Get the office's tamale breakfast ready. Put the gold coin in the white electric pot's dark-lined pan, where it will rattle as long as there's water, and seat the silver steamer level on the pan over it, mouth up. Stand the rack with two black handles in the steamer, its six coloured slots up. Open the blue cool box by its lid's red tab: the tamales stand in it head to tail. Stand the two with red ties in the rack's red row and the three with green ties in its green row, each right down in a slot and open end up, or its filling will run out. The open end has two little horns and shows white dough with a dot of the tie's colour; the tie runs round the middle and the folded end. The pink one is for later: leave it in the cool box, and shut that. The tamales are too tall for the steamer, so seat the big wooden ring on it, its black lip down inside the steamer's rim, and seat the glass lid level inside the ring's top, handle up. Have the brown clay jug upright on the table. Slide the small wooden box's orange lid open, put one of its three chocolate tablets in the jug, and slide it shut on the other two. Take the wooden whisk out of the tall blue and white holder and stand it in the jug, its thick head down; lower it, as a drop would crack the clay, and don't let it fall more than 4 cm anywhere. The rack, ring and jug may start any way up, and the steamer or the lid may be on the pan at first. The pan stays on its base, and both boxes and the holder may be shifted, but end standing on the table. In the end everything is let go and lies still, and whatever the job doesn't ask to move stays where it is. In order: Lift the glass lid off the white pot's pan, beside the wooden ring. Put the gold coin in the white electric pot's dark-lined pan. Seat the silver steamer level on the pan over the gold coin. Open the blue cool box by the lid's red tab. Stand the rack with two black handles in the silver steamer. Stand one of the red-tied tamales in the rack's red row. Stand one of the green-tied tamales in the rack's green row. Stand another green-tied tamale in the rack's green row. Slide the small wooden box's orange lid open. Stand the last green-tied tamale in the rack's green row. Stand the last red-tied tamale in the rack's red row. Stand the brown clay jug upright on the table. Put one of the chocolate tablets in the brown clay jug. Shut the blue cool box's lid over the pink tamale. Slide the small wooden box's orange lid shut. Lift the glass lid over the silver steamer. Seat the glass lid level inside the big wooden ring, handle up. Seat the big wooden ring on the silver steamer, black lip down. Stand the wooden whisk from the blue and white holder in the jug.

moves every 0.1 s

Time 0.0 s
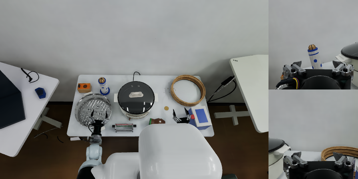C561 R593773368484510598599502516090e605742209 L445769362502505600597523497090e456746200

R491497505498496498460
R482494511496492496460
R466485522495484492467
R455482529493478489486
R449475534493475486500
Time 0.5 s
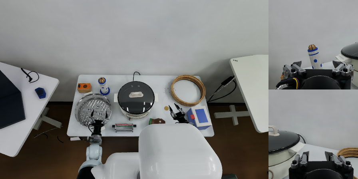C561 R577771376462526589591494540046e616741223 L445769362502505600597523497090e456746200

R446474536492473484500
R443473534492470483500
R445474533492469482500
R450479529492469480500
R453480526493469480500
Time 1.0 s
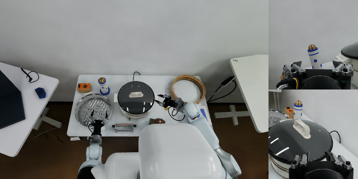C561 R546765386435557550551485584046e631734267 L445769362502505600597523497090e456746200

R454481524493470480500
R453482524492470480500
R452482522493472483500
R453483521494474485500
R463487515495480488500e463459565
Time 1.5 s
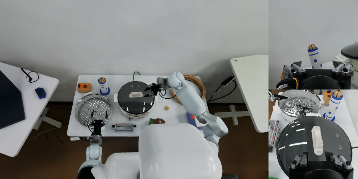C561 R527762391442581509502490600046e620718310 L445769362502505600597523497090e456746200

R471489512497487492500e471463546
R487494508499494496500
R495497504
hold
hold
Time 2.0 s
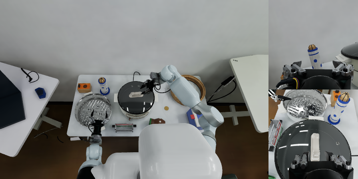C561 R519759394447585501490493599046e613709322 L445769362502505600597523497090e456746200

hold
R493509499
R486518498500499499500
R483524497
R484523498e492501504
R491514499e497498503
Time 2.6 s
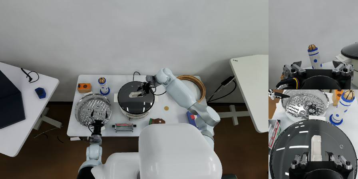C561 R514767394447585500490493599046e609711322 L445769362502505600597523497090e456746200

R499505500
R500499502
hold
hold
R499499501500500500460
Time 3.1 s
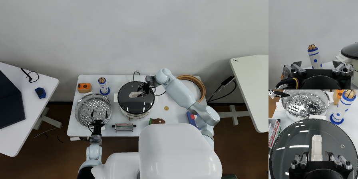C561 R513768394447585500489493599046e609711323 L445769362502505600597523497090e456746200

R500499501500500500460
R500500500500500500468
R500500499500500500479
R500500500500500500479
R500500500500500500479
R500487500
R500474500
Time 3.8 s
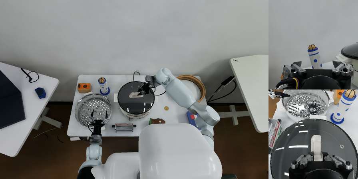C561 R514768393448585499490494599022e609710323 L445769362502505600597523497090e456746200

R499464502
R499462504
R499475504e506482504
R500488504e505487502
R502496503
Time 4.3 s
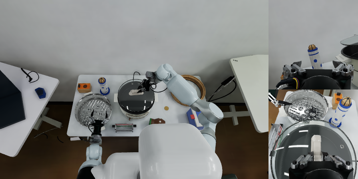C561 R513757393448585500489494599022e611704325 L445769362502505600597523497090e456746200

R501496502
R500495502
R499495502
R499496502
R499497501
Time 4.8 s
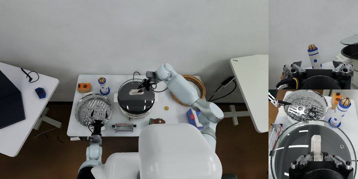C561 R513756394448585500490493599022e611704325 L445769362502505600597523497090e456746200

R499498500
hold
hold
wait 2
R511498503500503500490
R521496505500507500490
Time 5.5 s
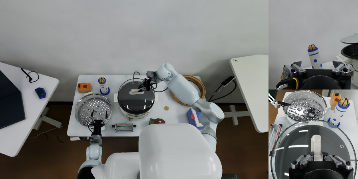C561 R514755394447585501491493599022e612703325 L445769362502505600597523497090e456746200

R540494508500513500490
R552492509499516499490e535490479
R564491512499519499490e538486475
R569489514500521498490
R571491514500521498490
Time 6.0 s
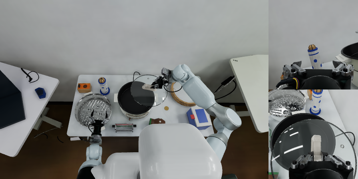C561 R541750401450585517524495597022e629697314 L445769362502505600597523497090e456746200

R573493513500519498490e538447475
R577498515500518497490
R577503516500517497490
R571512514500515499490
R568517513500513499490
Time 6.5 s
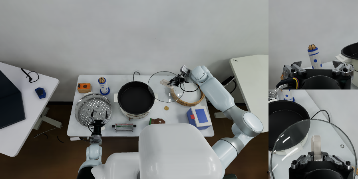C561 R571750409458586529548494587023e641684304 L445769362502505600597523497090e456746200

R566525513499511500490
R564529513500509500490
R563534511499508500490
R562536510499507500490
R561537511499507499490
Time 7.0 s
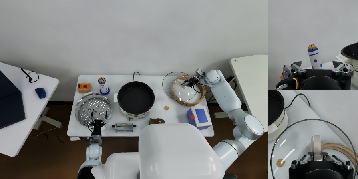C561 R606765417463585537562493578023e643688301 L445769362502505600597523497090e456746200

R558538511499507499490
R552535511500506500490
R548533510499505500490
R535525507499504500490
R523518505499503500490
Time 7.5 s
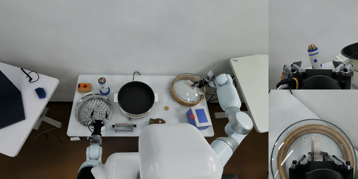C561 R629778423466585540569493572023e637692307 L445769362502505600597523497090e456746200

R508510502
R501505501
R497503500
R498502499
R499502499
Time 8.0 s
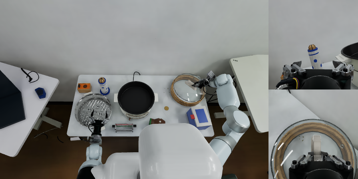C561 R631780424466585540569494572023e635694309 L445769362502505600597523497090e456746200

R500502499
R500502499
hold
hold
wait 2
R500508502
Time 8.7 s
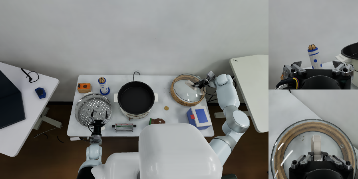C561 R631780424466585540569494572023e635694309 L445769362502505600597523497090e456746200

R501515505
R500518503
R498516502
R498513501
R499511500
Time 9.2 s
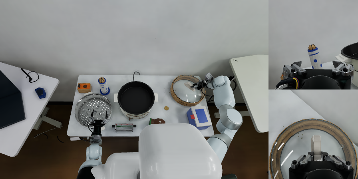C561 R631788425466585540569494572023e630698313 L445769362502505600597523497090e456746200

R500509500
R500508500
R500505500
hold
hold
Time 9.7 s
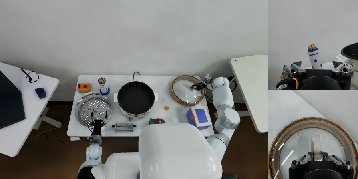C561 R631790425466585540569494572023e629699314 L445769362502505600597523497090e455745200

hold
R500500500501500500535 L500500500500500500460
R500500500501500500535 L500501500500500500460
R505491493499500500529 L498505500496504496460e464493500
R511482487499500500510 L496510499492507492476e448489501
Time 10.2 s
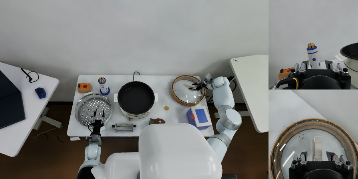C561 R631788424465585540569494572055e631698311 L445770362506508599598518493045e448744201

R496474476500498501500 L494518497485513489487
R479473463500497501500 L494526496479518484495
R460484456500495502500 L502528498474513499500
R452496452499494503500 L517532499471508514500
R448517454498493502500 L538521499475506519500
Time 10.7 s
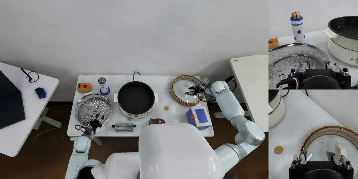C561 R614780407459584537564497577056e646692293 L448788359523553582595505470036e422739211

R449530458499494501500 L539516501479505523500
R449540459498494501500 L536508502485504517500e396449597
R450545459498494501500e500519488 L524511497487505516500e410439605
R453544464499495501500e498521491 L510512493491504511500e449456571
R452542465498495502500 L501504497498503506500e479476531
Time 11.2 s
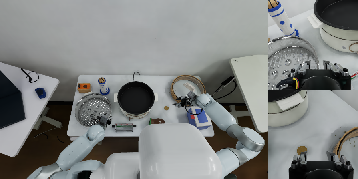C561 R590798389455583533557498582056e648698287 L459793360512573567592518464036e392724243

R462531473498495502500 L501501500
R472522480499497501500 L501500500
R487511490 Le495492508
R493505493 Le495492507
R499501498
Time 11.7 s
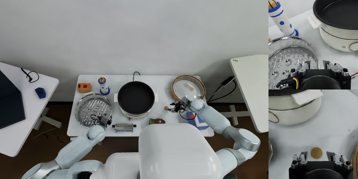C561 R581806383453583530554500584056e647702287 L459793360512573567591519464036e390721246

R499501498
R499501498
R499501498
hold
hold
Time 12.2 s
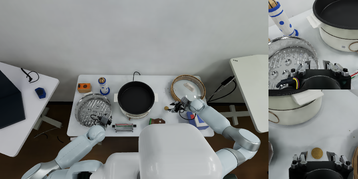C561 R581806383453583530554500584056e647702287 L459793360512573567591519464036e390721247

hold
hold
R499510502 L501508504
R497520505 L501517508
R493525505 L501525510e504506515
R491524504 L501528512e504505519
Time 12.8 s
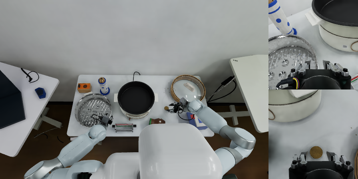C561 R580813385453583531554500584056e644705289 L460800363512573568591518464036e391723250

R494514502 L500525511
R496506500 L501522510
R498501501 L500512505
L499505502e499498505
Le498497505
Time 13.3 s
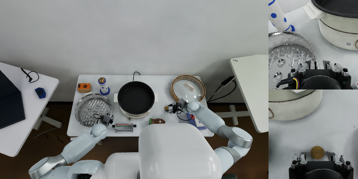C561 R579815385453583530554500584056e643707290 L460807366512573567591518464036e393726254

hold
hold
hold
hold
R500499500500499500460 L500500500499500500464
R500499500500499500460 L500500500499500500464
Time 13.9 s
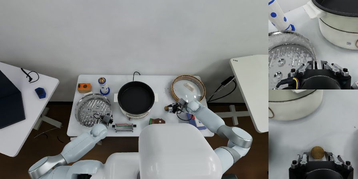C561 R579815385453583530554500584041e643707291 L460807366512573567591518464016e392725254

R500499501500500500460 L500499501500500500476
R500500501500500500464 L500500500500500500493
R500500500500500500464 L500500499500500500493
R500500500500500500464 L500499500500500500493
R500488500 L500489499
R500476500 L500478499
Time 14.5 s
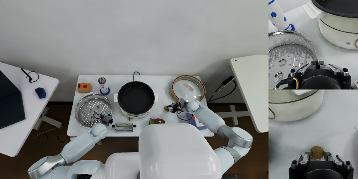C561 R578813384453583529553500585037e643706291 L460805365512574566591518463008e391722254

R494454503501496501490 L491463492501507504493
R488440505501492502490 L482454484500512507493e467440501
R483430510502489502490 L474452478500515510493e466424499
R481428511502488502490 L476453475500518510493
R478427511503487502490 L478456471499519509493
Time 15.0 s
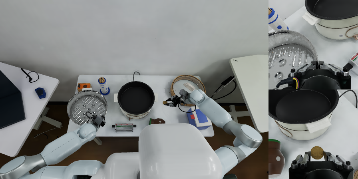C561 R569783385445581520537503593037e646697292 L450785353518578559576527441008e379691252

R477428511503487502490e498488512 L480455471499519508493
R463442512502487501490e489496523 L491455468500520505493
R446455514502487501490 L501457465500522501493
R433490511501488500490 L517465461499523496493
R432517510501491499490 L525471462499522493493
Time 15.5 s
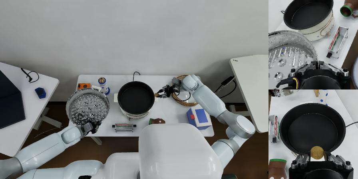C561 R547765390442581510518500598037e638696305 L453766334540579546547526416008e380650245

R434539504499493498490 L532476464498520491493
R436544503499495498490 L532478467498519490493
R448543501499496498490 L526483476499514492493
R458539500499496499490 L517488484499509495493
R477534500 L509493493500505497493
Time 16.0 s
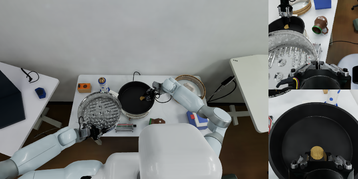C561 R523784392444583506510500599037e621705318 L466758319560574530526518405008e384641242

R490532498 L504496500
R499524498 L501498503
R500517498 L501498503
R499508500 L500498503
R500504500 L500498503
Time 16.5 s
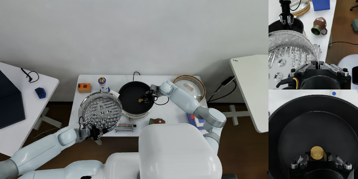C561 R522792391444583505510500599037e618709318 L467757319561573530525518405008e384641242

L501498502
L501499501
hold
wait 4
R500500499500500500516 L500499500
R500499499500500500516 L501499501
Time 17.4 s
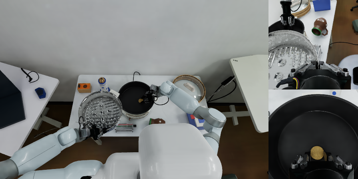C561 R522793391444583505510501599043e618709318 L467757320561573531525519405008e383643243

R503491499500500499514 L506500507502505499493
R507483500 L511501512503510499493
R516470500501501500500 L519501523506517498493
R524462498501502501500 L525501531508522497493
R539463493502505502500 L528500538507522497493
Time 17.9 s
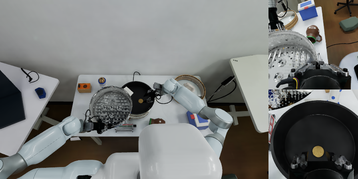C561 R526783389444583505510501599052e623705316 L475758326569570518500525403008e377663247

R551467488502507503500 L528500541506520498493
R555475485501508502500 L530498544505516498493
R551479486501507502500 L530499543503514499493
R536484490501505502500 L531501541500512501493
R527489493501504501500 L531504539498511503493
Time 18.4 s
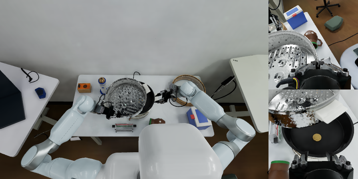C561 R548770384441580513521499598052e641698300 L491761346571571496467528410008e389715272

R513494496 L530505537497510504493
R506498499 L529505536496509505493
Re502493501 L523504529497507504493e526491551
Re501492502 L517503522498505503493e515483538
R502498501 L504503512499502503493
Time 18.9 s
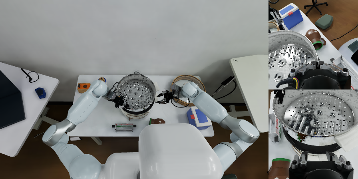C561 R550769383441579514522499598052e643695298 L502763360564575483453521414008e403718297

L502500503
hold
hold
hold
hold
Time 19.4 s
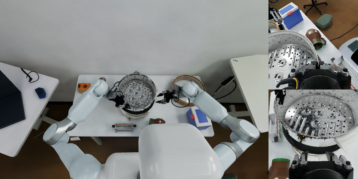C561 R550769383441579514522499597052e643695298 L502763360564575483453521414008e404718298

hold
hold
L501509498497500499493
L502518496495500498493
L502520495497500499493
L502516497e494489503
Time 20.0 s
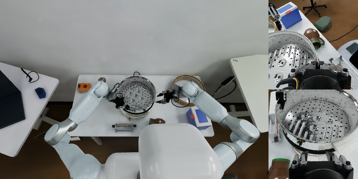C561 R550769383441579514522499597052e643695298 L503769359565573480454518413008e405719298

L501511500e492483505
L497511501
L499506500
L501502499
hold
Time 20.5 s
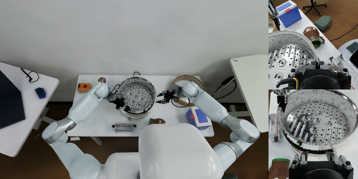C561 R550769383441579514522499597052e643695298 L502772359565573480453518413008e403715299

hold
R501500499500500500474 L501501500500501499527
R501500499500500500474 L500500500500501499527
R502501499506500497483 L495492501499500500521
R503501499512500495500 L490483502499500501506e490479503
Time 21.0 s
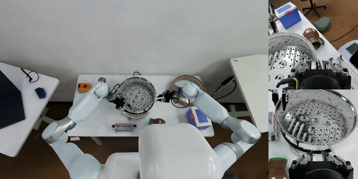C561 R551768384443580520522491597027e645694295 L502769359566572479453518414033e401714297

R506502494521500491500 L483470505501496500500e481472498
R512503492529501488500 L476464505501494500500
R526508475531502486500 L478479497501482495500
R542514464530504485500 L482495492502470491500
R554521453522505486500 L480511478500467492500
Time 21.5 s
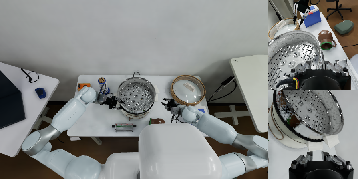C561 R563769378462565565519436575027e654689275 L492758361575566508488525404033e387703281

R560523449517507487500 L485510476500467492500
R564522451516508487500 L486512474498468493500
R563523450516507488500 L486515473496467494500
R562524451516507488500 L487519473493467497500
R563526451515508487500 L489523472489468498500
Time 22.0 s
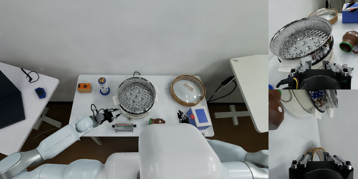C561 R591775361481544588512412546027e658679260 L483763355563559550547521414033e378690256

R558525455514507488500 L492525473486469500500
R552525457513506489500 L492528473483470501500
R536520468509504492500 L496527476482471501500
R523517476506503495500 L495529479480472503500
R510508489503501498500 L497527481480473502500
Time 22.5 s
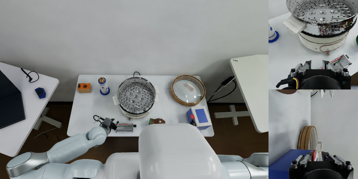C561 R615783344497522597501403522027e657685261 L476779343524580554591502458033e382703259

R501507495e500505496 L495526484481472502500
L494526486481474503500
R501502498 L495524489483475502500
R500502498 L495517495489481502500e515515525
L497513496492488501500e507500524
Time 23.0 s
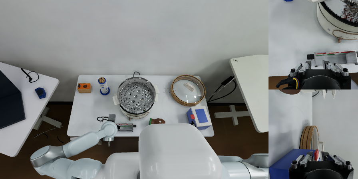C561 R615784343497523597501403523027e657686260 L473790336502594534600498499033e392722269

L497507499496494501500
L499503501
hold
hold
hold
hold
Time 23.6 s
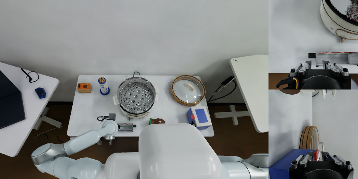C561 R615784344496523597501403523027e657686260 L472791336500595532600499502033e393721272

hold
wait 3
R506502508 L500511504500501500495
R511504516 L501523507500501500495
R510503527 L499529506
R504504532 L499529505e502498509
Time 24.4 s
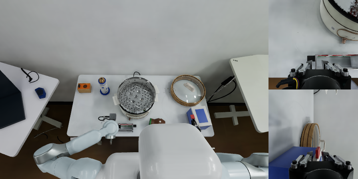C561 R619786349497524597500403524027e657687260 L473798338501595532600498501029e394723272

R501492527501501509500 L498517502e499493512
R501481519501503518500 L497505501
R509467510500506525500
R513459505500508530500
R521456504501508531500 Le498492508
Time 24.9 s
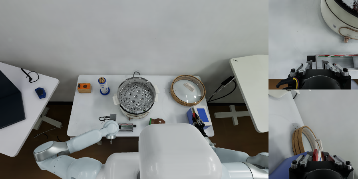C561 R621774357495524597544413524027e658678258 L473803339501595531600499501029e393721274

R525459504500508532500 Le497491509
R532463504500509531500 L498499501
R535464504500509530500
R539471504500509530500
R542474505500509530500
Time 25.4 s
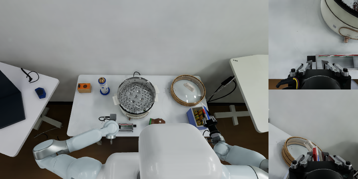C561 R636759359494525597589457516027e658662251 L472803339500595532600499501029e393719276

R544481505500509530500 Le498491509
R546484505500509530500e497493481 Le498491509
R542491505500508527500
R540489507502508525500
R531495506501506520500
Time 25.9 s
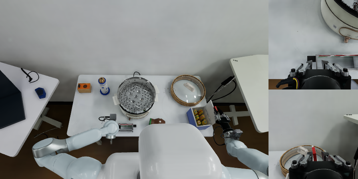C561 R656754362495525597600509503027e657659245 L472803339500595532600499501029e392717278

R526501503500505516500
R519503503500504514500
R516503503500504512500 Le499493507
R509501502500502506500 Le499494506
R502501501
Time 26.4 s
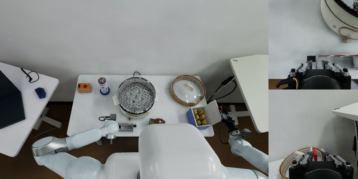C561 R664755363496524597596528497027e657661245 L472803339501595532600499501029e392716279

hold
hold
hold
hold
hold
hold
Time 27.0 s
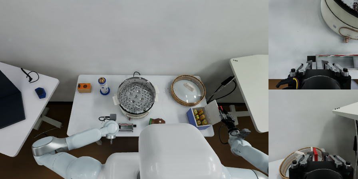C561 R664755363495525597596528497027e657661245 L472803339500595532600499501029e392716280

hold
R500500500500500500508 L500500500500500500471
R500500500500500500508 L500500500500500500471
R500500500500500500505 L500500500500500500482
hold
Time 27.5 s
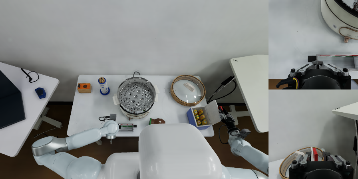C561 R664755363496525597596528497034e657661245 L472803339500595532600499501003e392715279

hold
hold
R496495492500499496500 L500490500
R491491483500498492500 L500479500
R490484471499498495500 L502463504508506497498
R491479463499498499500 L504453505514511495498
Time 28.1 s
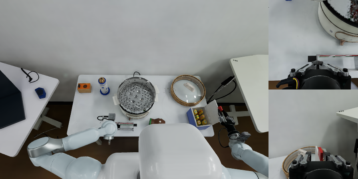C561 R660752357494524597598522500034e656657242 L473795339503593535600497498003e389712278

R470480478497493499500 L505453500520516492498
R448486496494489499500e491484478 L508455501526520490498
R434484508495487500500e493491481 L503461493525520490498
R435481511496487501500 L505462492525521490498
R433483510496487501500 L502462494525520491498
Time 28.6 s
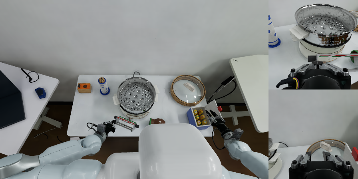C561 R631745354474534590596522519034e652649233 L477767342540560569589491456003e377684254

R434484510496487500500 L501464494524520491498
R432486508495487500500 L500465504526519491498
R432486508496487500500 L498466513527517491498
R430487507496487500500 L499468532527514492498
R428488507497487500500 L500470548527510493498
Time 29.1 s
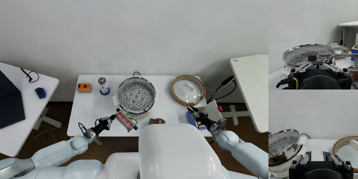C561 R597740357456543578590524538034e653650235 L480747348570515570569508428003e377678250

R427488507498488500500e508514520 L501472557524506494498
R427490506497488500500e510519525 L500479555520504496498
R425493502497488500500 L500484542515502497498
R425491503498489500500 L498489531510501498498e507527510
R423492501499489500500 L499494515505501499498e504517501
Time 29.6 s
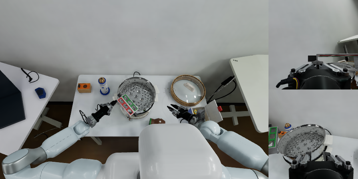C561 R566738358445549567583524551034e657661245 L481738368575492565565523428003e379694260

R422490502500489500500 L497497506
R421491500500489500500
R420490500500490501500
R420491498500490501500 L500498501
R418490498500489501500 L500498501
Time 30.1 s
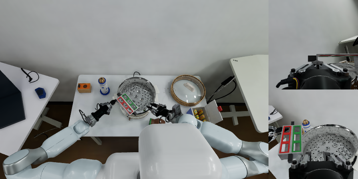C561 R527736358437554556575521563034e654691273 L481738369575491565565524428003e379695259

R423490498500490501500e464561564
R428491498500491501500e459550561
R445493497499493501500
R461494497500495501500 Le501505496
R481496499 Le501505496
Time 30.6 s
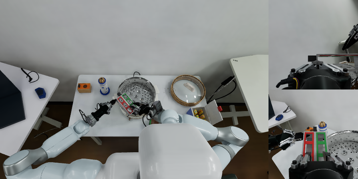C561 R502734357432554549567521571034e639709296 L481737369575490565565524428003e379696259

R492499498e497495509
Re501492505
hold
R502501501
R502501501
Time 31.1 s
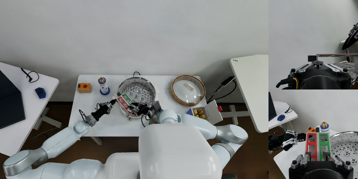C561 R500734357431554549567521571034e638708298 L481737369575491566566524429003e379696258

hold
hold
hold
hold
R494506506
R487512513501501500500
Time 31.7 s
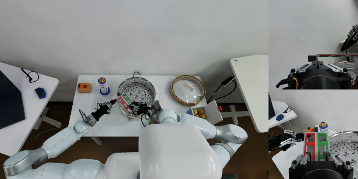C561 R500735359432554550568520571034e637709299 L481737369575491566566524428003e379697258

R482514513
R480514510e486498521
R487508505e492493515
R495501502
R497499499
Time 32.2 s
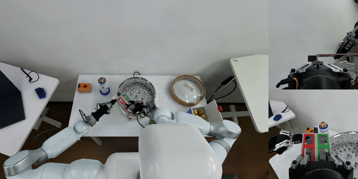C561 R495740363432554550568520571034e633709304 L481737369575491566566524428003e379697258

R498500499
R498500499
R498500499
hold
hold
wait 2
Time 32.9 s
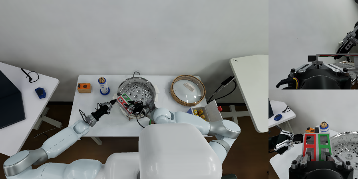C561 R494740362432553550568520571034e632710304 L481737369575491566566524428003e379697258

R500500500500500500466
R500500500500500500466
R500500500500500500479
R500500500500500500482
R500500500500500500482
R500500500500500500482
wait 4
L500500500500500500526
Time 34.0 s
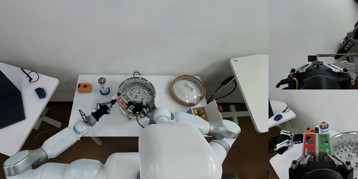C561 R494740362432553550568520571020e632710304 L481737369575491566566524428003e379697258

R501500501 L499500500500500500526
R508499508 L492501493500500500520
R514498514500501499490e510482500 L484502486500500500505
R523503536499513495490e497488512 L481505484
R524508549499523492490 L482506484
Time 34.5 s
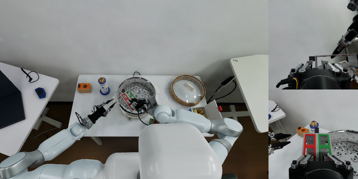C561 R502742373442558557578517561020e631706307 L475737364575490565566525429027e378692255

R518509550497528491490 L490504490
R514509547494530490490 L497504496
R509505538493527490490
R506503529493525490490
R501500519495518493490e458486532
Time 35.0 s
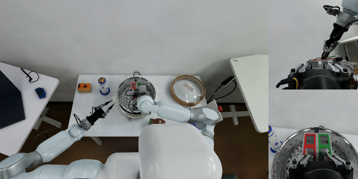C561 R513749393490573568599503512020e608711323 L473738363575490565565524428027e378690254

R497498513496511496490e473477525 Le500504495
R500495509499505497490 Le500504495
R499495505
hold
hold
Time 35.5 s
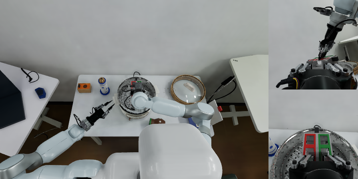C561 R512748395497575567600500505020e602706328 L473738363575490565566524428027e378691253

hold
hold
hold
hold
R500510501
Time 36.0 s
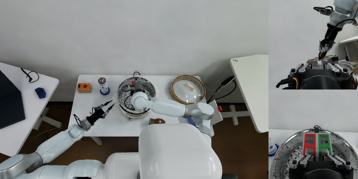C561 R512748396497574567600500505020e602706328 L473738363575491566566524428027e378691253

R500521501499500500490
R502537500e502501499
R502545500498500499490e501502499
R505541501
R504535500
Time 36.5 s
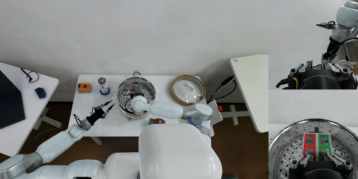C561 R512765397497575566600499505020e602708328 L473738363575491566566524428027e378691253

R501524498
R500516498
R500507500e500495502
R500504499e501494503
hold
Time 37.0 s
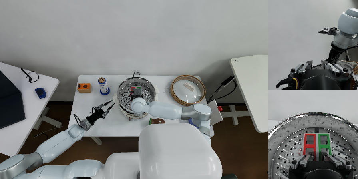C561 R512770396497575566600499505020e602708327 L473738363575491565566524428027e378691253

hold
hold
R500500500500500500514
R500499500500500500514
R501488498500500500512
R501478494e505483505
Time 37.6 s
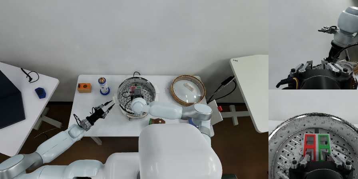C561 R512768395497576565600499505032e605707326 L473738363575491565566524428027e378691253

R517471485504492499500e533476494
R536470476509485497500
R558481466511482496500
R567489462511479496500
R575494459511479495500
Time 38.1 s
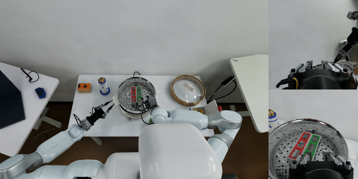C561 R525755383477564573594494535032e631696313 L473738363575491565566524428027e378691253

R578494460512481494500
R579495460511481493500
R580496461511481493500e540456376
R585498466511480490500
R587504466511478487500
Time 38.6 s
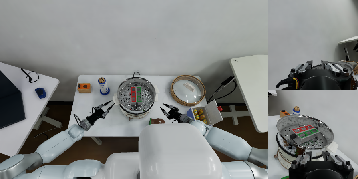C561 R555750362447549569567474570032e658676260 L473738363575491565566524428027e378691253

R587506475512476482500
R584512479511475478500
R574512490512475476500
R566514496512476475500
R555515502511476474500e501499508
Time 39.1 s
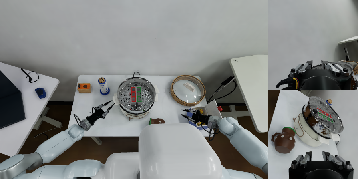C561 R590755352435557549509441581032e657668240 L473738363575491565566524428027e378691253

R550517507510476472500e502501514
R541520509509476471500
R537521512510477471500
R534520513510477471500
R534519514510477472500
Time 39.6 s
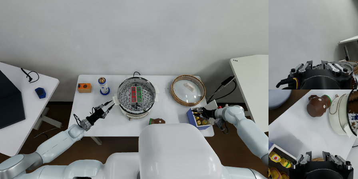C561 R615767356457582536437443553032e658670248 L473738363575491565566524428027e378691253

R532519514510477472500
R533520513510477471500
R531520512510476472500
R531521510509476472500
R529522507508478473500
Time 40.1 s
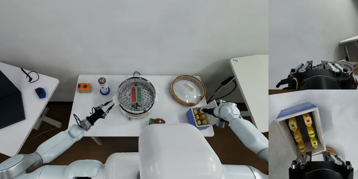C561 R635777364488590542402483508032e659673253 L473738363575491565566524428027e378691253

R526521506508479475500
R518517503505484482500
R512514500503490488500
R505508501502495495500
R500505497
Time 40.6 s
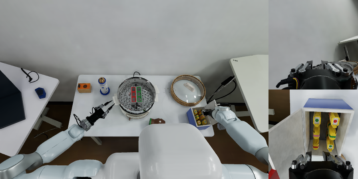C561 R643783366500587549401508487032e659673254 L473738363575491565566524428027e378691253

R500502499
hold
hold
R501512500
R503523501499501500500
R502529501
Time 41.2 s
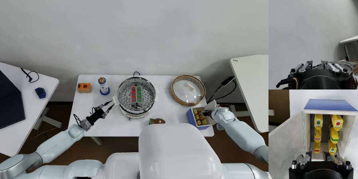C561 R644787366501587549401508487032e658674256 L473738363575491565566524428027e378691253

R499528505
R498517503
R498507500
hold
hold
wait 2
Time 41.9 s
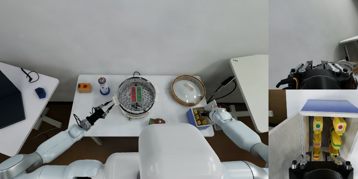C561 R643794367501587548401508487032e658677261 L473738363575491565566524428027e378691253

R500500500500500500468 L500500500500500500508
R500500500500500500468 L500500500500500500508
R500500500500500500480 L500500500500500500506
R500500500500500500481
R500500500500500500481
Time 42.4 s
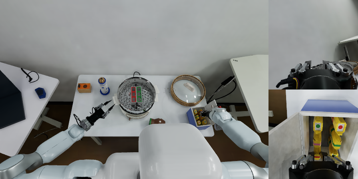C561 R643794367501587548401508487020e658677261 L473738363575491565566524428035e378691253

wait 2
R499490500 L508497504504501503500
R499481501 L515495507508502507500
R499468503 L527489513515504512500
R499461504 L537486517521506516500
R498449503 L543484521525508518500
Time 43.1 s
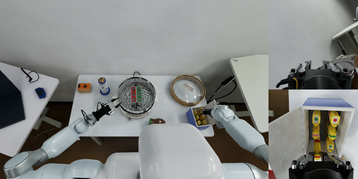C561 R642785367500588547401507487020e658675257 L485737366581493558553550432035e380698257

R499440502 L544486523526508520500
R492438506502503503490 L544490523526507521500e519537524
R485440509502505506490 L544494520525507522500e521535526
R464454516502510515490 L539497518523507519500
R449466522502515523490 L535496517521506518500
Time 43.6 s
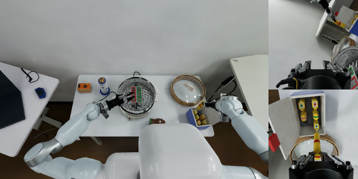C561 R634758369494588547400495497020e658672250 L508735375590506544514590459035e389715270

R439474523501515526490 L525499514515504513500
R437474524500515526490 L519497508510503508500
R436476520500513527490 L508501504505502505500
R435477518501511527490 L502498501
R436481513500508528490
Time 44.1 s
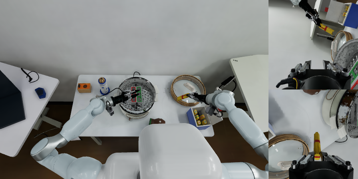C561 R598745380462576553421444525020e658675259 L516735379590513541499596474035e393719278

R433483510500506529490
R433489505500504529490
R431492501501501530490
R432495498501499530490
R432497496501498530490e496525518
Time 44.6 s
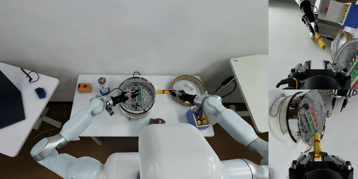C561 R567737382433548556460413528020e658678265 L516735379590513541498596474035e393718278

R436498496501498529490e494532520
R439502495500498528490
R454505494500498520490
R467501496500498514490
R484501499500499506490
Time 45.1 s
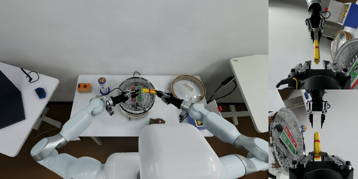C561 R542735381418516555498403526020e654692274 L516735379590513541498596474035e393718278

R494501500
hold
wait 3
L510504507
L520508513502501500500
L525506513
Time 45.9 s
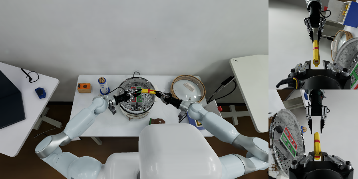C561 R541736380418515554499403526020e654693275 L521737382591513540498597475035e396722281

L524504512
L514501508
L504500503
hold
hold
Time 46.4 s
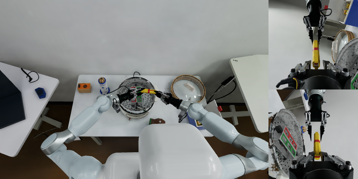C561 R541736381418515555499403526020e654693275 L526737385591512540498597475035e400724285

hold
L500500500500500500465
L500500500500500500465
L500500500500500500476
L500500500500500500481
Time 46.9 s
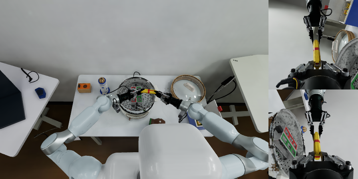C561 R541736381418515554499403526020e654692274 L526737385591512540498597475020e400724285

L500500500500500500481
L500500500500500500481
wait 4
R500499499500500501514
R501499499500500501510 L499500501
R509500493500500500508 L491502507501500502490
R518500487 L483503513501500504490
R537510483500500490500 L478501521503501519490
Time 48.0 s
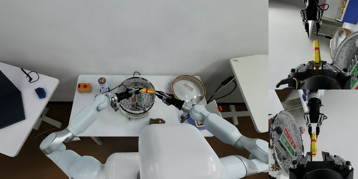C561 R543734378417513554501403525029e655690272 L523739387590515540495597476020e400723286

R551522480501499481500 L479496525505502531490
R562529481502499475500 L481482528509503535490
R565533482502499472500 L483486525509503538490
R566533483502498471500 L487489523509503538490
R565532482502497471500 L492491520509504537490e529475545
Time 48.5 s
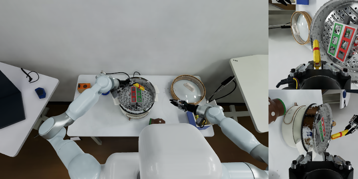C561 R574751368430549552454413519029e658675257 L509740400558570541428568486020e404706306

R565532482502496471500 L495498517508503538490e536478545
R564532482502495470500 L499502513508503538490
R563532483502494469500 L502504510508504536490
R562532481502492469500 L502507509507503534490
R560533480501490469500 L502507506505502525490e532469525
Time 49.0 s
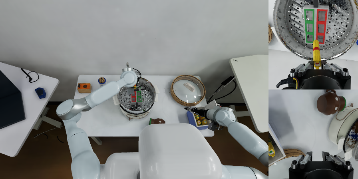C561 R603766362456575549416446506029e658668250 L506743406509587549401514493020e422696325

R561534479500490468500 L503505503504502517490e521469517
R556532480500491470500e499487501 L496500505503501509490
R551531481500491472500e499489503
R537527481498493479500 Le498480502
R524519485498495486500 Le499474503
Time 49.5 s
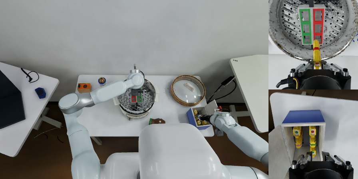C561 R631781354491588547401495490029e658664250 L508745406499586551400501496020e427686329

R511509493500497493500 L497497502
R503504495
R501502497 L501501499
R502501498
R501501498
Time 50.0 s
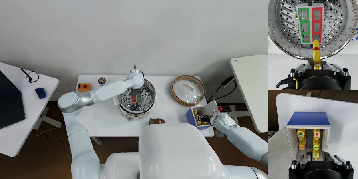C561 R633783353495588547401501488029e658664250 L507744407498586551400500496020e426683330

R501501498
R501501498
R501501499
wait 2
L498506498
L496511496
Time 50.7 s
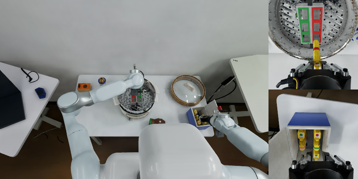C561 R634783353495588547401501487029e658664250 L506745407498586552400500496020e426682329

L497514495e497492499
L499513496e499487501
L498511500
L499513500
L500521498501501501490
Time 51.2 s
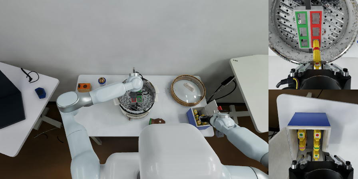C561 R634783353495588547401501487029e658664250 L506751406498585552400500496020e425680329

L501527497502502501490e501502500
L501524495e502499501
L499514498
L501505500
L501503499
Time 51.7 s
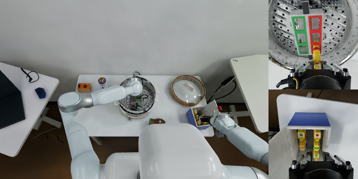C561 R634783353495588547401501487029e658664250 L506759405498585553400499497020e425681329

hold
hold
L501500499501500500514
R500501500 L501500499501500500509
R500512502 L501492496500500500508
R500523504 L500482494
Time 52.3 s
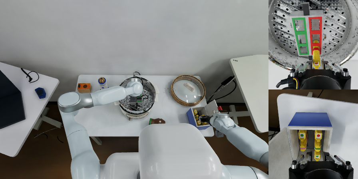C561 R634786353496588547401502488029e658665251 L506758404498585553400499497028e425680329

R498528505 L501475495e498479500
R497528506 L501475495e498476500
R497517504 L499484498
R497506501 L499494500
R499500501
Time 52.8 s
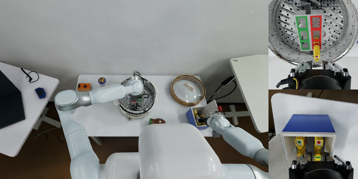C561 R634794355495588547401501488029e659672255 L506750402498584554400500497029e424674329

hold
hold
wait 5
R499500500500500501471 L500499500500500501507
R499500500499500501471 L500499500500500501507
R500500500499500500482 L501500500500500500505
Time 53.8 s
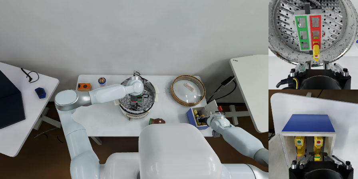C561 R634794355495588546401501487020e659672255 L506750402497584554400499497034e424674329

R500500500500500500482
R500500500500500500482
hold
hold
R500489500 L505497498497500494500
R500479501 L511494495494499488500
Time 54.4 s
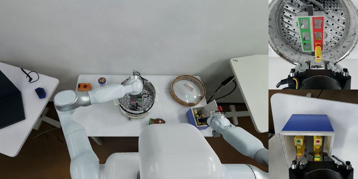C561 R633792355494589546401500487020e658670254 L508750401503586551400505497035e422675328

R501464503 L517486494491497479500
R502455504 L525483490487496472500
R502443504 L526479489486495468500
R503436503 L529478488485495466500
R493439508502504508490 L529479485485497466500
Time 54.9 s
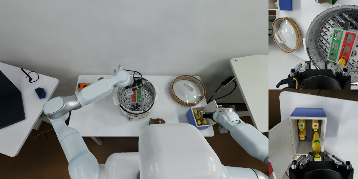C561 R632771355494589545401500487020e657661247 L521741395543584534415550485035e412681321

R483446513502509517490e495478489 L529479483485498465500
R473460518502513527490e497486497 L527482480486498467500
R468473518501515532490 L525484480487499470500e489537482
R464480518500515535490 L520488483490500478500e495531487
R459480520501515536490 L513493489493500485500
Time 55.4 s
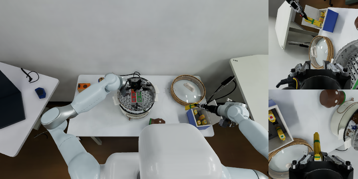C561 R613750364457574552418444512020e657658246 L537730386584551519456584467035e406696313

R456483520500514536490 L506495495498500492500
R452486518498512537490
R449490518497510538490
R446493517497509538490
R442496516496508538490
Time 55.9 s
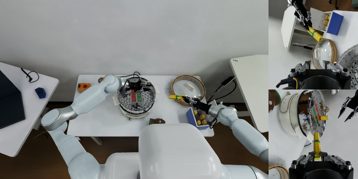C561 R587741374430536562477407528020e658670253 L538730385586548519460585466035e405699311

R439497515496507539490
R442498514497506537490
R444500512496505535490
R456501509497504527490
R467501506498502519490e491542510
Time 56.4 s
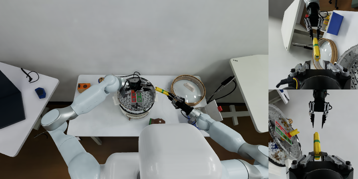C561 R564738379427500569531411533020e656690265 L538730385586548519460585466035e405699311

R484501503499501509490e494525502
R495502500499501503490
hold
hold
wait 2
L508507502499500501500
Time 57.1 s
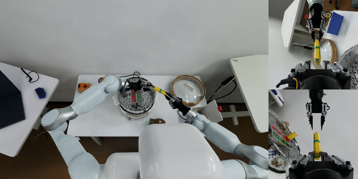C561 R560738380428495570539414534020e655696265 L538730385586548519460585466035e406699312

L516514505498501501500
L521517505
L520516505
L512509503
L504504501
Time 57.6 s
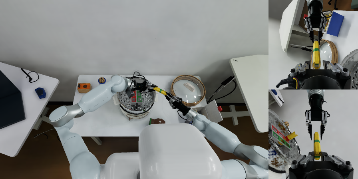C561 R560738380428495570539414534020e655696265 L546735387586548516459584465035e412701316

L499501502
hold
hold
L500501501499500501465
L500500501499500501465
L500499501500500500476
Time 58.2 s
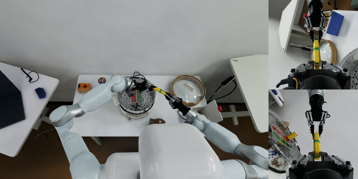C561 R560738380428495570539414534020e655696265 L546735387586549516459584465020e412701317

L500500500500500500481
L500500500500500500481
L500501500500500500481
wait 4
R500500500500500500514 L499500500
R500500500500500500511
R508501492500499500508 L491500508501500502490
R516502484 L483500516502500503490
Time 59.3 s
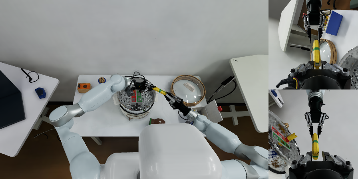C561 R562738378428494569539414533030e656694264 L544736389585550516457584466020e413699317

R529515483501497486500 L469502524508501516490
R535525483501493473500 L461504526514502528490
R543527489502492466500 L462496527518503532490
R544526493504491463500 L463499525518503534490
R544525494504491463500 L471502519517504535490e521473518
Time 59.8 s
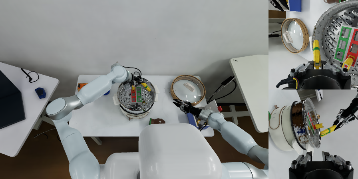C561 R577751371424526559492405532030e658680259 L524740401553580529421559483020e414686322

R544525494504491463500 L478504515516504536490e529478520
R545525494504490463500 L491507507514503533490
R545524494503489464500 L497508504514502532490
R546524493503488465500 L500507500510502524490
R547524494504488465500 L502505499506502516490
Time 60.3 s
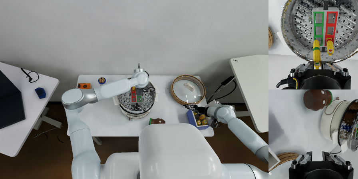C561 R604768367449572548424437514030e659672255 L516745405501587549400504495020e432676332

R549525493503488465500 L498502502503501508490e513479504
R549525493503487465500 Le506477501
R546524493503487467500 L497496503
R542524492502489470500 L500497501
R530519493501492478500 L501498500
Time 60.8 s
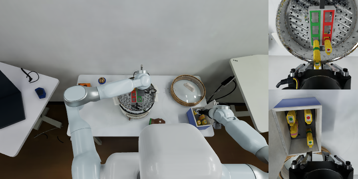C561 R628779365487587547401489493030e658671255 L516746405497587550400499496020e435671333

R517515494500494486500 L501498500e503485500
R506509497500497494500 Le503485500
R499505498 L499497502
R498502499
R498501500
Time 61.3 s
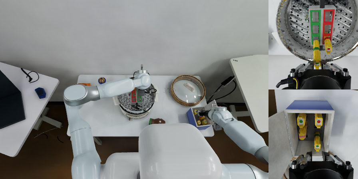C561 R633783364495588547401501488030e658672255 L516745406497586550400499496020e435668333

R498502499
R499501499
hold
hold
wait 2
L500505500
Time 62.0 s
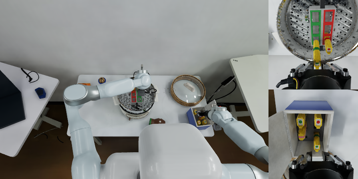C561 R633783363495588547401501488030e658672255 L517745406497586550400499496020e436667333

L500509501
L499512500
L499512500
L500514499e503498501
L500517498501499500490e503499501
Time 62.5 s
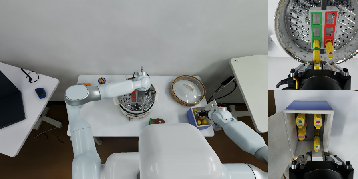C561 R632783363495588547401501487030e658672255 L517751406498586551400500495020e436668334

L498519498503499501490
L499522496503500500490
L500519495
L499513496
L500506499
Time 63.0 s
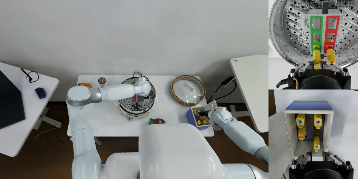C561 R632783363495588547401501487030e658672255 L516758405497584553400500495020e437671334

L500504499
hold
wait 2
R500501501 L500500499500500500514
L500500499500500500510
R500512503 L500490496500500500508
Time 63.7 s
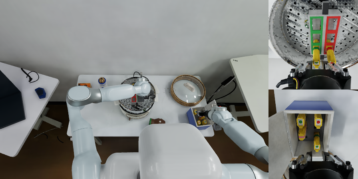C561 R633783364495588547401501488030e658673256 L516758404497585553400500495028e436671334

R499522506 L499481494
R497529506 L501475495
R496528507 L501475495
R496518504 L501485497
R497507501 L500493500
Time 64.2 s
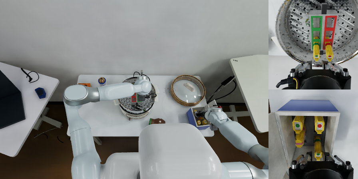C561 R632794366495588547401501488030e658680259 L517750402497585553400500495029e435667333

hold
hold
hold
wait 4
R500500500500500500471 L500500500500500500490
R500500500500500500471 L500500500500500500490
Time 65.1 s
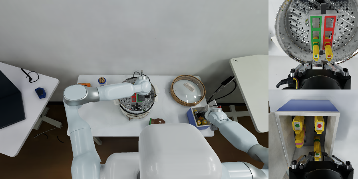C561 R632794366495588547401501488020e658681259 L516749402497585553400500495024e435667333

R500500500500500500482 L500500500500500500493
R500500500500500500482
R500500500500500500481
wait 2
R500490501 L491494499
R500480501 L483489499
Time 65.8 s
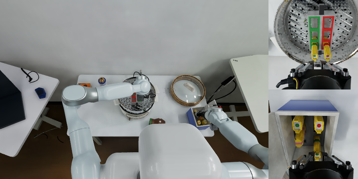C561 R632792366494588546401500488020e658679259 L514748402497585553400500495020e432666331

R501465502 L467478499
R501458502 L457471497
R502447502 L449465498502499499500
R504439501 L448463497e454479468
R493438504502501501490 L446463496e455482464
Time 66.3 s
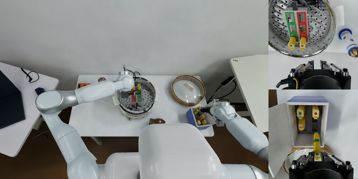C561 R631769366493589546401499488020e658669254 L490733400497584554400500494020e412659319

R481442506503501503490 L444463498
R458455508504501508490 L442470500501500499500
R444464511505502511490e500498502 L440475501
R435470510504501513490e501506507 L436488504
R433475507503501513490 L436498507501500499500
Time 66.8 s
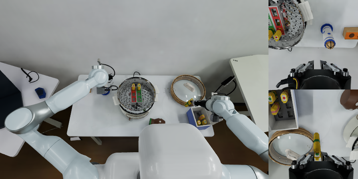C561 R607749370481583552402482492020e658668253 L459721400499584555400501496020e393658299

R432475509504501514490 L437515510
R430472510504501514490 L439525513499500500500
R431473511504501512490 L445540513
R428473512504500512490 L449546515498500500500
R425480514502499508490 L454553514497500500500
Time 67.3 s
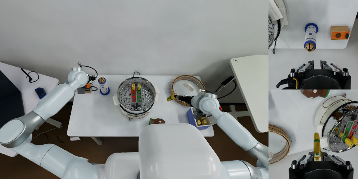C561 R575738374468576557407464496020e655687266 L431736407500584555400501499020e385666288

R424484518501499503490 L455555515497499501500
R417491520499497499490 L456556515
R416496522497496494490 L457555516498500500500
R416503525495496489490 L456555516497500500500
R418508525494495485490e427492595 L454554516498500501500
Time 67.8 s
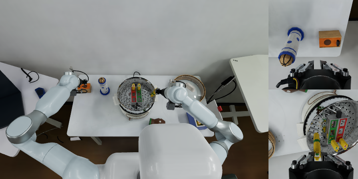C561 R542739384480584551402478498020e630709305 L411762415502585552400501501020e387673292

R423510523494495484490e437452585 L454554516498500502500
R436509524495496483490 L454555515
R457505521497497485490 L457551515
R468502515498498490490e459460531 L458548513498500502500
R484500508499499495490e480471515 L467535509e519514523
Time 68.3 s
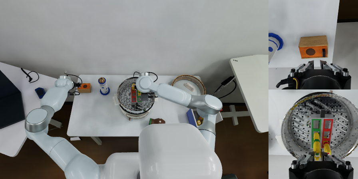C561 R517744392497590543400500495020e605689333 L392787422502586550400501503020e394681303

R495498504 L475524507
R501498501 L486511503
Re501492500 L493505500
Re501493500 L498501500
hold
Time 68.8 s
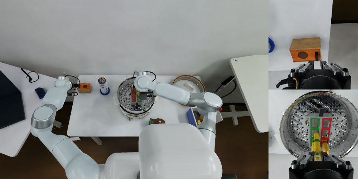C561 R516744393498590544400501494020e603685334 L387791423500587550400499502020e397684307

hold
hold
hold
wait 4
R502504501
R504508502
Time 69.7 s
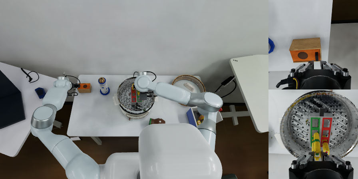C561 R517744393498590544400500494020e603684334 L387791423500587550400499502020e397684307

R504511501e504486500
R502512500e503480501
R504511502
R504517500501501499490
R504526497500502499490e498495501
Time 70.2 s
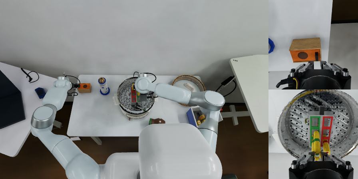C561 R517747395497589546400499495020e604680334 L387791423500587550400499502020e397684307

R503534493499502498490e496493502
R500500500500500500490
R500500500500500500490
R500504502
R500504500
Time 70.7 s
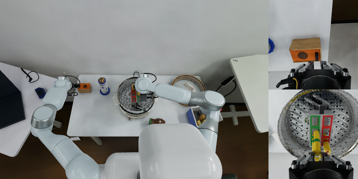C561 R517747395497588547400499496020e605680334 L387791423500587550400499502020e397684307

R499501500
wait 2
R500498498502500500490
R500495497504500499490
R502497494506500499490e504483499
R503498494508501499490e505479499
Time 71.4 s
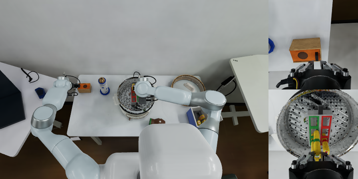C561 R516747394497586552400498497020e605678334 L387791423500587550400499502020e397684307

R506497494509501498490
R503498493508500498490
R502500495504500499490e501490500
R501501497e500490500
R502497501
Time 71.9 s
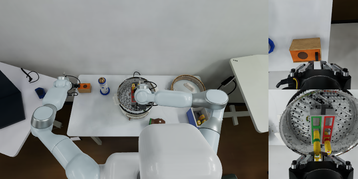C561 R518746392499580560400501498020e606673333 L387791423500587550400499502020e397684307

hold
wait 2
R500503500
R500507501
R500509501e496491502
R500510501e495488502
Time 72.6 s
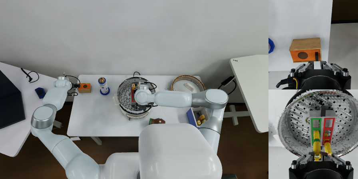C561 R518749392499580560400500498020e606672333 L387791423500587550400499502020e397684307

R500508502
R500511501
R500517500
R500522499e493500503
R499519499e492497503
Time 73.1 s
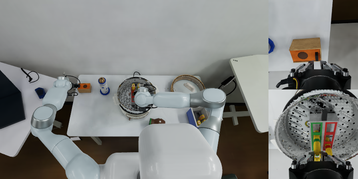C561 R518756392499580560400500498020e604671334 L387791423500587550400499502020e397684307

R500511500
R499505500
R499502500
hold
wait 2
R499500500500500500514 L500500501
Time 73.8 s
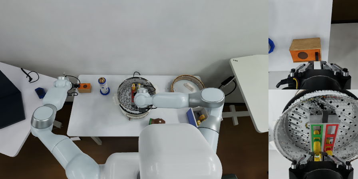C561 R518758392499580561400500498020e603671334 L387791423500587550400499502020e397684307

R500500500500500500510 L500501501
R500489496500500500508 L500509503500497500500
R501479493e501482498 L499517505500494500500
R519476486e522477488 L501523510500496500500
R540478481500499501500 L499524513
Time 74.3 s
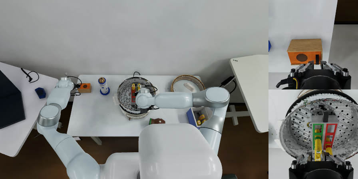C561 R521752387498580560400500496029e609666331 L388798426498587550400499497020e401688311

R559490476499499502500 L508515509
R569496477500499502500 L516507503
R574502475499500502500 L527501502
R573501475499501503500 L532499501
R574503475499501502500 L532498502
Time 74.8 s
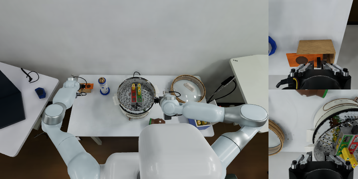C561 R552751376492580559400497491029e639665305 L397802428497587550400498496020e404691313

R574505474498501502500e553519414 L531498502
R573509474498501501500e543523411 L526498501
R573512474498502501500 L522498501
R572517473497503500500 L516498502
R572519473497503500500 L515498502
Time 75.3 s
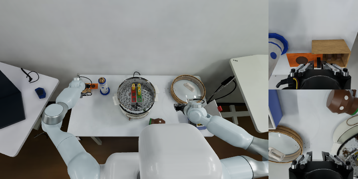C561 R583755366490582556401497488029e657672269 L406801428497587550400499496020e404690313

R570523473497502499500 L510498502
R570526474496503497500 L505498502
R567530473496503497500 L502498501e503495504
R565531474496502497500 L502498501e503494504
R566533471495503496500e495488470 L501499501
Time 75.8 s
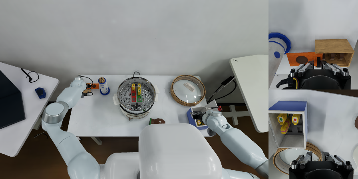C561 R614768355493585552401501486029e658676241 L408801428497587550400499496020e405689314

R565532473496502496500e496483480
R560533471495501495500
R558531472495502495500
R542522481496501497500
R531516485497501498500
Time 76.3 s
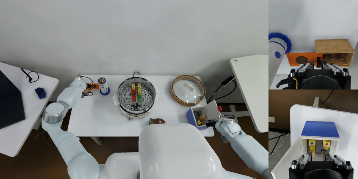C561 R643782344500588547401507487029e656671235 L409801428498587550400499497020e405689314

R514507493e500492502
R506503496e500493502
R501501497
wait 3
R500500500 L500499500
R500501500
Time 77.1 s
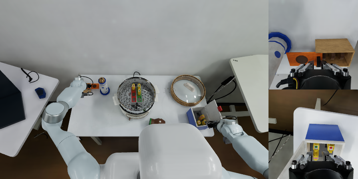C561 R646783343501589546401508487029e656669235 L409801429497587550400499496020e405688315

R500511503 L497492495
R501522506 L495486491
R500528505 L482486494496500500500
R499528505 L473490498492501499500
R498518503 L468494504492500500500
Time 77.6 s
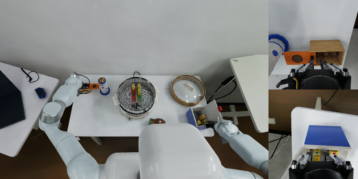C561 R646793345501589546401508488029e658670243 L402796426500590543400501498020e404685314

R498507501 L470498506493498502500
L483501503497499502500
L492501500
L496502498
L499502499
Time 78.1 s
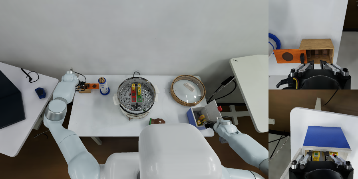C561 R646794346501589546401508487029e658671244 L396796427498592540400499497020e408686317

L500502499
L500501499
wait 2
R500500500500500501471
R500500500500500501471
R501500500500500500482
R500500500500500500481
R500500500500500500481
R500490500
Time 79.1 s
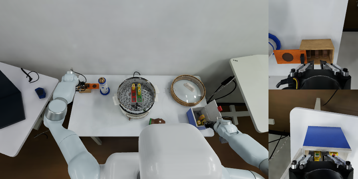C561 R646793345501589546401507487020e658671243 L396796427498592540400499497020e408686317

R499479501
R498465503
R497457504
R497445504
R497437503
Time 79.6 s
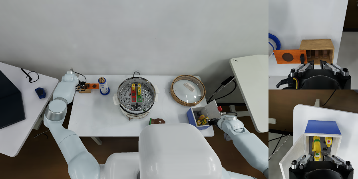C561 R644774345500590544401507487020e656669235 L396796427498592540400499497020e408686317

R484440508503502503490e495485484
R470448512503503507490e497484495
R451469511501502510490
R439478518502503513490
R430480521502502515490
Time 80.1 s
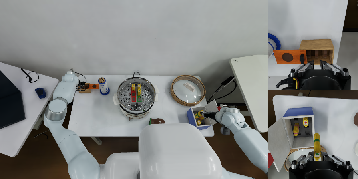C561 R626756350490588547400493494020e656667233 L396796427498592540400499497020e408686317

R429479524502501515490e506501528
R429479523502501515490e506501531
R429485518501502514490
R429484518501502515490
R427482520502501515490
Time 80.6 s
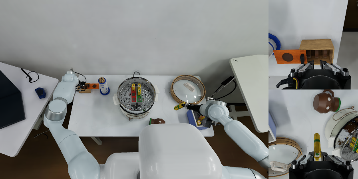C561 R588745362469580551407463501020e658672250 L396796427498592540400499497020e408686317

R428480521503501515490
R426480519502501515490
R428480519502502515490
R426480519502501514490
R426487519500499506490
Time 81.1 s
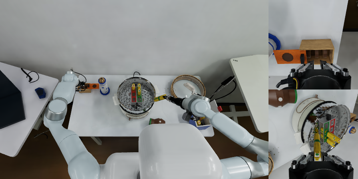C561 R558737371455570556418442506020e657679269 L396796427498592540400499497020e408686317

R424491520499497499490e472541581
R424499520498494485490e449541604
R427510518495491474490
R430509516495489470490
R440509515496489469490
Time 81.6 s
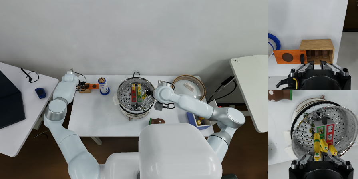C561 R531741380480585548403475504020e629692316 L396796427498592540400499497020e408686317

R455507509497491477490
R466505506498494485490e449467536
R484502503499497492490e475472518
R495496504501498497490
R499498502
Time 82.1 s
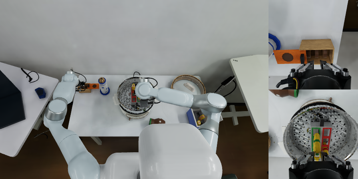C561 R518744383499590545400501496020e607682332 L396796427498592540400499497020e408686317

hold
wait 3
R500503497499501499490
R500506495498502497490
R499505496498501498490e494487504
R498500499e497489502
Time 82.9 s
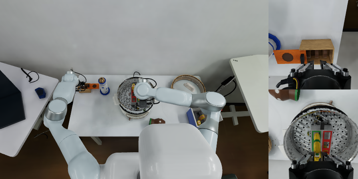C561 R518746381501591542400502497020e605680333 L396796427498592540400499497020e408686317

R500498502
R500499500
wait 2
R499503500
R499506500
R499509499e498484502
R500510499e497478502
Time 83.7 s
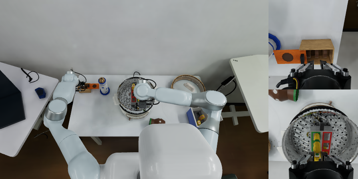C561 R517748381500591542400502497020e605678334 L396796427498592540400499497020e408686317

R502508502
R501512501
R500517500e494489502
R500521499e493486503
R502514501
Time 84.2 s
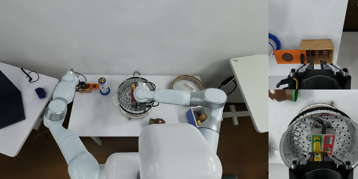C561 R518755381501591542400502497020e604672334 L396796427498592540400499497020e408686317

R501510501
R500505501e495493502
R500503500e495492502
hold
hold
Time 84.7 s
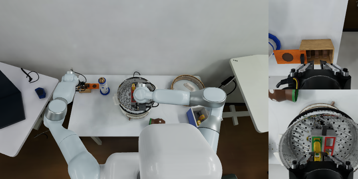C561 R518757382501591542400503497020e603670334 L396796427498592540400499497020e408686317

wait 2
R500499500500501499514
R500499500500501499510
R500489497500500500508
R501478495e500472497
R521475492501499501500e521467486
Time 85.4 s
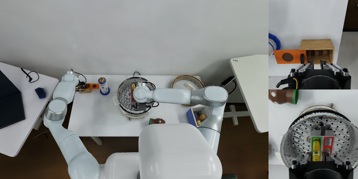C561 R519753379501591542400502497029e606665332 L396796427498592540400499497020e408686317

R543476491503498500500
R565489487501499500500
R572497487501499502500
R577503486501500502500
R578505484500500502500
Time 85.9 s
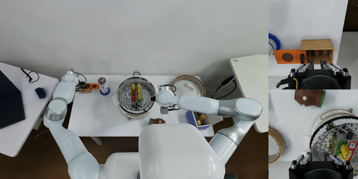C561 R548749374496590544401501490029e633661312 L396796427498592540400499497020e408686317

R576509481
R575512480501502501500
R572518477e541526421
R571521474500502501500e533526418
R569527471
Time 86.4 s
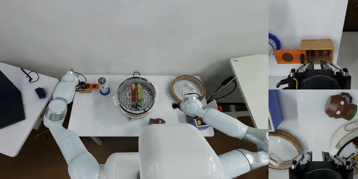C561 R579755366494589546401500487029e654670281 L396796427498592540400499497020e408686317

R568530470500503500500
R566533468
R565533467
R566533468499503500500
R566533468500502499500
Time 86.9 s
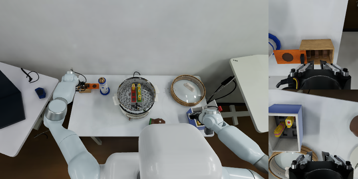C561 R613771352493588547401500485029e658675246 L396796427498592540400499497020e408686317

R563532468
R559531469499503500500e494483472
R545523477e497481487
R534519479497502498500
R516509490
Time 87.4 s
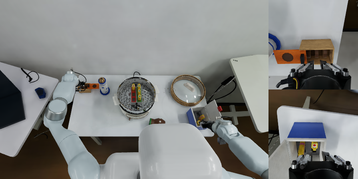C561 R634783342494588547401500487029e656671234 L396796427498592540400499497020e408686317

R507503497
hold
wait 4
R502511503
R502522506
R498528506
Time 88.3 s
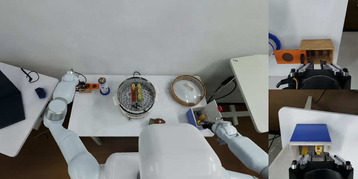C561 R636788343495588547401501488029e657671237 L396796427498592540400499497020e408686317

R496528506
R496517503
R497507500
R498501501
hold
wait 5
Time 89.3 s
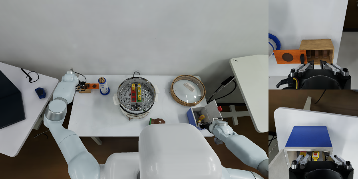C561 R635794344495588547401501488029e658672244 L396796427498592540400499497020e408686317

R500500500501500500471
R500500500501500500471
R500500499500500500481
R500500499500500500481
R500500499500500500481
R500491500
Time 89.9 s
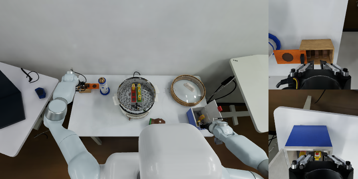C561 R635794344495588547401501488020e658672243 L396796427498592540400499497020e408686317

R500481501
R501469504
R501462505
R501450506
R501441506
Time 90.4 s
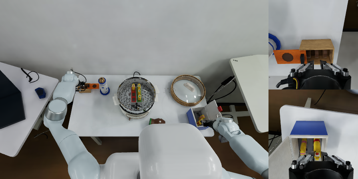C561 R634777343495589545401500487020e656671233 L396796427498592540400499497020e408686317

R495438509504500501490e493486479
R488440510505499503490e494482485
R465458507506497507490
R447470511509496511490
R437475512509495513490e499490501
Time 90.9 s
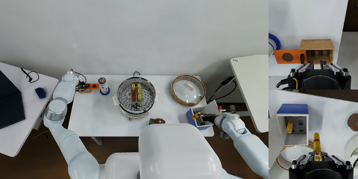C561 R618754348481582554402489483020e654667227 L396796427498592540400499497020e408686317

R438474513510495513490e501488506
R438478510509494512490
R436478510508494512490
R434476512509494513490
R433474513510494513490
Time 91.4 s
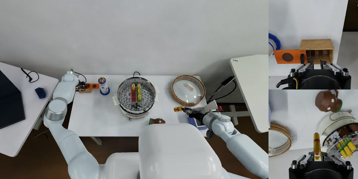C561 R586742354459565564409470471020e655666232 L396796427498592540400499497020e408686317

R434476511509494513490e507503526
R433475511509494513490e508505532
R433479509508494513490
R431477510509493514490
R431478510508494512490
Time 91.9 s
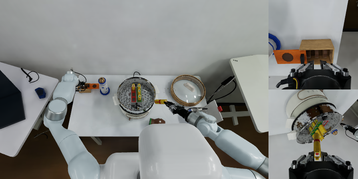C561 R555729360441542569420456459020e658671250 L396796427498592540400499497020e408686317

R431480511507495511490
R428486514502496505490
R428494517497499499490
R430499522492503490490
R436511525485506482490e442541622
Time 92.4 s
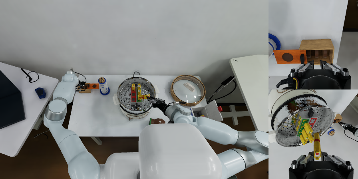C561 R528731369450553569414460468020e648685288 L396796427498592540400499497020e408686317

R443513526483507478490e421529622
R448516524481509477490e406508612
R454515522482508478490
R460515521484507479490
R470511516488505484490e430469543
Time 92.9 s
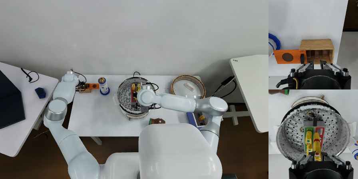C561 R512743380491586550400494493020e609687331 L396796427498592540400499497020e408686317

R476507511492503489490e449466527
R490499509498502494490
R494497505
R498499501
hold
R499498500
R498498501
R499499501
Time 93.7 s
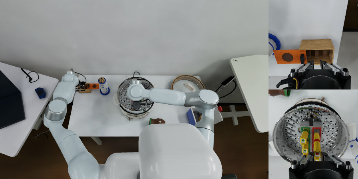C561 R508744382499589546400501496020e598680336 L396796427498592540400499497020e408686317

R499499500
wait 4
R499502497499500499490
R499504494498500498490
R499503496e497487502
R500502499e499487501
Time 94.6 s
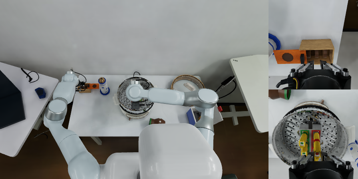C561 R507745380500590544400502496020e596678337 L396796427498592540400499497020e408686317

R502499502
hold
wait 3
R501503500
R501506500500501500490
R501508499e500484500
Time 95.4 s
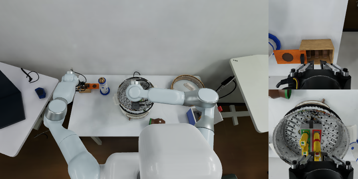C561 R507746381500589545400502497020e596676337 L396796427498592540400499497020e408686317

R501509499500502501490e499478500
R503508501
R502513500
R500517499e495488501
R500519498e494485501
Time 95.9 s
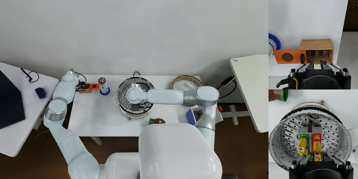C561 R507753380500590545400501498020e596671337 L396796427498592540400499497020e408686317

R502512501
R501509501
R501505501e497492500
R501503500e497492500
R501498501
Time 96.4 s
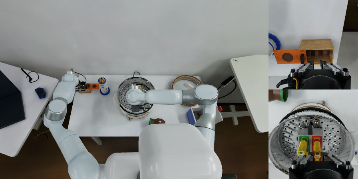C561 R508757380501589545400502498020e594667337 L396796427498592540400499497020e408686317

hold
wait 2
R500500500501500499517
R500499500501500499517
R500488496500499500515
R501477494e502473496
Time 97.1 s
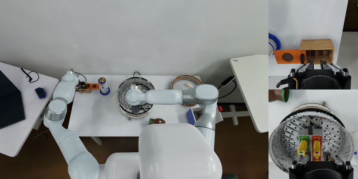C561 R508755379501589545400503497036e594666337 L396796427498592540400499497020e408686317

R515481479500486500500e528469486
R531489466500473498500
R549507454498467497500
R553515453498465498500
R554527454494465495500
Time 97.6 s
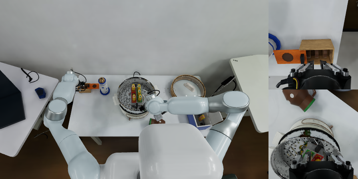C561 R524755359480591536419505442036e619657324 L396796427498592540400499497020e408686317

R550532459492466492500
R541544472490469488500
R532555480487471483500
R523558492487472479500e426454543
R519556500489472477500e406468549
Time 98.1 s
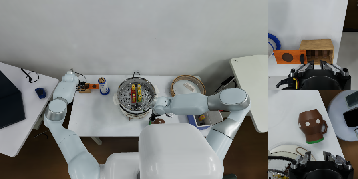C561 R541779347493600505465502407036e615650325 L396796427498592540400499497020e408686317

R512544502493479482500
R506532501495485487500
R502517499497493494500e465498512
R500506501e481495504
R502500502
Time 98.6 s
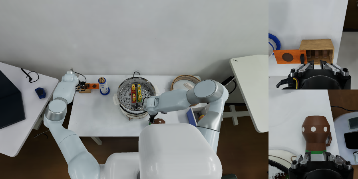C561 R543790347507600499481500402036e593648334 L396796427498592540400499497020e408686317

hold
hold
hold
R499500500500499500540
R499500500500500500540
R500500500500500500540
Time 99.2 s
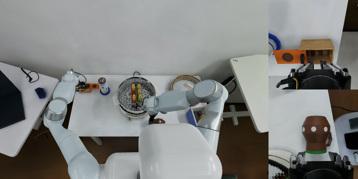C561 R543790347508600499482501402073e593648334 L396796427498592540400499497020e408686317

R500500501500500500523
R500500500500500500511
hold
hold
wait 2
R502510500
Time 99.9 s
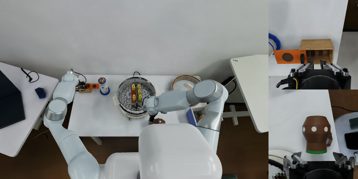C561 R543790348507600499482501402090e592648334 L396796427498592540400499497020e408686317

R504520500500499500500
R505530498e480510508
R504533497e476512509
R505530499
R503527498
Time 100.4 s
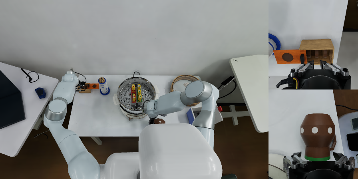C561 R545804348507600500482501402090e586654337 L396796427498592540400499497020e408686317

R502515499
R501505499
hold
hold
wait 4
R500500500500499500460
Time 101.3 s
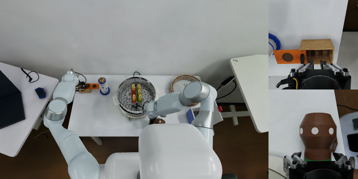C561 R545806347508600499483501402090e585657338 L396796427498592540400499497020e408686317

R500500500500499500460
R500500500500500500460
R501500500500500500460
R501500500500500500460
R501500500500500500460
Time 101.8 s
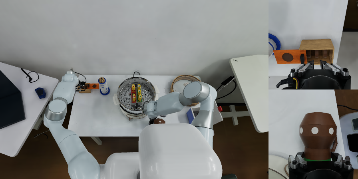C561 R545806347507600499483501401074e585657338 L396796427498592540400499497020e408686317

R500490500
R500479500
R498467501501500506490
R496461502502500512490e527463482
R496470502503502521490e547474477
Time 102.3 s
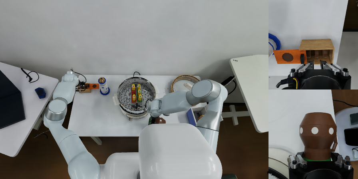C561 R542795347494600500485499401074e594647333 L396796427498592540400499497020e408686317

R495482503504502527490
R499490498503503529490
R498491497503503530490
R498492497503503529490
R498493497503504529490
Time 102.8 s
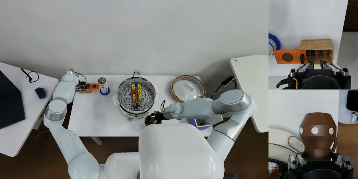C561 R537788346442582506486497401074e623653320 L396796427498592540400499497020e408686317

R499493499504506529490e548542467
R501495498505508528490e542547468
R500496497507512527490
R500499496508515525490
R501501492509519522490e524554467
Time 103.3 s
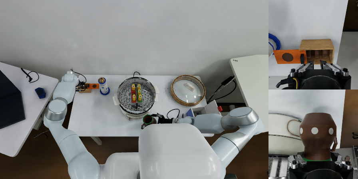C561 R534784347414542529469501405074e640675306 L396796427498592540400499497020e408686317

R502503491509521519490e522560460
R502502489507522518490
R502503489507522517490
R505503491505518514490e510568418
R508504494505517511490e502559421
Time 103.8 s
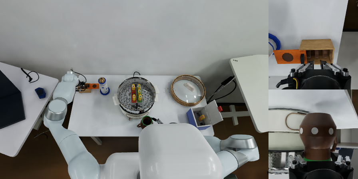C561 R532783344419512557442502418074e648704282 L396796427498592540400499497020e408686317

R510506495502512506490e499537445
R509507494500507503490e499517470
R503503497
hold
R499497502
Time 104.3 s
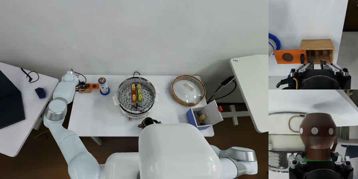C561 R534785343424508564436500423074e648713269 L396796427498592540400499497020e408687317

R500498501
R500498501
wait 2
R501509499501500501490 L499508500500499500500
R503519498503500502490 L498515500501499500500
R504523497 L500523501
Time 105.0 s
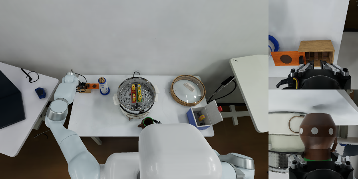C561 R535788343423505563437502423074e645719261 L396800427498592540400499496020e410689318

R504520496498502502490 L500526502
R500508498e492513482 L500523503
R501503501 L497519502
L496510501
L497504500
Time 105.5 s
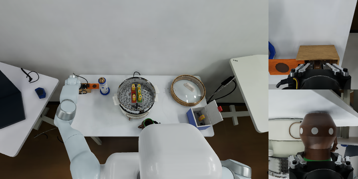C561 R535791342423504564436500423074e642725254 L396809428498592540400500496020e416697321

L498500501
hold
hold
hold
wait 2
R500500500500500500518 L500500500501499500480
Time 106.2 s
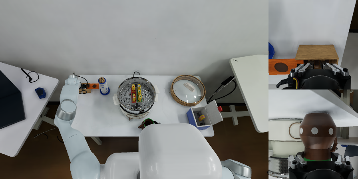C561 R535792342423504564436500423074e642725254 L396809428498592540400499496020e416697321

R500500500500500500518 L500500500501499500480
R500500500500500500515 L501499499500500499490
R500500500500500500505 L500499500500500500490
L499499500500500500490
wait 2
R509500492 L500492501
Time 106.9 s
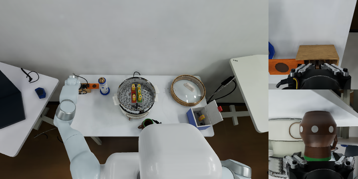C561 R535791342423504564436500423090e642725251 L396808428498591541400499496011e415696320

R517499485 L500484501
R531500476499502501500 L501478503
R540498472498503503500 L501477503
R548492488491510515500 L502468502
R552482507485517526500 L502460501
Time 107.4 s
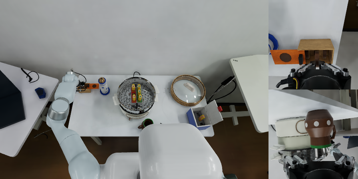C561 R553786336428497570432484429090e637725227 L395796428497592540400499496011e409687317

R550477518484519530500 L514460490500498498490
R545476517485516530500 L528465477499497497490
R544475518486515529500e487498472 L546477461498497495490e469468472
R544475518485515530500e480500465 L555485454498496494490e473474472
R548473518486518532500 L555491448497497495490
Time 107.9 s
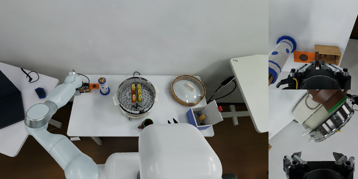C561 R574775346455490588437433460090e634723217 L408783415498592538401503486011e396674306

R545473515486516531500 L553491448498496495490
R544476513486514531500 L554489450498496494490
R544476512487513532500e495488481 L555489450498496494490
R544479509488512533500e494489481 L552488451498495495490
R545478507490512533500 L553488449498495495490
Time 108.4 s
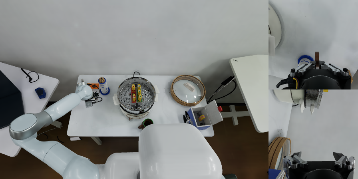C561 R600761354487499599490400498090e631717206 L435778387501594534404511473011e387671293

R545482504490510534500 L552488450498495495490
R545482503491509535500 L552489449498496495490
R546485500493509534500 L553490452498496494490e497509495
R546485498494508535500 L555491453497495494490e500512501
R546489495495507536500 L558494456497494493490
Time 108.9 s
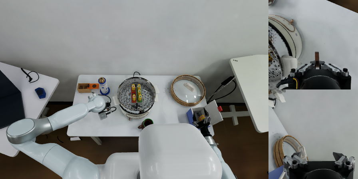C561 R622753356498512599556418511090e629711199 L461773364506595531410518460011e387673292

R546489493497506535500 L561495459497495493490
R548494491497506535500 L562497463496495493490
R549495490497507535500 L564498467496495493490
R548494489497507535500 L565500472496494493490
R547494489498506536500 L567502475496494492490e533528536
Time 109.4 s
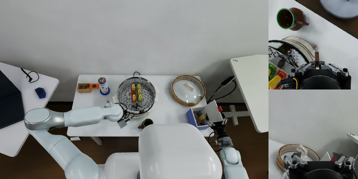C561 R646750352498519598597475507090e629707197 L493771348514595526419526448011e398678307

R545495491498506533500 L568503479496494492490e536535533
R543495492498506530500 L569504481495494491490
R531494495499504522500 L565504484495494492490
R523495497500503515500 L559504486496494492490
R510497500500501507500 L544503490497496494490e528543507
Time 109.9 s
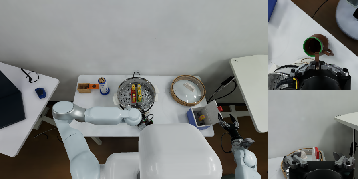C561 R662748349497522598598518499090e630707197 L525773340524594522429533438011e416693322

R504498501 L530503493498497496490e520557493
R499498502 L517502495498497497490
R499498501 L507502495498499498490
R499498501 L502500501e500498501
Le500495502
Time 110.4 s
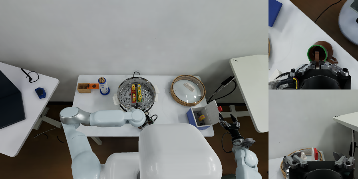C561 R663748349497522598598519499090e630708198 L531773339527594520431534436011e420706320

L500500502
hold
hold
hold
hold
R500501500500500500460
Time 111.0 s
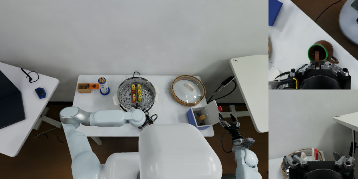C561 R663747349497522598598519499084e630707198 L531773339527594521432534435011e420706320

R500501500500500500460
R500500500500500500460
R500500500500500500468
R500500500500500500479
R500501500500500500490
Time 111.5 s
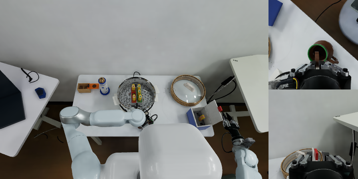C561 R663747349497522598598519499028e630708198 L531773339527594521431534435011e420706320

hold
hold
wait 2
R499507509501500499500 L502508499
R497514517 L503515498
R496514526500499499500 L505525499
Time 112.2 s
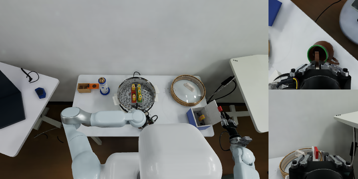C561 R662752354497521598598517499027e631710201 L532777339527594521432534436011e421708320

R498510532 L507529503
R485503525500497488500 L507532504
R472498515500495477500 L507532505e509526491
R458500504500493471500 L507532505e510528488
R453505497500492467500 L508532503
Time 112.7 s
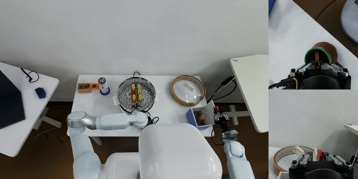C561 R650753362498521598598480506027e635710206 L536792342527594521431534436011e426718317

R452512494499492467500 L507528505
R455518494499492467500 L505526504
R457523495499492466500 L502516502e505518489
R460527496499492466500 L500506499e502517489
R464532497500492467500 L501501498
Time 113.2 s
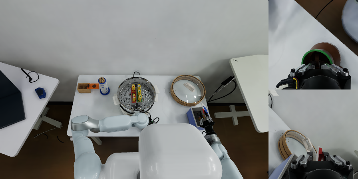C561 R629764358499521598563424517027e636709206 L538800344527594521432534435011e429725313

R469535498500492466500
R477538498499493468500
R482536499499493470500 Le501509493
R489531500499494476500 Le502511492
R494525501500495481500 L501500498
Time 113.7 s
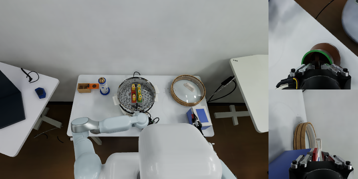C561 R620782357498522598512403522027e638713213 L538801344527594521432534435011e429728311

R497520502500497484500
R498518501500498486500
R498508501501498493500
R500503500 Le502507495
Le502506495
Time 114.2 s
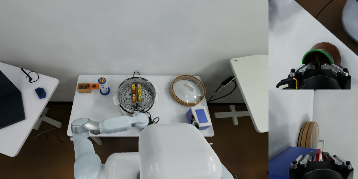C561 R619788357498521598496402521027e638716216 L538800344527594521431534435011e429729310

hold
hold
hold
R500499500500500500519 L500500500500500500514
R500499500500501500519 L500499500500500500509
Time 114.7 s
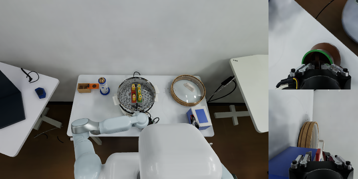C561 R619788357499521598496402521038e638715215 L538800344527594521432534435015e429729310

R499494491500501503513 L497489497500500500507
R497490483500501506500 L495480495
R493487473496501507500 L491466495
R489484467493501507500 L488458493e488488503
R490474487485500514500 L469465501503505503500e474482499
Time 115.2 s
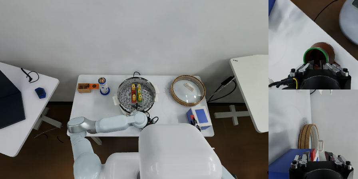C561 R617782347498530595510405530046e640706210 L532787340526594520430533437019e423724310

R494467508476500522500 L452477507506510506500
R493453528477498523500 L438489514507512508500
R495456531477499523500 L435496514507514509500
R505467545478501521500 L432500517507513509500
R512476559479503520500 L434501519507512509500e456463475
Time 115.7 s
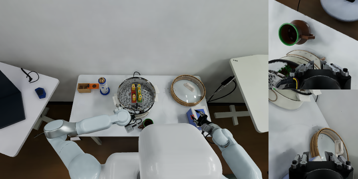C561 R615768357480564574545439565046e650692219 L504783346519595525414528457019e403711302

R519490568484504513500 L435501523507511509500e462465474
R522501571488503507500 L435501527507511509500
R523514565487503505500 L437503533506508508500
R526516564487503502500 L439505538505506507500
R525521561486502501500 L442505543505505506500
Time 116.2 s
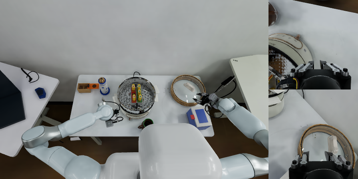C561 R626770394470576557564472571046e654665276 L470785362511594534404518480019e388697288

R520526558486502503500 L444506546505503506500
R518526555487502503500 L447506549504502506500
R516525551489502503500 L448506551504502505500
R511519539492502502500 L447506553504501505500e502504501
R507516527494502501500 L447507551504501505500e504506505
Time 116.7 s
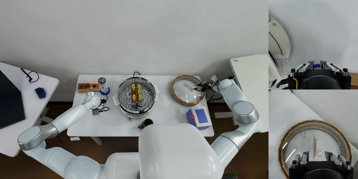C561 R635778418467583544569490572046e637670311 L444787386505591541401510488019e387695287

R502510513497501500500 L451507551504501504500
R500506504 L449507550504501504500
R499503499 L448506552504501504500
L446507551503501505500
L450506548503501505500
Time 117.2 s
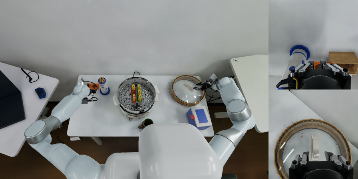C561 R635780420467584543569491572046e633674315 L421791411501588547400504495019e391696295

L453505544503500504500
L463504532503500503500
L472503522502500503500e510491516
L485501511e505491511
L492498505
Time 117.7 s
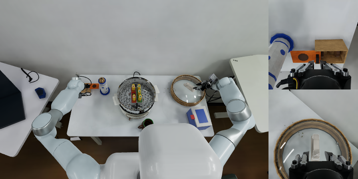C561 R635780420467584543569491572046e633674315 L408793423498587549400500496019e396695303

L497499501
hold
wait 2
R495509505 L498507506
R491518511 L498515511
R488523512 L497522512
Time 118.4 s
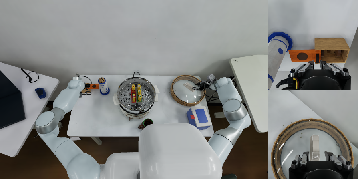C561 R633784423467584543570491571046e631678317 L408796426498587550400500497019e399696306

R489524511 L494524512
R493515507 L482515507
R496507502 L472506501
L465501499e499493502
L467500499e500492503
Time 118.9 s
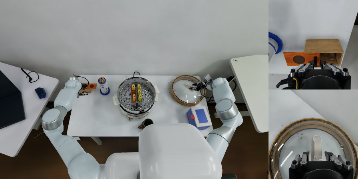C561 R631790425467585542569491572046e626684320 L401801428499587550400501497019e403698309

L466499500
L468499500
L474499500
L480499500
Re496497503 L485499501
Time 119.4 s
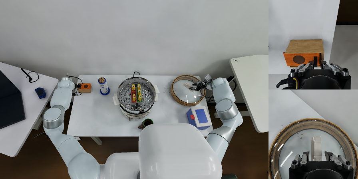C561 R631789425467584542569491572046e626684320 L388801428498587549400500496019e404697311

Re496497504 L486500501
L491500500
L495501499
L496501499
L496501499
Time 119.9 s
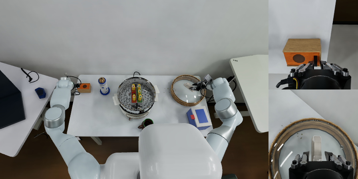C561 R631789425467584542569491572046e626683321 L385801428498587550400500496019e405697311

L497501499
L497501499
L497501499
L498501499
hold
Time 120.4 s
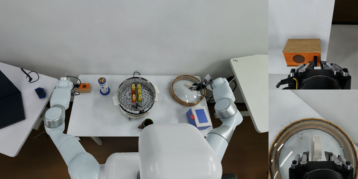C561 R631789425467584542569491572046e625683321 L384801428498587550400500496019e405698311

hold
hold
R500500500500501500460 L499500499500499500522
R500500500500501500460 L499500499500499500522
R500500499499500501467 L502500500500500499515
R501500498499500501480 L505499502
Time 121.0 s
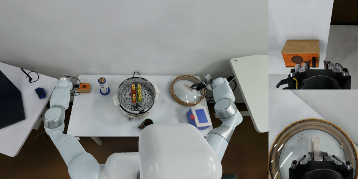C561 R631789425467584542569492572021e625683321 L384801428497587549400499496041e405698311

R501500500500500500480 L503499501
R501501500500500499481
R501501500500500500481
R501501499500500500481
R501490499 L502491495
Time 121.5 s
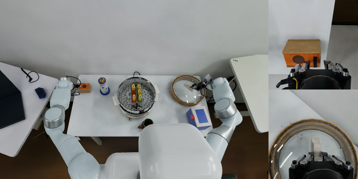C561 R631789425467584542569491572021e626681321 L384801427497587549400499495041e404697310

R500479499 L505482490
R494460500500499501490 L522470487498495496500
R488444504502498502490 L541464486497491492500
R470438504503495503490 L558459490497488488500
R456441500502492503490 L561460489495486487500
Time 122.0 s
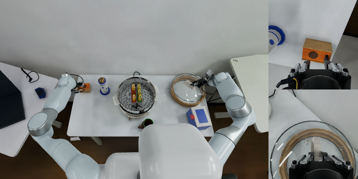C561 R625774422465585539567493574021e630667317 L395788420498590544403508479041e394691302

R447443496501490504490 L562459490495486487500e495485498
R447443497501491504490 L560459490496485487500e497484501
R447444497501491504490 L556460489495485489500
R444446497501490504490 L557461488495485488500
R440452497501490503490 L559459490495485487500
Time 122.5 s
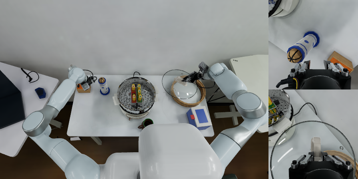C561 R597749416454584530553499585021e630649313 L428766414509593535421528446041e394685302

R436455497502489502490 L558460489494485487500
R432461496502488501490 L559461491493486487500
R431465496502489501490 L558462491493487487500
R429472496503489500490 L558463493492487486500
R428476496503489500490 L558464493491487486500
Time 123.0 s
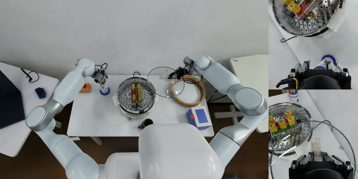C561 R565736412450583522538498593021e623640314 L458747409525594525447535423041e399682309

R426481495503488499490e479491513 L559464494491488485500
R425484495503488499490e476493515 L559464495490489484500
R424487494503489500490 L557466496489489484500
R425489493502489499490 L557467497489489484500
R429489493502489499490 L554469497490490485500
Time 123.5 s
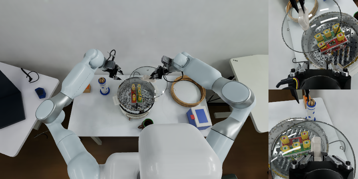C561 R531731408448584516520494598021e611637321 L489729406548586515475530408041e408681318

R433489495503490499490 L550472497491491486500
R451491497502493499490 L537480498493494489500e510494507
R464492498502495500490 L524488498495496493500e505492504
R482494501502497500490 L508495501498497498500
R491494502 L503499500
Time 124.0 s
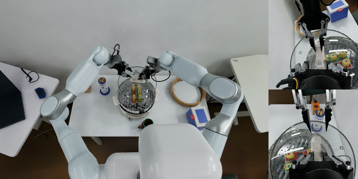C561 R514730405449585513511491599021e600635326 L503721406559580512487524404041e412679321

R496494502
R497494502
R497494502
R497494502
R497495502
R498496501
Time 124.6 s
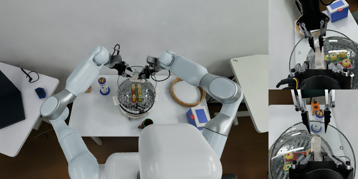C561 R513729406449585513511491599021e600635326 L503721406559580513487524404041e412679321

R499498500
hold
hold
hold
L504506498
L509513497500499500500
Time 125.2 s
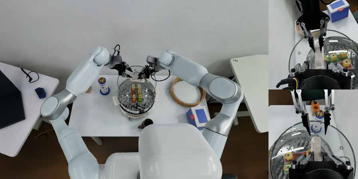C561 R513729406448585513511491599021e600635326 L504722406559580513488525404041e412680321

L512518497
L514519498
L513517500e504501503
L511515500e504500503
L505508501
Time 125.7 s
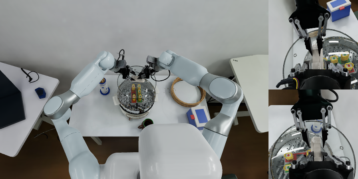C561 R513729406448585513511491599021e600635326 L510731405559580513489524404041e414682322

L502502501
hold
hold
hold
L501500501501499500460
L500500500501499500460
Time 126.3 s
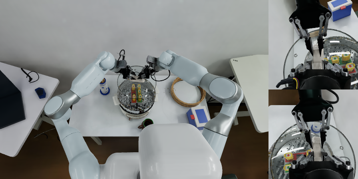C561 R513729405448585513511491599021e600635326 L510731406559580514489525404026e414682322

L500500498500500500471
L500499499500500500478
L500500499500500500478
L500500499500500500478
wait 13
R501499501500501500523
R501499501500501500523 L500500500
R506490499500500500519 L494500502
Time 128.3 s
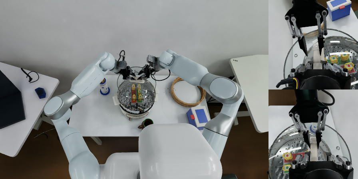C561 R513727406448584514511490599040e601634325 L510732405558580513488524404023e413682322

R510485494 L488497506
R529486495499502501500 L478490507
R546493494498504502500 L472484505501498499490
R561508497497507503500 L466473502501497499490
R566518500497509503500 L463466498501497499490e477482483
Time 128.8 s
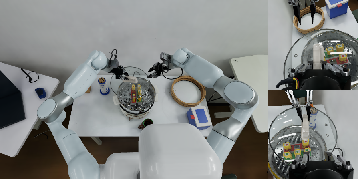C561 R533722408446582518519490598042e612633318 L497727403558580512490522403023e407680317

R567528497497509503500 L463463498502496499490e477480481
R564532495497509503500 L462465497502496500490
R560540491496508503500 L462467495502497500490
R556546489496508503500 L463466496502497499490
R551553486497507502500 L463464497502496499490
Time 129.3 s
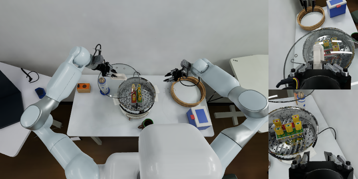C561 R564738409446580525533493594042e628642311 L477713398557581515495522403023e397673307

R546557484497506502500 L463464497502496499490
R542560481496506502500 L470470498502497499490e488482484
R542561481496507502500e519532491 L477476500502498499490e491482487
R542561480497506502500e517533492 L487486503
R542560480497506503500 L494492504
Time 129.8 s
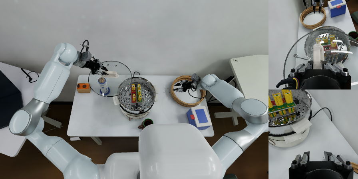C561 R584761405446579530542495590042e637655308 L466704396557580517498523403023e393667301

R542561480496506502500 L499495504
R542561480497506502500 L499494504e499489497
R539558481497506502500 L499494504e499486496
R536556481496506501500 L497494504
R524542484497504501500 L499496502
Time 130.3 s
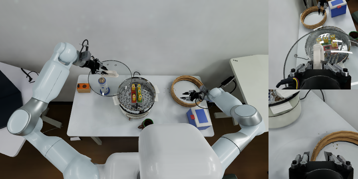C561 R606787400447577535552497585042e639670308 L466703396557580518498523403023e392665301

R514531486497502501500 L500498502
R503517491
R497509493 Le500491497
R492504495 Le500492498
R492503496
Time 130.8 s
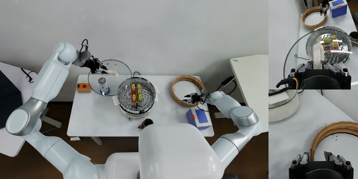C561 R612793398448578535555499584042e639674308 L466703397557580519499524403023e392663300

R492503496
R493503495
R495503496
R497502497
R498501499
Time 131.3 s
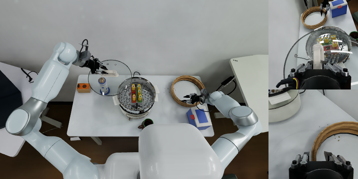C561 R610794397447578534554500584042e639675308 L466703397557580519499524403023e392662300

hold
hold
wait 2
R498510498
R495519496
R490527498
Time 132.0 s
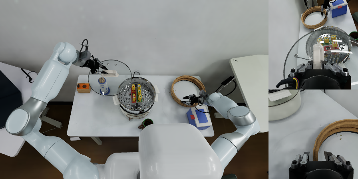C561 R609798397447578534554500584042e638676309 L466703397557580519499524403023e392662300

R489530503
R489528505
R490525504
R494514503
R497505501e494501506
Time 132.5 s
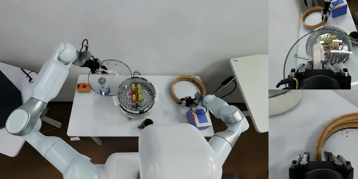C561 R605810398447578534554501584042e633685314 L466703397557580519499524403023e392662300

Re496497504
hold
R500499502
R500499501
hold
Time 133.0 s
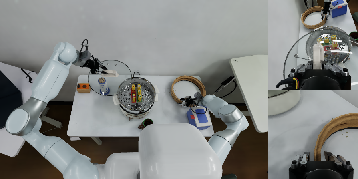C561 R605809398447578534554500584042e632685315 L466703397557580519499524403023e392662300

hold
hold
hold
R500500500500500500460
R500500500500500500460
R500500500500500500471
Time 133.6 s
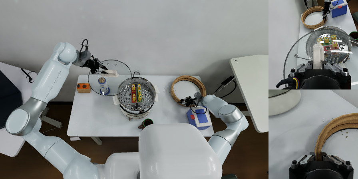C561 R605809398447578534554500584016e632684315 L466703397557580519499524403023e392662300

R500500500500500500486
R500499500500500500486
R500499500500500500486
R500488501
R501478501
R497457499501496500490
R493443496501493501490
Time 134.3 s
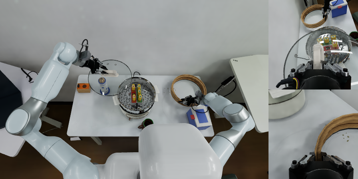C561 R603799395446579530550502587016e635676313 L466703397557580519499524403023e392662300

R485432495502490502490
R482429491503487501490
R479428489502485501490
R480428490502486502490
R480429491502486502490
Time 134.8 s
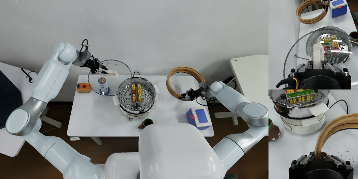C561 R593766388438577515526502596016e640657304 L466703397557580519499524403023e392662300

R479431489502485501490
R473434489503485501490
R468436487502485501490
R457445483502485501490
R448452484502485501490
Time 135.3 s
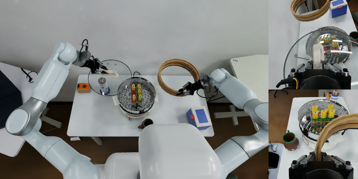C561 R580739380435576501503501600016e640645298 L466703397557580519499524403023e392662300

R440468479501485500490
R435480480501487499490
R432495478501489499490
R431503480501490500490
R431510478500491499490
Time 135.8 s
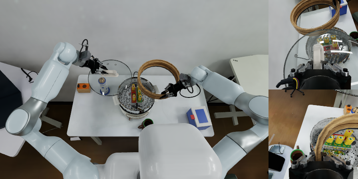C561 R546732368437577489482500598016e631637305 L466703397557580519499524403023e392662300

R432514478500492499490
R436514478499492499490e473501528
R440514480499492499490
R454509485500494500490
R468507488500496499490
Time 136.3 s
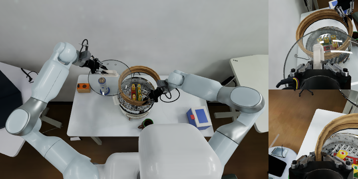C561 R519739359440578482472500596016e619637316 L466703397557580519499524403023e392662300

R484503495
R493500498
hold
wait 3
R498508499
R498518498
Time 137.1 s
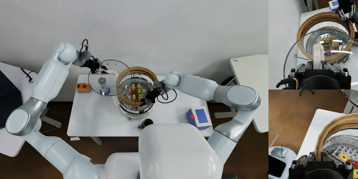C561 R516740358440578482471500596016e616637318 L466703397557580519499524403023e392662300

R499527496
R500532496
R500529497
R501524498
R500517499
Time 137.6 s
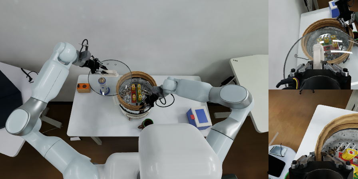C561 R515754357440578481471500596016e614643323 L466703397557580519499524403023e392662300

R500512499
R500510500
R501510500
R501506500
R501502500
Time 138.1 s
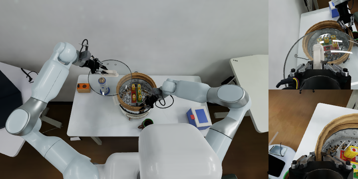C561 R515757357440578481471500596016e614645324 L466703397557580519499524403023e392662300

hold
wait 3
R500500499500500500522
R500500500500500500522 L501500500
R505492501500500500518 L510506500
R509484502 L520512500500502500490
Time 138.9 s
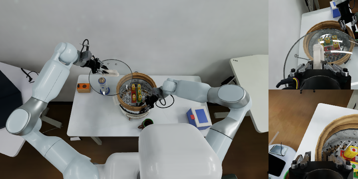C561 R516756357440578481470500595036e615644322 L468704398557580519499524403023e393663301

R515471505 L533522497500504500490e508499510
R520463506 L541528497500505500490e510501513
R527463506504512508500 L543531495500505501490
R533467503507522514500 L544530496500505500490
R540473493506527518500 L543529493499505500490
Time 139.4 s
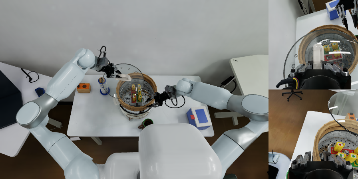C561 R526741359432573494484493598036e630640308 L487715398559579516492526404023e398664307

R538474493507529520500 L543528491499505500490
R537476492507530522500 L543527489499506500490
R536476493508530522500 L543528488499506500490
R533477493507528521500 L535522489499505500490e514516514
R529476494507525520500 L526517491499504500490e511515511
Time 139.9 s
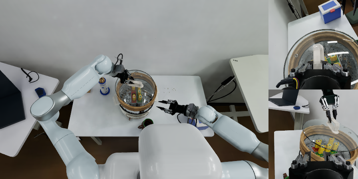C561 R547730356421543543540483590036e658673258 L509729394560579510483525405023e406670316

R521479498506519516500 L514507496
R515483499504514513500 L504502499
R508493499502508506500
R503499499500503502500
hold
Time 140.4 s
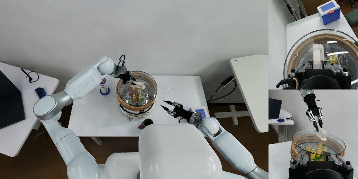C561 R552725356424530558556486581036e655694236 L511730393560579509482525405023e407671318

hold
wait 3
L499508501499500499490
L498516502
L498519502499499499490
L499517500
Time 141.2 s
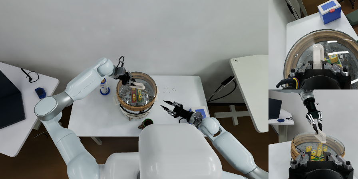C561 R552725356424530558556486581036e654694236 L511735394561578509483524404023e407674318

L500513499
L500511499
L500509499
L500510499
L500506499
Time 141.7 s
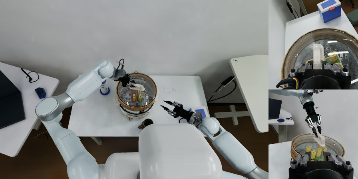C561 R552725356424530558557486581036e654694236 L511739394562578509483524404023e407676317

L500503499
hold
hold
L500501500500500500540
L500500500500500500540
L493494498500500500537
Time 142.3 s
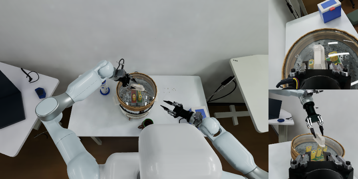C561 R552725356424530558557486581036e654694236 L510739394562578509483524405053e407675317

L487487497500500500518
L473484503506505506505
L462486508511511511500
L456495515517515516500
L453506520521518520500
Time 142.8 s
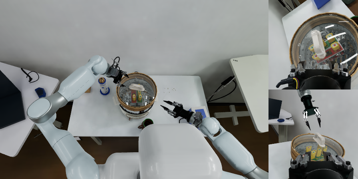C561 R552725356424530558557486581036e654694236 L493734398548586516461538416064e403669313

L455512517520518522500e493494493
L455513517520517522500e491498491
L458517516520515523500
L458521515520513525500
L462526512520510527500
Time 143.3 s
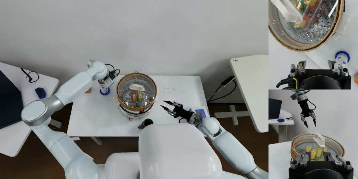C561 R552725356424530558557486581036e654694236 L468741409514589543423537448064e399667310

L463530512520506527500
L468535509520504527500
L467538509520502528500e506518508
L473540505517502526500e511522512
L475539504515501523500
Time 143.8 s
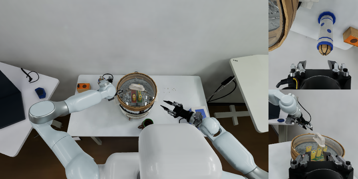C561 R552725356424530558557486581036e654694236 L451753417479567571409513460064e401671311

L480529503510500517500
L485523501506500512500
L492510502504500506500
L497508498
L499502499
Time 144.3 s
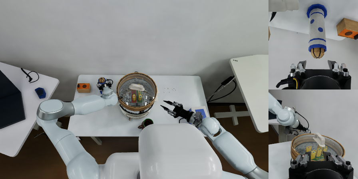C561 R552725356424530558557486581036e654694236 L445761419468553578408500462064e405676316

hold
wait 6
L497507504
L494513508
L491518513
L490520516
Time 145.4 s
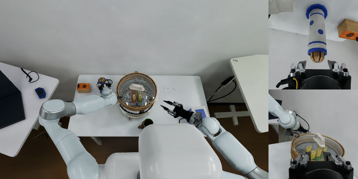C561 R552725356424530558557486581036e654694236 L443767423468553579407500462064e406679317

L491518515
L492515512
L496508507e502510500
L498503502e499507499
hold
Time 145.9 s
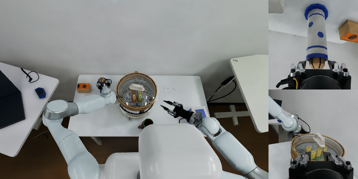C561 R552725356424530558557486581036e654694236 L441772426468553578408500462064e408683318

hold
hold
L499499501500500500460
L500499501500500500460
L500500500500500500460
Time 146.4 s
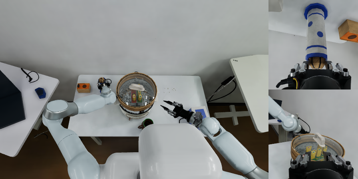C561 R552725356424530558557486581036e654694236 L441772426467553578408500462045e408683318

L500500500500500500460
L500500500500500500460
L500500500500500500460
R497495502498501506500 L500490501
R494490505497503512500 L500481501
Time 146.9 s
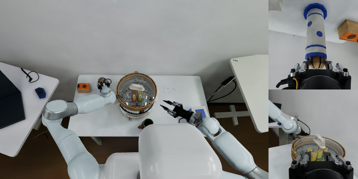C561 R551724356423528558557489581036e654695237 L440771426467553578408500462045e408682318

R491483509496505521500 L501468503
R487477511494506528500 L502463503
R484476514492506531500 L502451503
R481473515491505534500 L502443502
R479474516491504535500e477562509 L503437503e487482488
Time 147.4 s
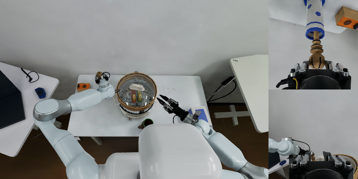C561 R545713362424497565561532573036e654701242 L440752427467554578408499461045e403673314

R477473518491503536500e463579505 L503437502e488485488
R475473520490501538500 L503438502
R473476521490499538500 L503438502
R473480520491497535500 L504446499501496492490
R474483518492496532500 L505455497500491484490
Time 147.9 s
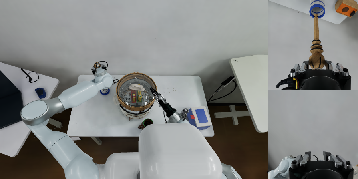C561 R533704371436466569526575560036e632736247 L441723426468556576409504459045e399664309

R481487514494498524500 L507466496500488478490
R486491510495498517500 L507474496500486474490
R493495505498499508500 L507480493499486473490
R497498502 L508481492499486473490
L512483487498488473490
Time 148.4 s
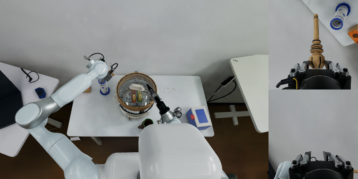C561 R527700375444457570504584555036e620747250 L446711422479570568432540438045e397663307

L515485482497489472490
L521487474497491471490
L527488468497493471490
L534491460496495471490
L538492455496497471490
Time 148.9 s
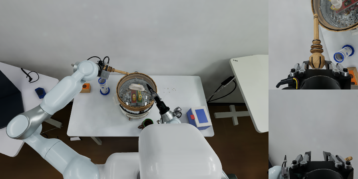C561 R527700375444456570504583555036e620747250 L461705405514577562477563426045e389670296

L540494451496499471490
L541495448496499471490
L538497451497499473490
L536498454497500475490
L526500465497500482490
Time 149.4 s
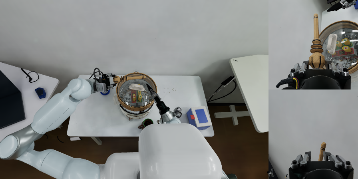C561 R527700375444456570504583555036e620747250 L481702382550564559511562423045e381679280

L517501476498500489490
L508501488499500495490
L502501496
hold
hold
R495495508
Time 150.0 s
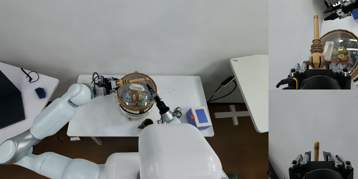C561 R527700376444457570504584555036e619747251 L485702378554561558515561422045e380681276

R490490515
R487485517
R487486517
R492491510
R497496503
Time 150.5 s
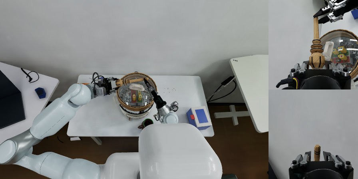C561 R522696383444456570504583555036e615750260 L485702378554561558515561422045e380681276

hold
hold
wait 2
R500499499500501500464
R500499499500501500464
R500500499500500500477
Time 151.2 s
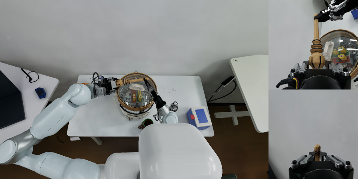C561 R522696383444457571505583555017e614750259 L485702378554561558515561422045e380681276

R500500500500500500484
R500500500500500500484
R500500500500500500484
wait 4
L500500499500500500521
R500501500 L500500499500500500521
R506508502501499498490 L494493493500500500518
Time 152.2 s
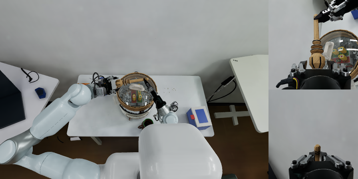C561 R522696382443456570504583555017e616748259 L484702377554561558515560422062e380680275

R512516504501498496490 L487486487500500500506
R514525483505493486490 L484481485
R512528459509487477490 L486482485
R513533451510486472490 L492490491
R513532450511486471490 L498496497
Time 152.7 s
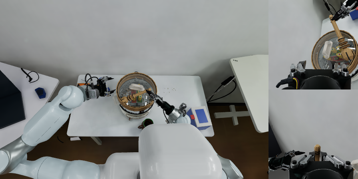C561 R526706369423466554514573567017e633736254 L479695371554561558515561422065e378678267

R511533455511486470490
R511533460512487470490
R511531468514488471490e527455500
R509530473514488471490e520461504
R508528482515489472490
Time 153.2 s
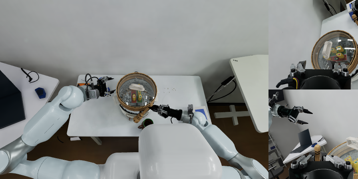C561 R530722349404502528526543586017e650712253 L479695371554561558515561422065e378678267

R507526486516489473490 Le499494497
R507525489516490474490 Le499494497
R506524489517490474490
R504517491513492480490
R503511494509494486490
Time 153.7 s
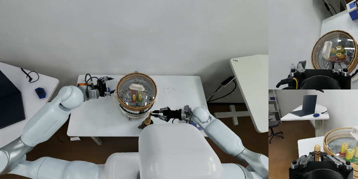C561 R533737342410540516519504598017e654701258 L479695371554561558515561422065e378677267

R502505497505497493490
hold
hold
hold
hold
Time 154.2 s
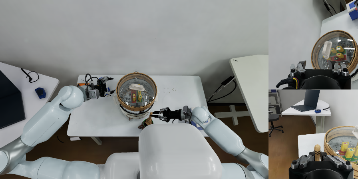C561 R533737341411543516518500598017e654700258 L479695371554561558515561422065e378677267

R500508502
R501517504
R500523502
R498524500
R497528497
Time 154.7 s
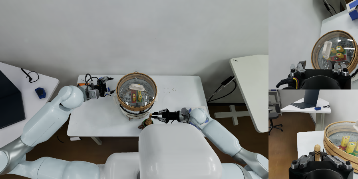C561 R533747342411544516518499598017e653704258 L479695371554561558515561422065e378677267

R497530497
R496532496
R496532497
R496530497
R496529497
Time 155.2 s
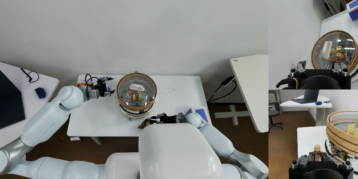C561 R532762341411544516518499598017e650711257 L479695371554561558515561422065e378677267

R497524498
R498520498
R498514499
R499511500
R499505500
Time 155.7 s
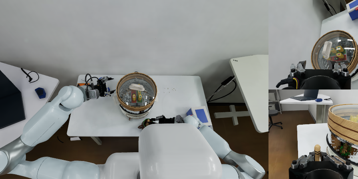C561 R532770340411543516518500598017e648715257 L479695371554561558515561422065e378677267

R499502500
hold
hold
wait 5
R501500500499500500540
R501500500499500500540
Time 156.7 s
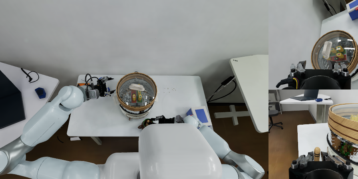C561 R531770340411543516518501598023e648716257 L479695371554561558515561422065e378677267

R511495499500500500540
R521490496500500500540
R535486493500500499534
R543483490500500499522
R540488492499500497508
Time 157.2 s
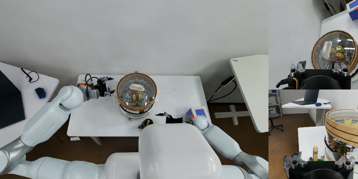C561 R544762338410541516518500598089e654702254 L479695371554561558515561422065e378677267

R533493492499500497500
R517495495
R508502497
hold
hold
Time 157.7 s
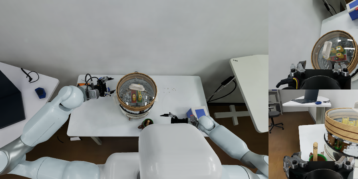C561 R550761336411543516518500598090e657692254 L479695371554561558515561422065e378677267

hold
hold
hold
hold
hold
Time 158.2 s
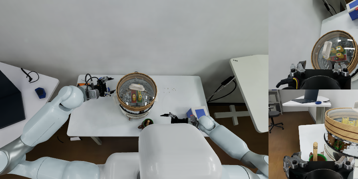C561 R550761337411543516518500598090e657692254 L479695371554561558515561422065e378677267

hold
hold
hold
hold
hold
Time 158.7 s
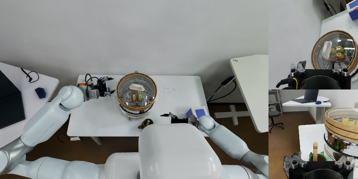C561 R550761337411543516518500598090e657692254 L479695371554561558515561422065e378677267

done
